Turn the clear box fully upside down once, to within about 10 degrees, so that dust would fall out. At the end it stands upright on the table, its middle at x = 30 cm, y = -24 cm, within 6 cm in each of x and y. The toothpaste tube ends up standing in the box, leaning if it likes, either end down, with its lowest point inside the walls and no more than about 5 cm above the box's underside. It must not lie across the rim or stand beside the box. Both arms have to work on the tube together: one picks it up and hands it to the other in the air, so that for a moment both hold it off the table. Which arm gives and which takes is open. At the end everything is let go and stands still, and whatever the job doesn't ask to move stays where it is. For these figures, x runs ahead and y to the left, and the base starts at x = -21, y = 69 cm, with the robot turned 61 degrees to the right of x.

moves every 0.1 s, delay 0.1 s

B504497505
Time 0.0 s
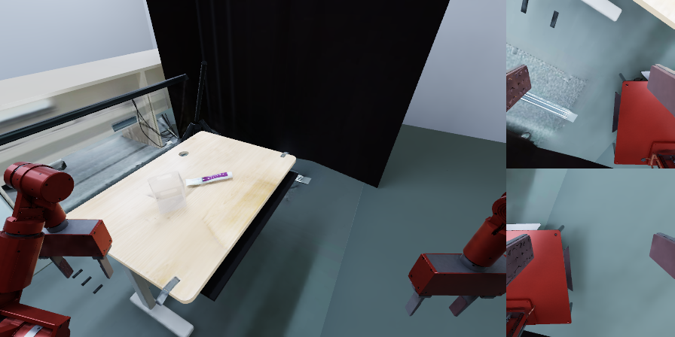C535 R602644312498600498600502500094e631616280 L398641333498600500600502500094e395614290 E500536

B509495507
B513492509
B516490510
B516490510
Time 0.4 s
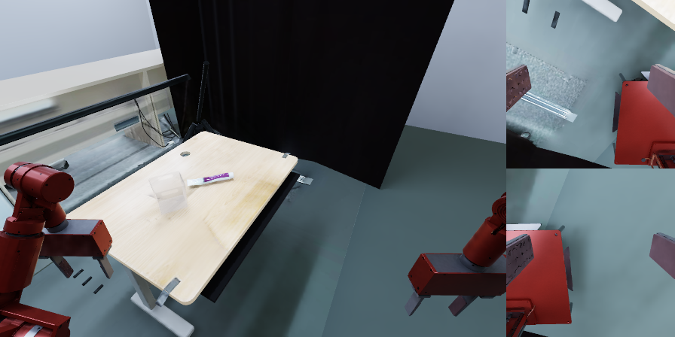C535 R602644312498600498600502500094e631616279 L398641333498600500600502500094e395614290 E500536

B516490510
B516490510
B516490510
B516490510
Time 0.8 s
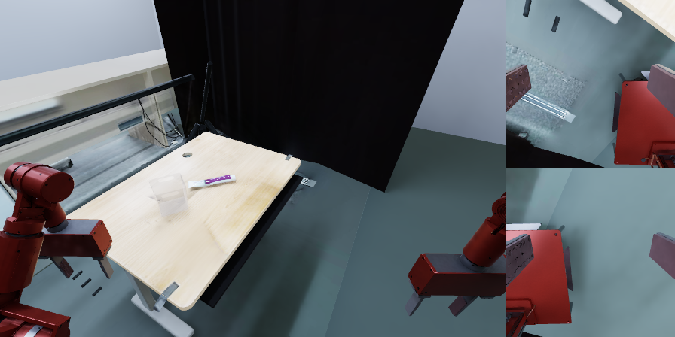C535 R602644312498600498600502500094e631616279 L398641333498600500600502500094e395614290 E500536

B516490510
B516490511
B516489511
B516489511
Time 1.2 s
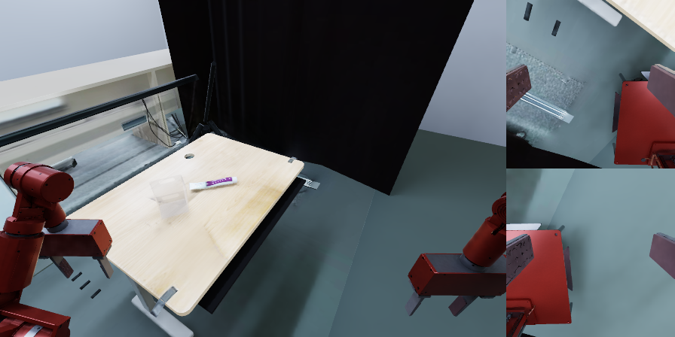C535 R602644312498600498600502500094e631616279 L398641333498600500600502500094e395614290 E500536

B516489510
B516490510
B516490510
B516490510
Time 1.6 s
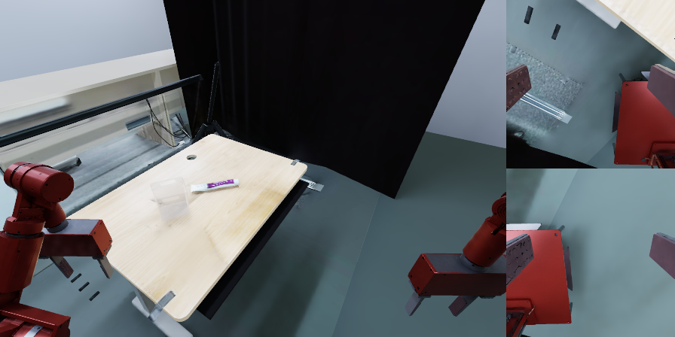C535 R602644312498600498600502500094e631616279 L398641333498600500600502500094e395614290 E500536

B516490511
B517490511
B517490510
B517490510
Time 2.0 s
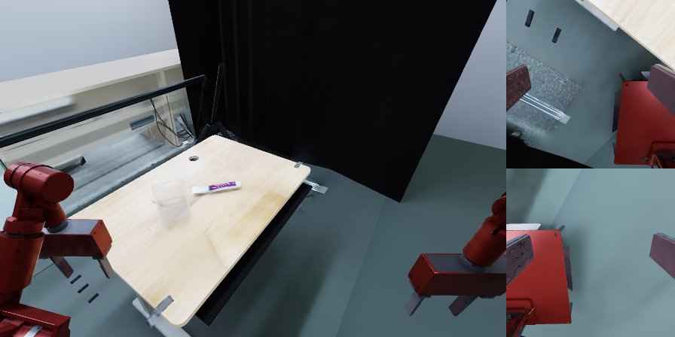C535 R602644312498600498600502500094e631616279 L398641333498600500600502500094e395614290 E500536

B516489510
B516489511
B516489511
B516490511
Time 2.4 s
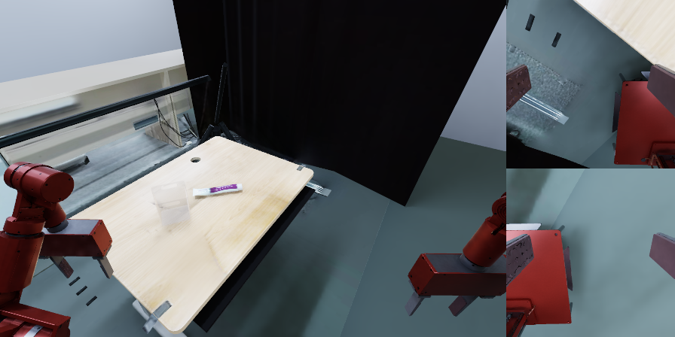C535 R602644312498600498600502500094e631616279 L398641333498600500600502500094e395614290 E500536

B516490510
B516490510
B516490510
B516490510
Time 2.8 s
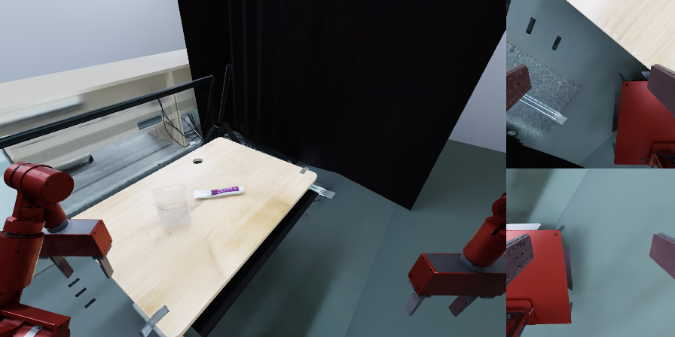C535 R602644312498600498600502500094e631616279 L398641333498600500600502500094e395614290 E500536

B516490511
B516490511
B516489511
B516489510
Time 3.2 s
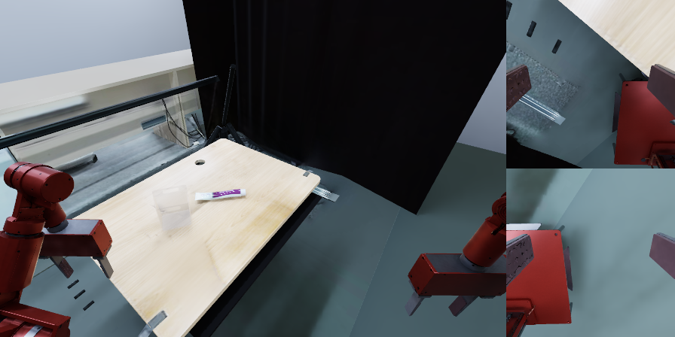C535 R602644312498600498600502500094e631616279 L398641333498600500600502500094e395614290 E500536

B516489510
B516490510
B516490510
B516490511
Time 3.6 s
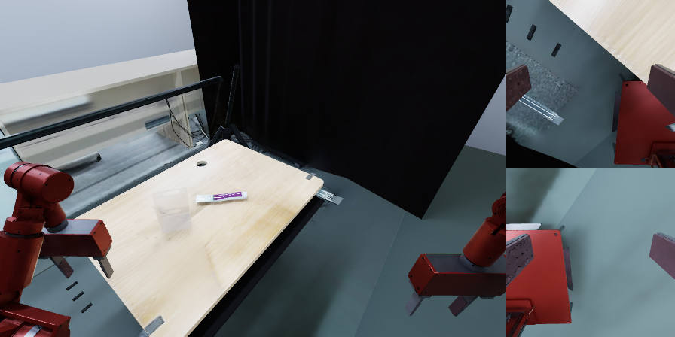C535 R602644312498600498600502500094e631616279 L398641333498600500600502500094e395614290 E500536

B516490511
B516490511
B516490510
B516489510
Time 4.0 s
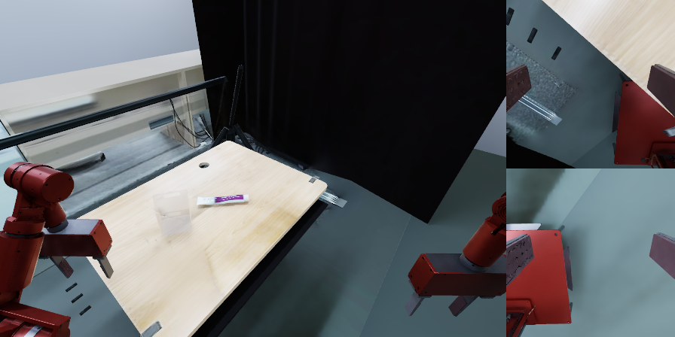C535 R602644312498600498600502500094e631616279 L398641333498600500600502500094e395614290 E500536

B516489510
B516489510
B516490511
B516490511
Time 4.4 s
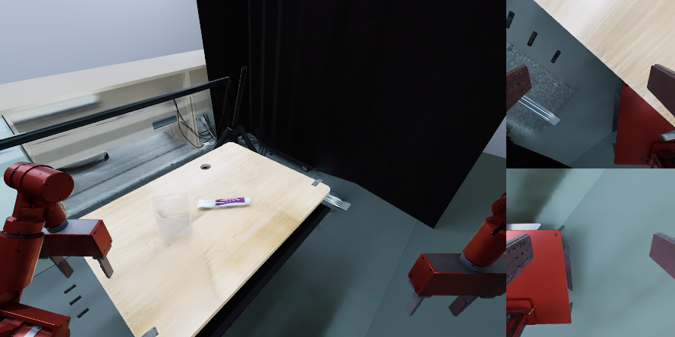C535 R602644312498600498600502500094e631616279 L398641333498600500600502500094e395614290 E500536

B516490511
B516489510
B516489510
B516489510
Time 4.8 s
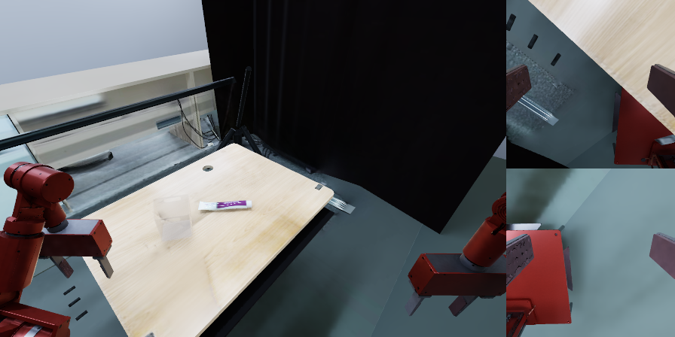C535 R602644312498600498600502500094e631616279 L398641333498600500600502500094e395614290 E500536

B516490510
B516490510
B516490511
B516490511
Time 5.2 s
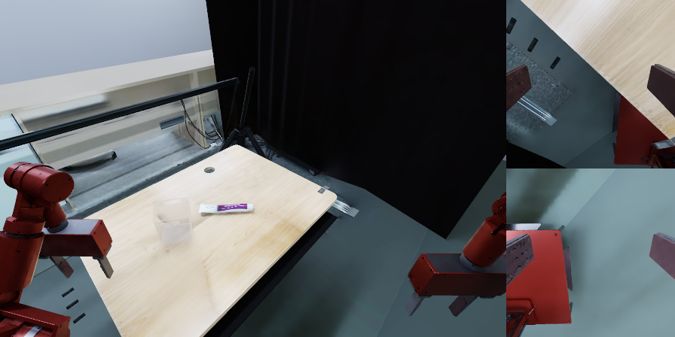C535 R602644312498600498600502500094e631616279 L398641333498600500600502500094e395614290 E500536

B516489510
B516489511
B516489510
B516490510
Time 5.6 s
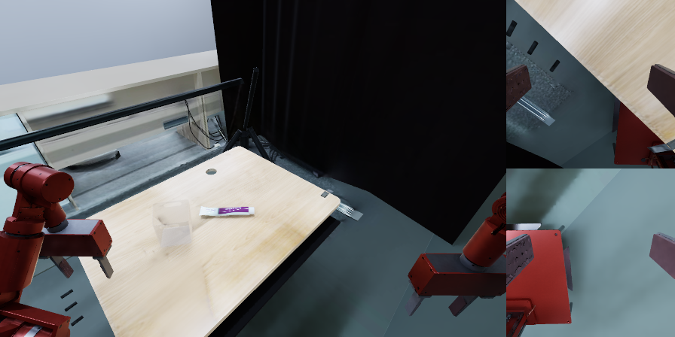C535 R602644312498600498600502500094e631616279 L398641333498600500600502500094e395614290 E500536

B516490511
B516490511
B516489511
B516489510
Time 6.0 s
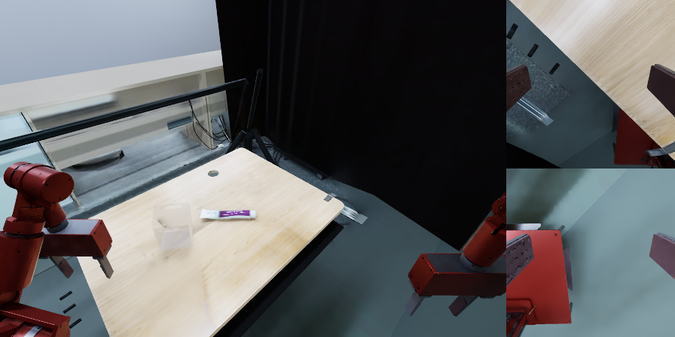C535 R602644312498600498600502500094e631616279 L398641333498600500600502500094e395614290 E500536

B516489510
B516490510
B516490510
B516490511
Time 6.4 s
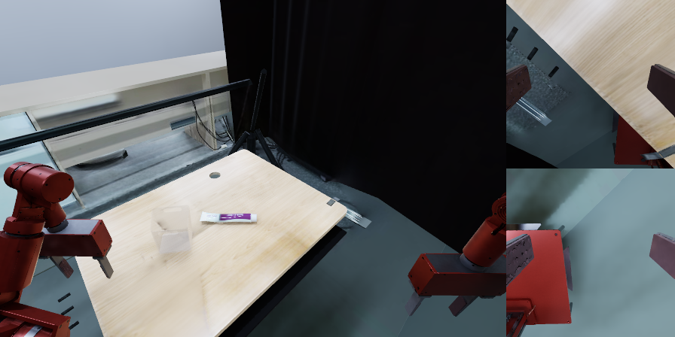C535 R602644312498600498600502500094e631616279 L398641333498600500600502500094e395614290 E500536

B516489511
B516489511
B516489510
B516490510
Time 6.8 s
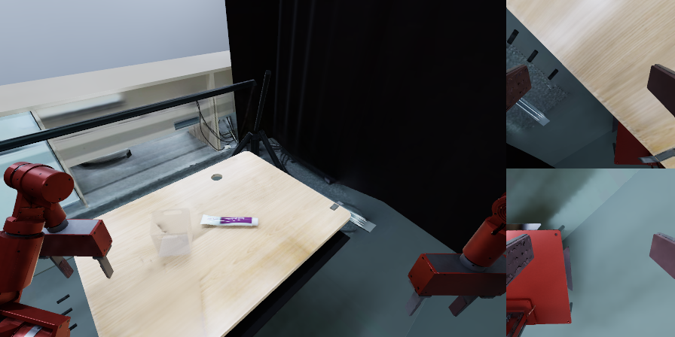C535 R602644312498600498600502500094e631616279 L398641333498600500600502500094e395614290 E500536

B516490510
B516490510
B516489511
B516489511
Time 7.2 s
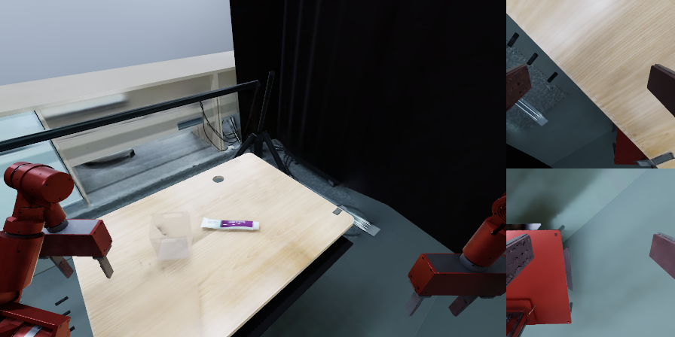C535 R602644312498600498600502500094e631616279 L398641333498600500600502500094e395614290 E500536

B516489511
B516489510
B515490510
B515490510
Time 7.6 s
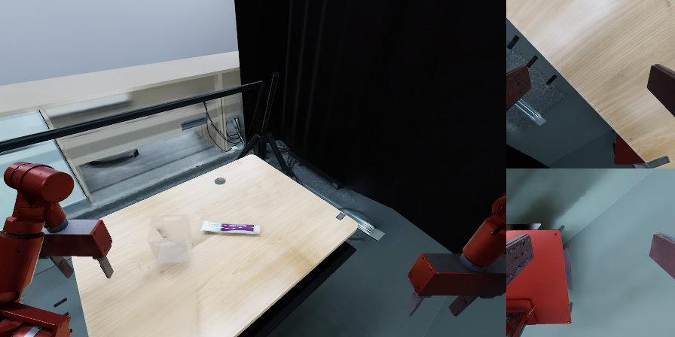C535 R602644312498600498600502500094e631616279 L398641333498600500600502500094e395614290 E500536

B515490510
B516490511
B516489511
B516489511
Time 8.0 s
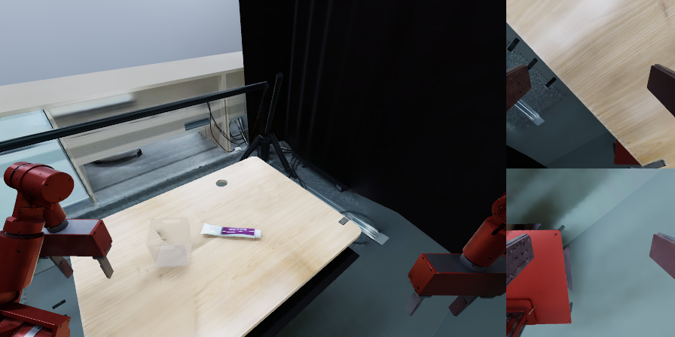C535 R602644312498600498600502500094e631616279 L398641333498600500600502500094e395614290 E500536

B516489510
B516489510
B516489510
B516490510
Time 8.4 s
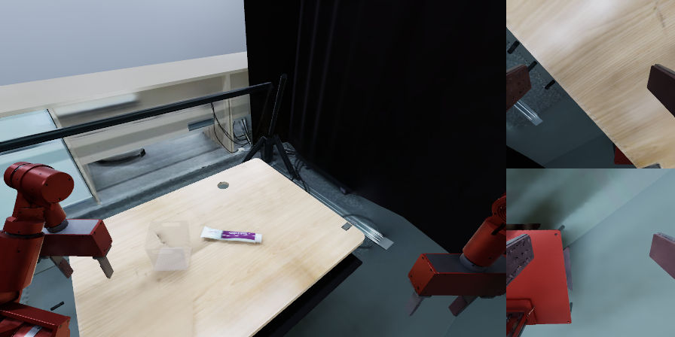C535 R602644312498600498600502500094e631616279 L398641333498600500600502500094e395614290 E500536

B516490511
B516490511
B515489511
B515489510
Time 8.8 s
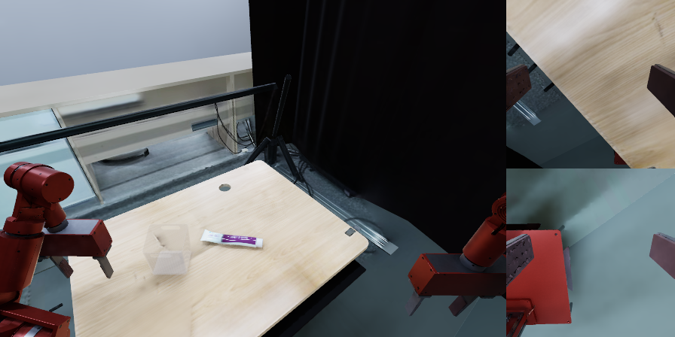C535 R602644312498600498600502500094e631616279 L398641333498600500600502500094e395614290 E500536

B515489510
B516489510
B516490510
B516490511
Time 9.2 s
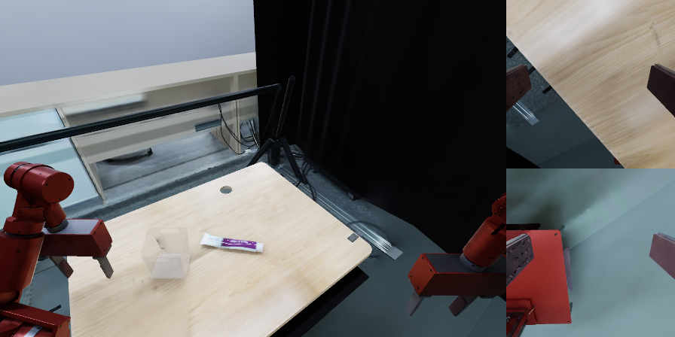C535 R602644312498600498600502500094e631616279 L398641333498600500600502500094e395614290 E500536

B516490511
B516489511
B516489510
B516489510
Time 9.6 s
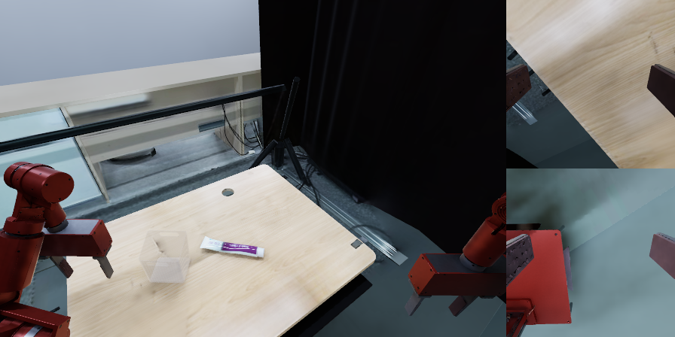C535 R602644312498600498600502500094e631616279 L398641333498600500600502500094e395614290 E500536

B516489510
B515489510
B515489511
B515489511
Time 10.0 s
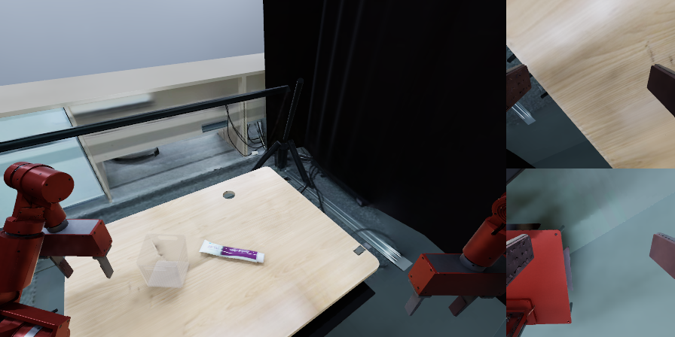C535 R602644312498600498600502500094e631616279 L398641333498600500600502500094e395614290 E500536

B516490511
B516490510
B516490510
B516490510
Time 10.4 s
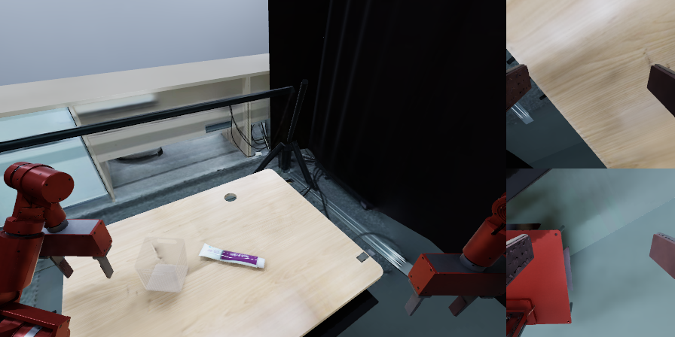C535 R602644312498600498600502500094e631616279 L398641333498600500600502500094e395614290 E500536

B516489510
B516489511
B515489511
B515489510
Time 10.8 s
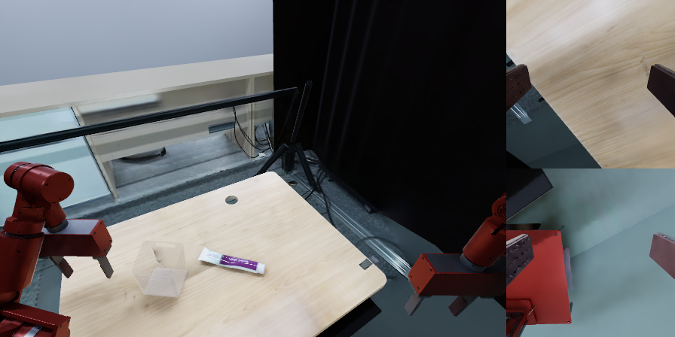C535 R602644312498600498600502500094e631616279 L398641333498600500600502500094e395614290 E500536

B511492507
B507495505
hold
hold
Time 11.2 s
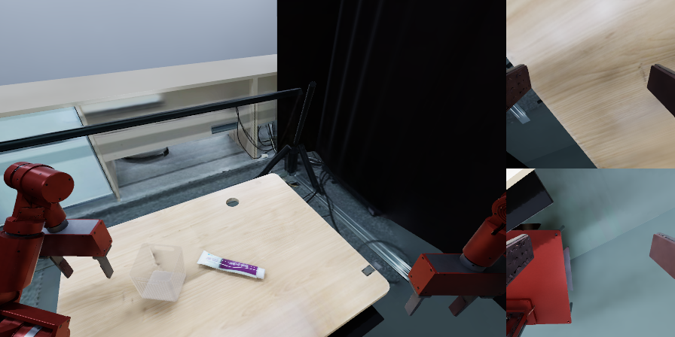C535 R602644312498600498600502500094e631616279 L398641333498600500600502500094e395614290 E500536

hold
hold
hold
R497500502501499500480 L500496502501502500462
R494500504501497500480 L500492505502503500462
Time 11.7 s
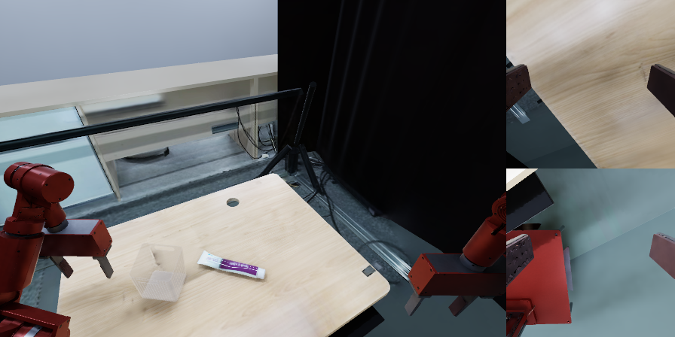C535 R602644312498600498600502500088e631615280 L398641334499600500600501499086e395614291 E500536

R478500514503491500492 L501480517506510499478
R464499524506486500500e488492520 L502471527510518498495
R446497532509479501500e480489526 L510468537514526496500
R434496538511474502500 L517468543517531494500
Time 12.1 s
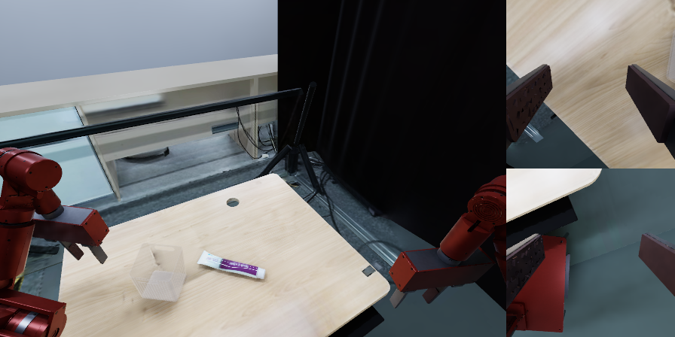C535 R590644320498600505599501517076e626614285 L399632342502599511598500478058e392609294 E500536

R425495537511473504500 L526479539517533491500
R422495534510473504500 L533490534515533489500
R420494529510472505500 L538497522513533487500
R418493526510472507500 L542500514512534485500
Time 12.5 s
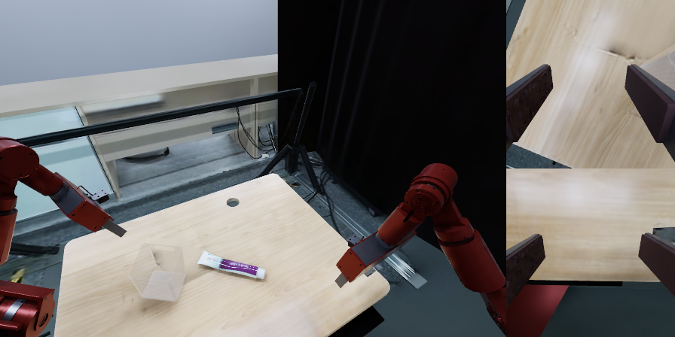C535 R554642336486597518581501559076e609610296 L414624359531591528570499429058e386606296 E500536

R418493520509473508500e457498508 L542500501509534483500
R417492515508473509500e455498504 L542497491506533482500
R418492508506473510500 L537494481503533481500
R420492504505473510500 L532491473501533481500
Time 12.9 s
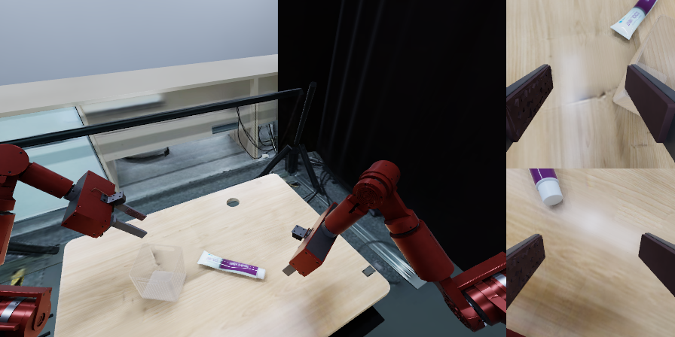C535 R523639342467592520554501584076e594608299 L429624357561578515530495405058e385606294 E500536

R435492500504478508500 L521491473500527484500
R449492497503483507500e469496497 L512492475498522487500
R469496497502490504500e477500495 L506495484498513493500
R485499497500496502500 L503497493499505497500
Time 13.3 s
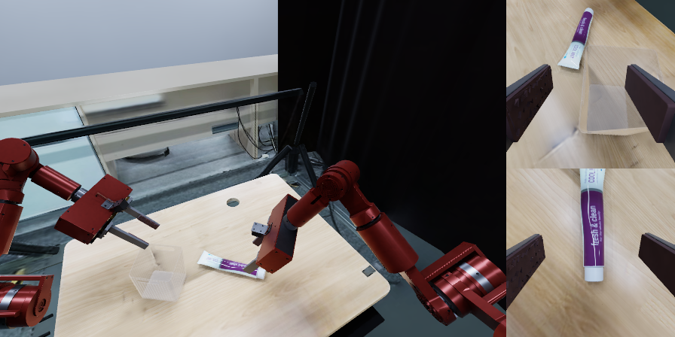C535 R498636342452587513527500596076e582605300 L437621346577563489492492401058e385603297 E500536

R495499499 L501499497
hold
hold
hold
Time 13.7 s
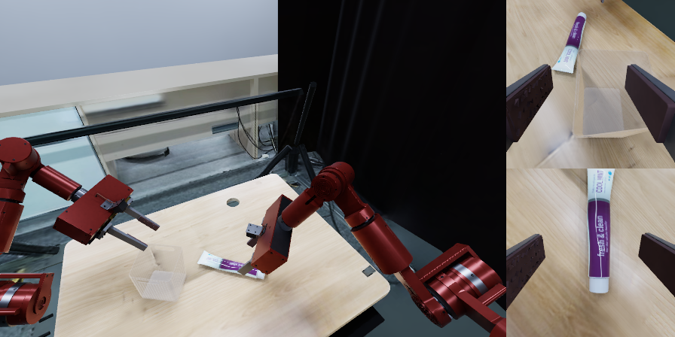C535 R496636342451587512525500597076e579605299 L438620345577562486489491401058e385603297 E500536

R497504502 L501503501
R495508504 L503506502
R488521507 L508518503
R482533511 L512528504
R486538508 L513531501500499500469
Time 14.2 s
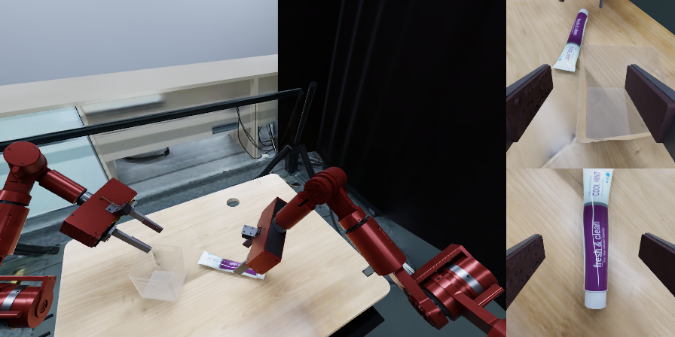C535 R491644345451586512525500597076e577606298 L440627346577562486489492401058e386605296 E500536

R491537504 L513530498500499500469
R496526501500499500480 L508521498499500500484
R499513500500499500480 L504511499500500500495
R500505500500500500460e496504495 L502505500500500500471
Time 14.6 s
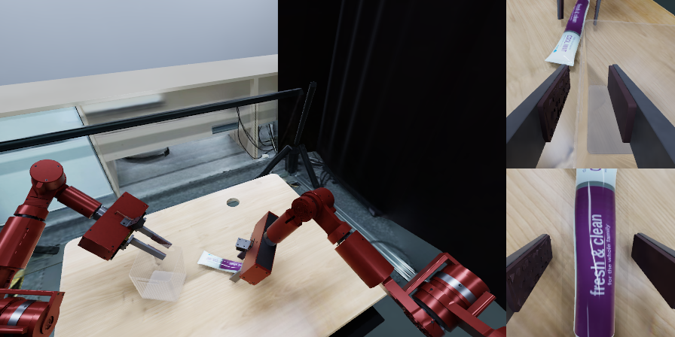C535 R489655347451586512524500597058e575608295 L444636346578562487490492401028e389609293 E500536

R500502500500500500460e496503496 L501502500500500500472
R500501499500500500460 L500500500500500500488
R500500500500500500468
R500500500500500500468
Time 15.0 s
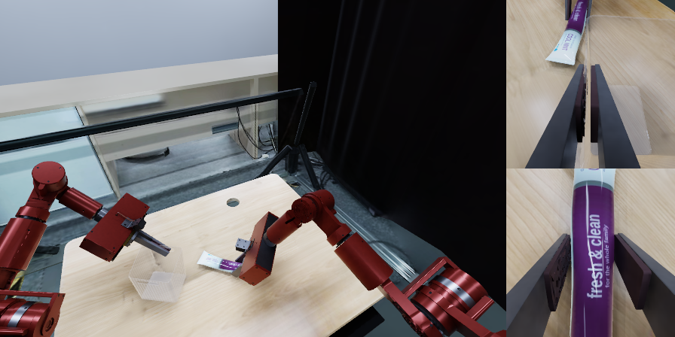C535 R489655347451586512524500597033e574609294 L444636346578562487489492401002e389609293 E500536

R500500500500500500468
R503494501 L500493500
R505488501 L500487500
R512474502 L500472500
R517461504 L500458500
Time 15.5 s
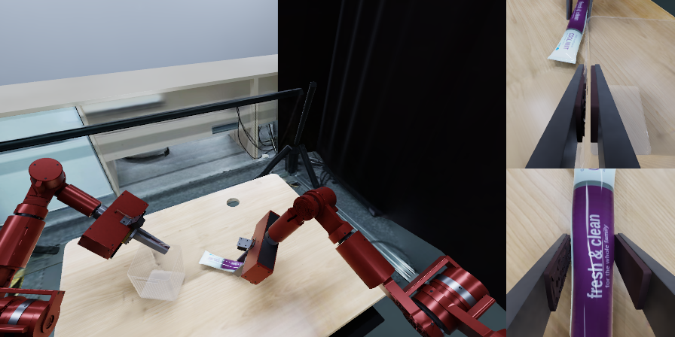C535 R491652346452587511524500597033e575608295 L444632346578562486490491401002e389608294 E500536

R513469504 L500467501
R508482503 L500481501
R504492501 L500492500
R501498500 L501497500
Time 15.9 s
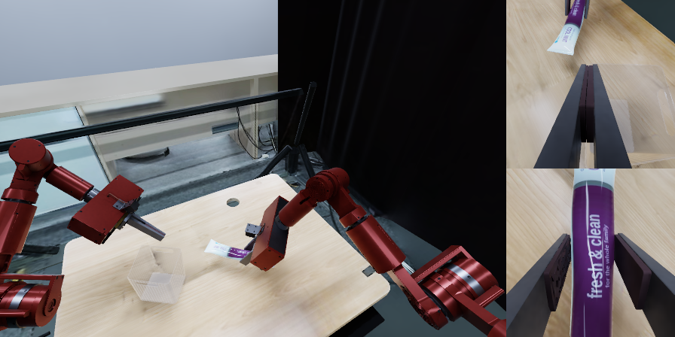C535 R496642347451587511524500597033e578605299 L444621346578562487490492401000e389604298 E500536

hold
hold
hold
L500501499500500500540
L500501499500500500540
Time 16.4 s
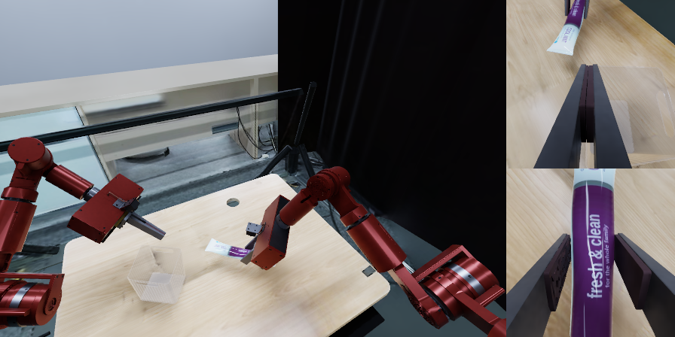C535 R496642347452587512524500597033e578605299 L444620346578562487490492401006e389604298 E500536

L500508499500500500533
L500516499500500500513
L501526498
L502533497
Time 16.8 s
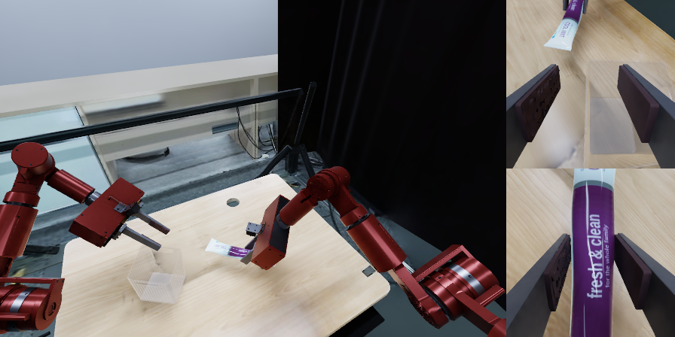C535 R496642347451587512524500597033e578605299 L444625346578562487490492401045e389606296 E500536

L502533496
L502531497
L501520498500499500481
L500510499500499500481
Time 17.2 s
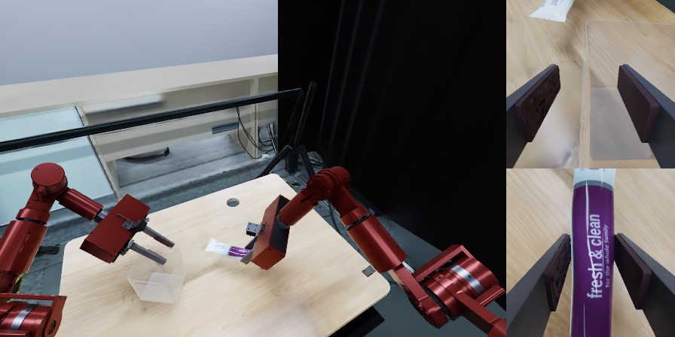C535 R496642347451587512524500597033e578605299 L445637344578562487490492401040e390611292 E500536

L500504499500500500466
L500501500500500500471
L500501500500500500487
hold
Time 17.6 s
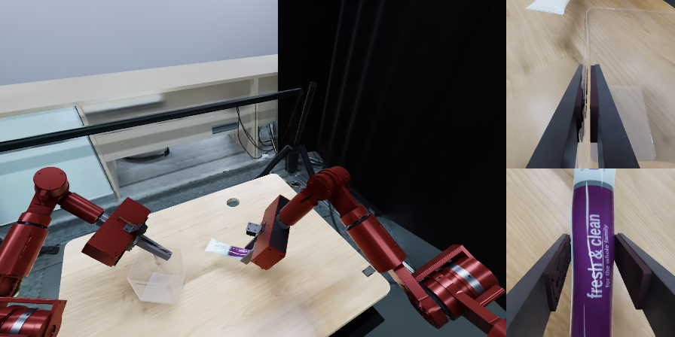C535 R496642347451587512524500597033e578605299 L445639344578562487490492401002e390612291 E500536

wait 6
L500497500
L500494500
L500482500
L501470500
L501466501
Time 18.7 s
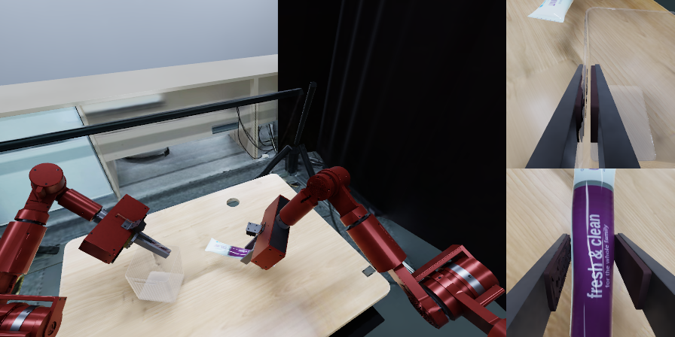C535 R496642347451587512524500597033e578605299 L445634344578562487490491401002e390610293 E500536

L500466501
L500477500
L500488500
L500496500
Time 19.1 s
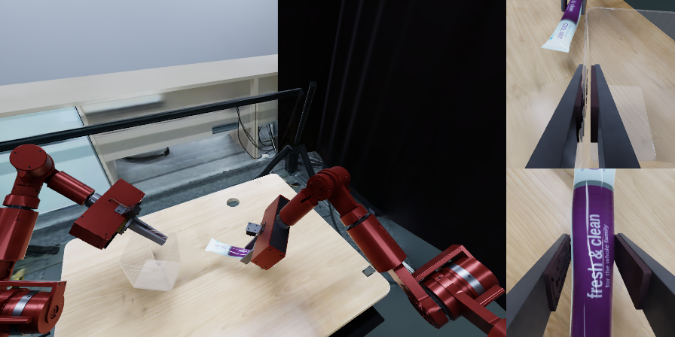C535 R496642347451587512524500597033e578605299 L445623344578562487490492401002e390606296 E500536

hold
hold
hold
R500499501500501501490 L502498500499498500499
R501497501500502502490 L504497500497497499499
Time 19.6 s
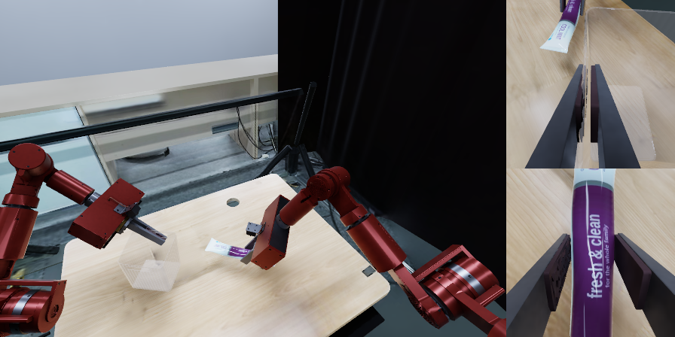C535 R496641348451587512524500597033e578605299 L445622344578562487490491401002e391606296 E500536

R504491505502505506490 L514492500490492497499
R506485509504508510490 L524486500484487495499
R513479516506512516490 L536477500474482491499
R519474521508515520490 L544470501466477488499
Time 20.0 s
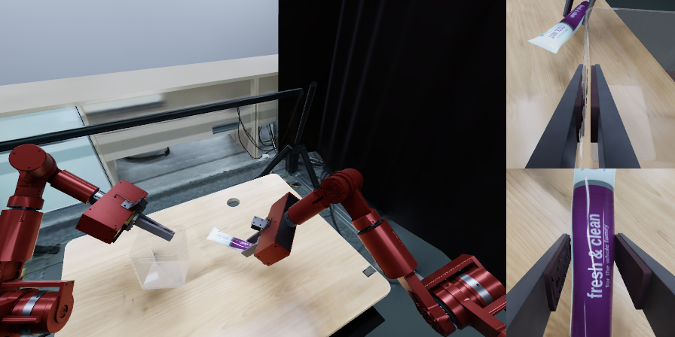C535 R498634352440577523535499594033e584611294 L455616345585552489509465407002e399608296 E500536

R528475525510517521490e525535466 L547463502460477486499
R533477527511518521490e523535459 L547459504457478484499
R541480527512519520490 L544457505455481483499
R546480526514518520490 L541456505454484483499e529506490
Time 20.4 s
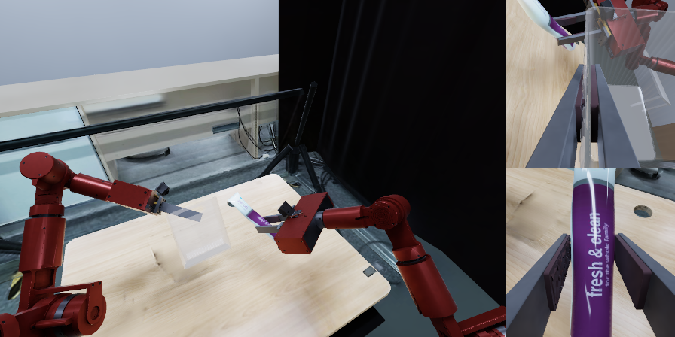C535 R511623363430549551558500581033e595625279 L475599346597525495520414453002e414610294 E500536

R553479524516518519490 L536455506454487482499e522506490
R559479521517518518490 L531455506455490481499
R564478517518518516490 L526455507455494479499
R568477514518518515490 L523454507455497478499
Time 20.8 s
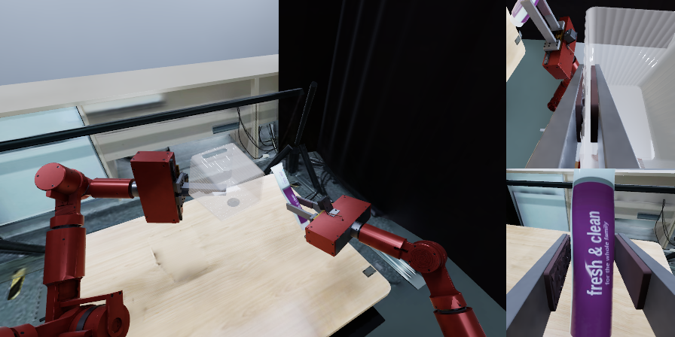C535 R532614372436518574576499566033e604633261 L487582349600499502499401515002e425612290 E500536

R570477507519518513490 L518454506455502478499e511507489
R557475500518513511490 L514456506456505477499e498513488
R541490501510509507490e542492491 L506477504476503487499
R534496503505508505490e496503486 L503477502478505486499
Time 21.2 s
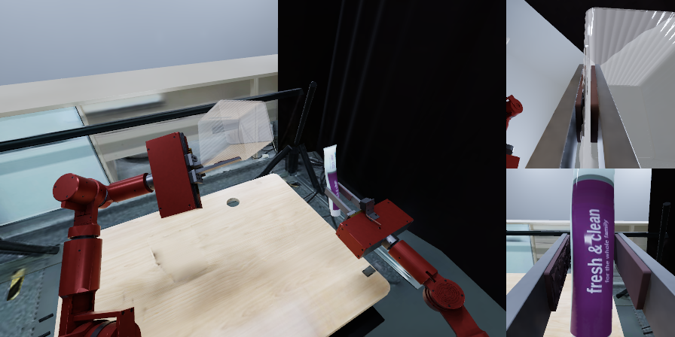C535 R557604375453487587588498547033e614635247 L494564352595472509474434570002e431614285 E500536

R524497500504505504490 L502482501482505489499e495506496
R526492496507506506490 L503476501478507486499e497508493
R523493497506505505490 L500469502468512480499
R512497498502502504490 L499466500468515477499
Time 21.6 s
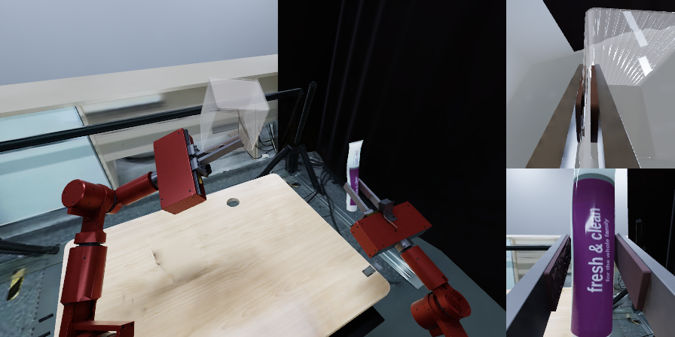C535 R568601375462476590592499538033e606637242 L495554353589456513471469591002e431617283 E500536

R504499499 L498475500476512482499e496507494
L497483499483510487499e494506496
L497491500491506493499
L499496500496503497499
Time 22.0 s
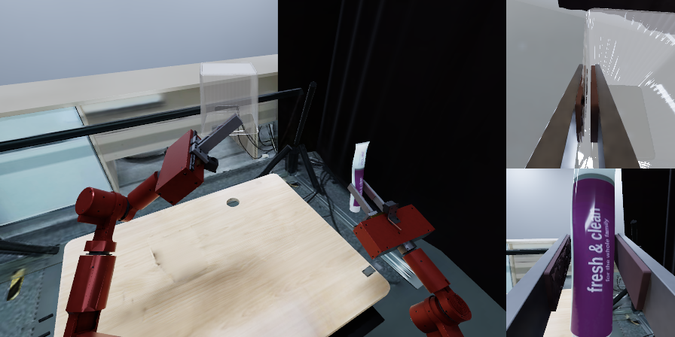C535 R570602375464475590593500537033e603638240 L494544353578440516484506599002e431619280 E500536

hold
Le490503502
Le490503502
hold
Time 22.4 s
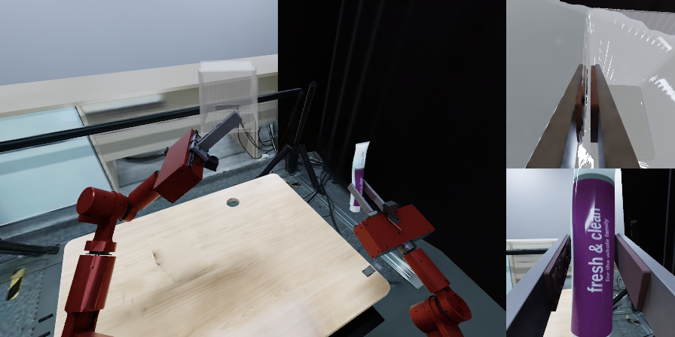C535 R570602375464475590593500537033e603638240 L494543353577439516486509599002e430619280 E500536

hold
hold
hold
hold
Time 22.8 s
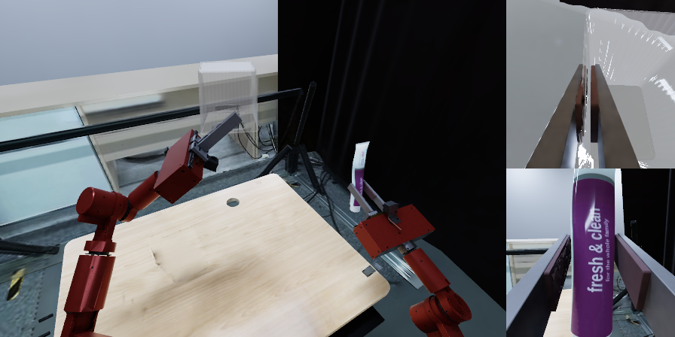C535 R570601375464475590593500537033e603638240 L494543353577439516486509599002e429619280 E500536

hold
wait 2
L500501500502498501499
L501503500503497502499
L504510501508492506499e481506501
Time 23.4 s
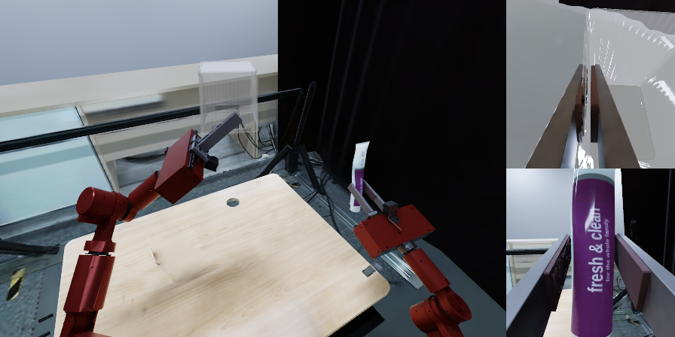C535 R570601375464475590593500537033e603638240 L494543353578439516485507599002e428620280 E500536

L506517502513487511499e473509500
L509528503521481518499
L513536503528476524499
L518542504532475528499e474508496
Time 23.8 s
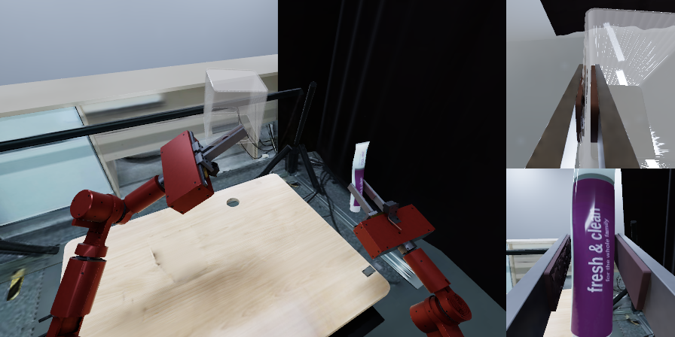C535 R570601375464475590593500537033e603638240 L497552354585452522464476590002e420622280 E500536

L520545505535475530499e472507497
L523546506536479532499
L526546506536482534499
L526546506536486535499
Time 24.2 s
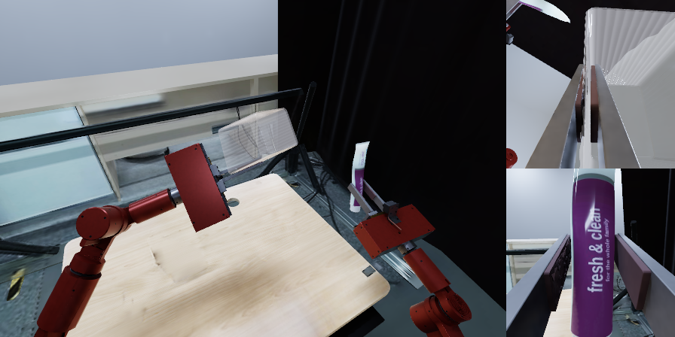C535 R570601375464475590593500537033e603638240 L507572356592480534465420548002e413625279 E500536

L526546506536489536499e497496508
L526546506535493537499e497492513
L525545505534496538499
L523545504533500538499
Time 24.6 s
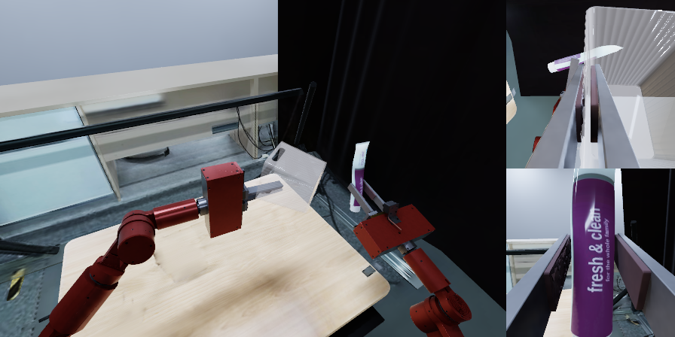C535 R570601375464475590593500537033e603638240 L518592358589510544514401494002e413622283 E500536

L522544503531503539499
L520543503529507539499
L520542501528510539499
L519539501524512537499
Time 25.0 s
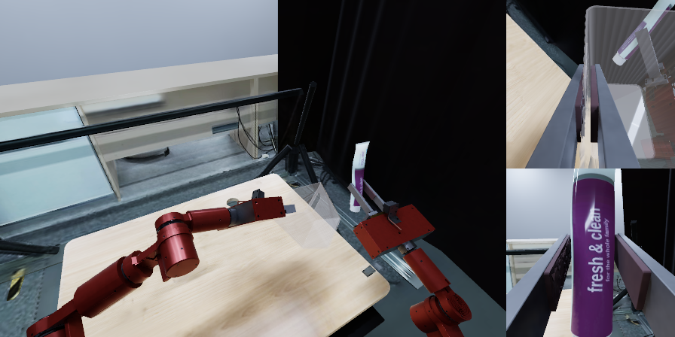C535 R570601375464475590593500537033e603638240 L527612359578539548561438451002e416614291 E500536

L519536500521514534499
L518527501515512526499e532484504
L518521501510510519499e536494494
L518518499504505510499
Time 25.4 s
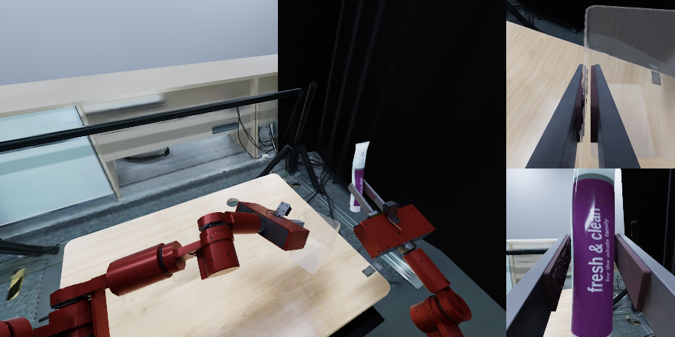C535 R570601375464475590593500537033e603638240 L535626360565559549568486428002e425604298 E500536

L516515500502502504499
L512516501
L508518501e513511486
L505516500e511513484
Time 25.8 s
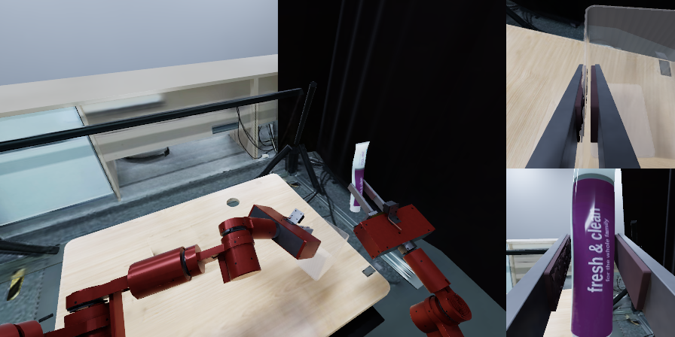C535 R570601375464475590593500537033e603638240 L541634360562561548565493425002e433604295 E500536

L503514499
L501508500
L500503500
hold
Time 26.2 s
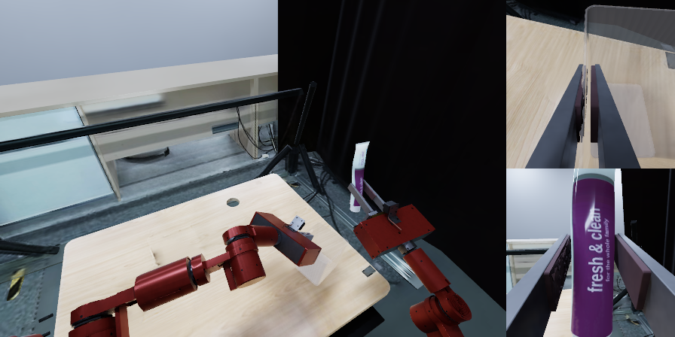C535 R570601375464475590593500537033e603638240 L541638360562562548566492425002e435607292 E500536

Le503503496
Le503503496
hold
hold
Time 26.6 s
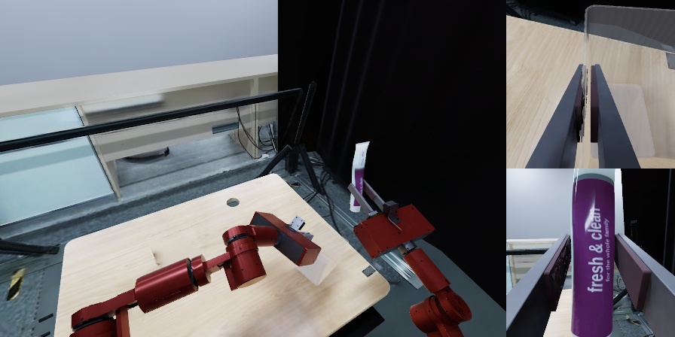C535 R570601375464475590593500537033e603638240 L541639360562562548566492425002e436608291 E500536

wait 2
L500500500500500500539
L500500500500500500539
L497492498500500500525
L494483495500500500505
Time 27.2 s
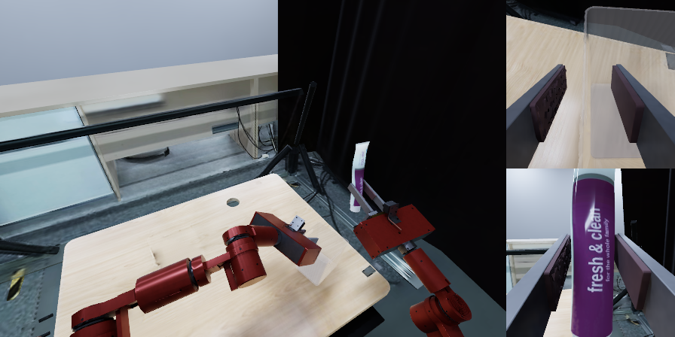C535 R570601375464475590593500537033e603638240 L541638360562562548566492425038e436608291 E500536

R499500500 L489468492
L485457490
R492501496500498500490 L486449490498501499500
R485502492500496500490 L487446491496502498500
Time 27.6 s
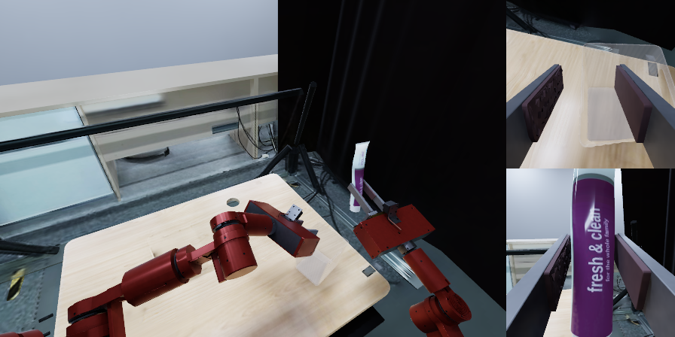C535 R570601374463475590593500538033e602638239 L536620355563562547565491425041e434604295 E500536

R472503484500493500490 L491445494495502498520
R461505477500490500490 L495446497494503498520
R456506472500489500490 L497446497493503497507
R456506470500488500490 L496446497493503497500e492453525
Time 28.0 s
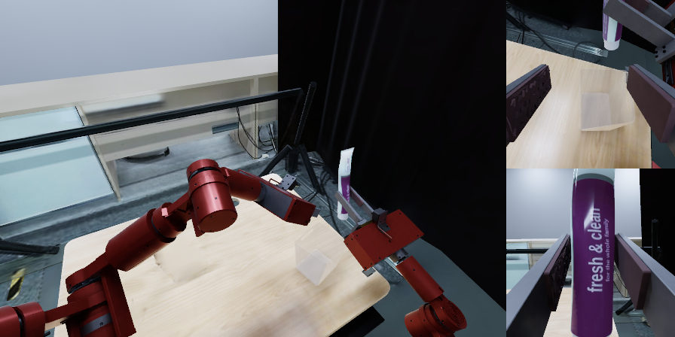C535 R557603367454475585588500548033e601638236 L533600354566563540563483424061e434593302 E500536

R462505473500489500490 L496453497494503498500e488452524
R469504477500492500490e489500489 L495459499495502499500
R481503486500495500490e489500492 L498475499497501499500
R491502494 L500487499e491481508
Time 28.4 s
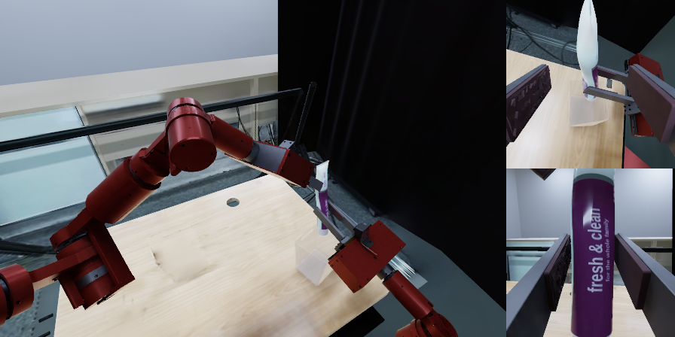C535 R542605356442475577580500560033e599638232 L532581353570564533559474424060e431577309 E500536

R497501498 L499496499e490487506
L498499501
hold
hold
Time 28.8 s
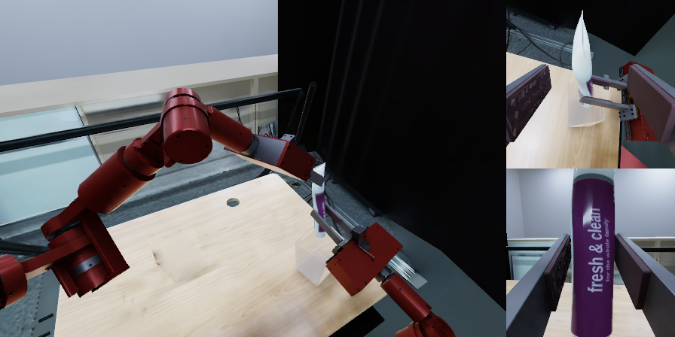C535 R541605355441475577579500561033e598638231 L532579353570564532559474424060e430574311 E500536

hold
L504504503
L508508506
L517519511
L524528516e511498497
L519522512499501500488e507495499
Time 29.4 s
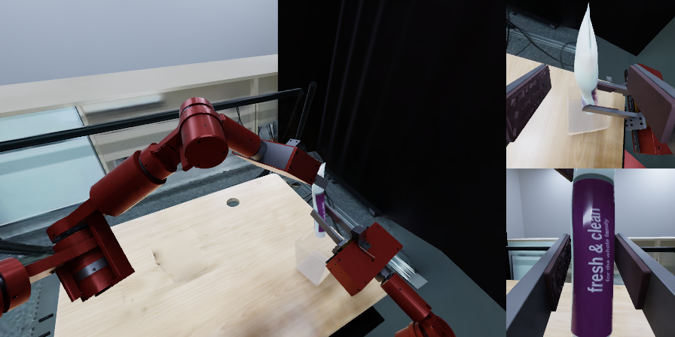C535 R541605355441475577579500561033e598638231 L537585357570564532559474424060e432574310 E500536

L511512508499501500488
L505505503500500500460
L501501500500500500460
L500500500500500500465
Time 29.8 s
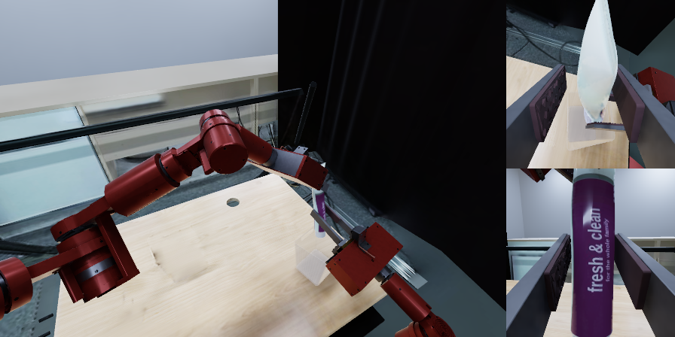C535 R541605355441475577579500561033e598638231 L541590359570565531559474423029e434573310 E500536

L500500500500500500478
L500500500500500500478
L500500500500500500478
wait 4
R500500500500500500538
R500500500500500500538
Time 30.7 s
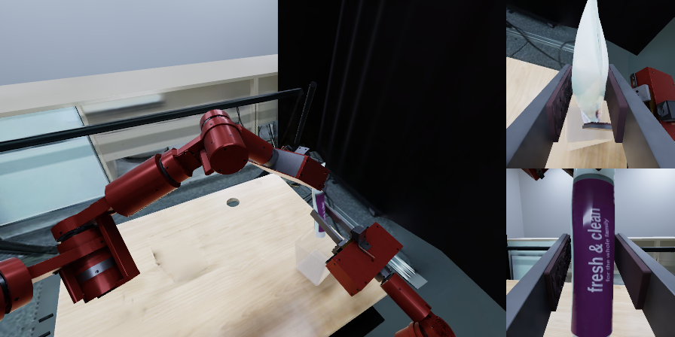C535 R541605355441475577579500561040e598638230 L541590359570565531558474423023e434573309 E500536

R507503490500500500530 L500501500
R514506481500500500510 L500502500
R521509477 L500507497503500499490
R523510475 L500512494505499497490
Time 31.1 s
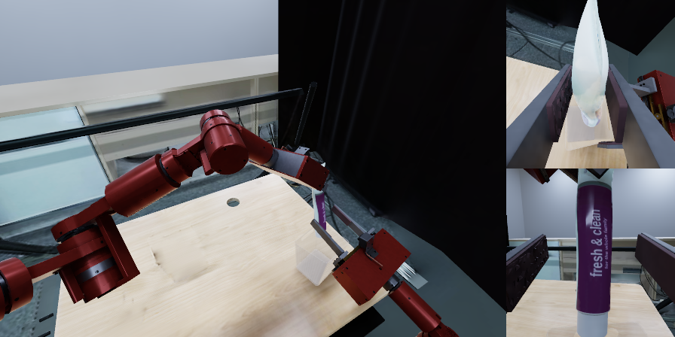C535 R544606350441474577579500561070e599638226 L541591359570564532558474423023e433575309 E500536

R525507492 L500523489508499495490
R525503510 L500531485512499494490
R529500520 L500537482514499494490
R532500523 L500539480516499494490
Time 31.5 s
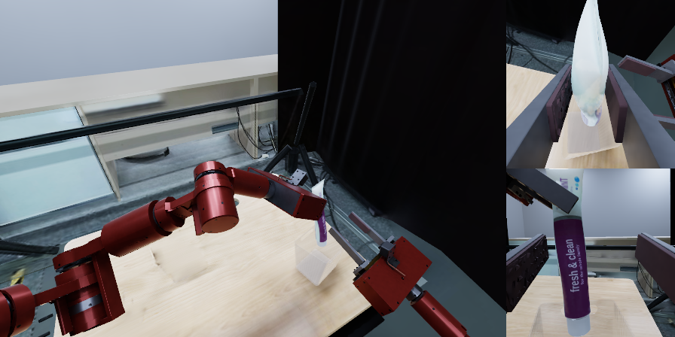C535 R556608350441474577579500561070e605637223 L541602353574551543558483420023e428596302 E500536

R524499518 L500539480516498495490e496568451
R514499511e502501512 L500537481515497495490e502566440
R506500505e497501506 L500529484511497496490
R502500502 L500523487509498498490
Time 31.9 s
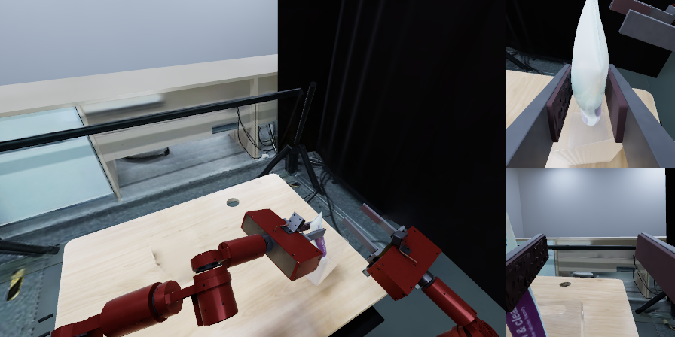C535 R564608355441474577579500561070e609637229 L541616346575537554560496420023e426617286 E500536

L500514493506499499490e506521467
L500506496e509514474
L500502499
hold
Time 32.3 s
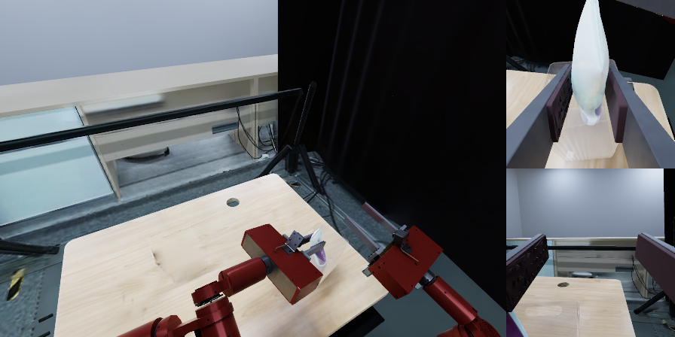C535 R564608355441474577580500561070e609637229 L541621344575532557561500420023e427625274 E500536

hold
hold
L500500500500500499540
L500500500500500499540
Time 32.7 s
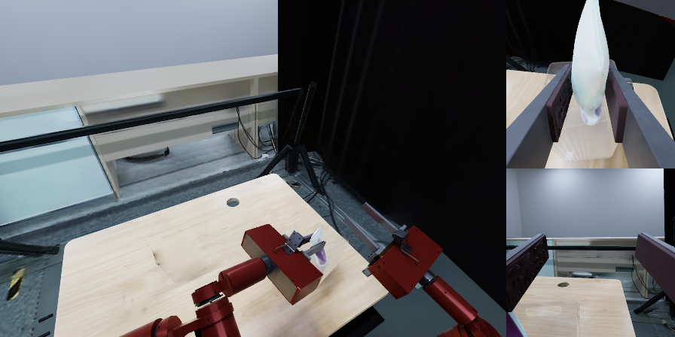C535 R564608355441474577580500561070e609637229 L541621344575532557561500420028e427626274 E500536

L498493498501500499540
L496486497501500499521e505503491
L493473495502500497505e505504491
L490462492503500495500
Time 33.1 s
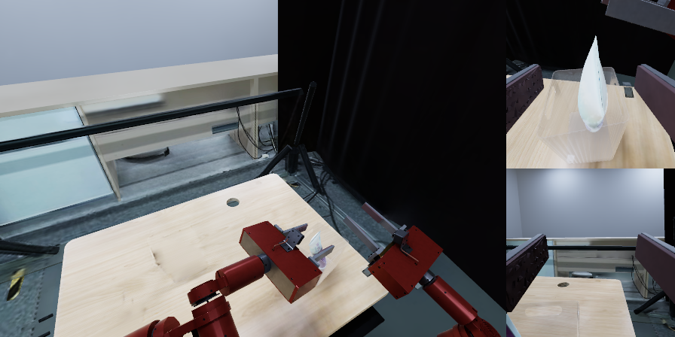C535 R564608355441474577580500561070e609637229 L540616343576529558561501420073e428626272 E500536

L489462492503500495500
L490465492503500496500
L494478495502500497500
L497489498
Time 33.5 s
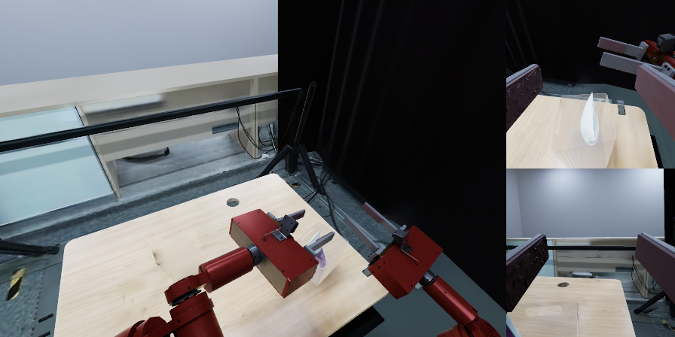C535 R564608355441474577580500561070e609637229 L536600339578522559560500420074e428626272 E500536

L498496500
hold
hold
hold
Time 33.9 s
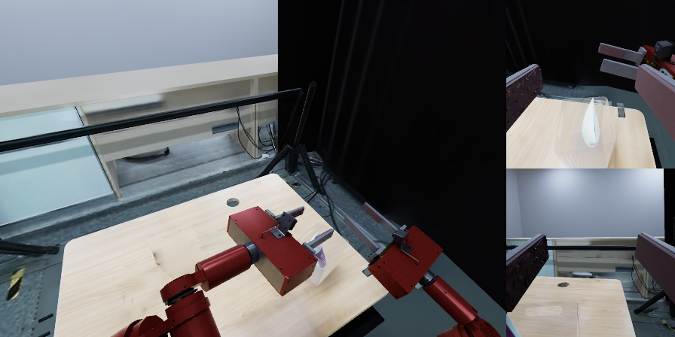C535 R564608355441474577580500561070e609637229 L536599339578521559561500420074e428626273 E500536

hold
hold
hold
hold
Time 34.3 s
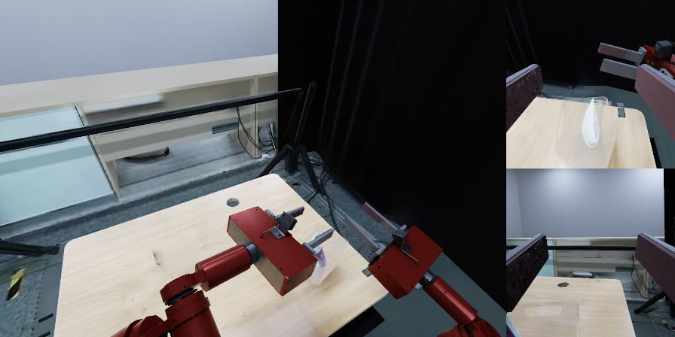C535 R564608355441474577580500561070e609637229 L536599339578521559561500420074e428626273 E500536

hold
hold
hold
hold
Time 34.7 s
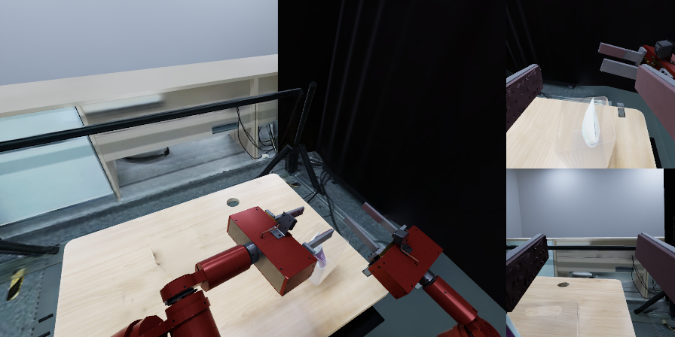C535 R564608355441474577580500561070e609637229 L536599339578521559561500420074e428626273 E500536

hold
hold
hold
hold
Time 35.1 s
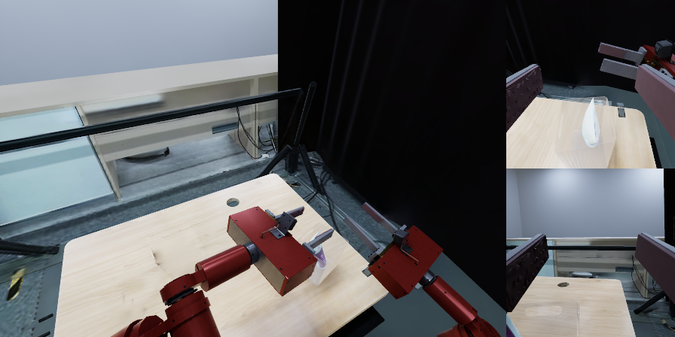C535 R564608355441474577580500561070e609637229 L536599339578521559561500420074e428626273 E500536

done
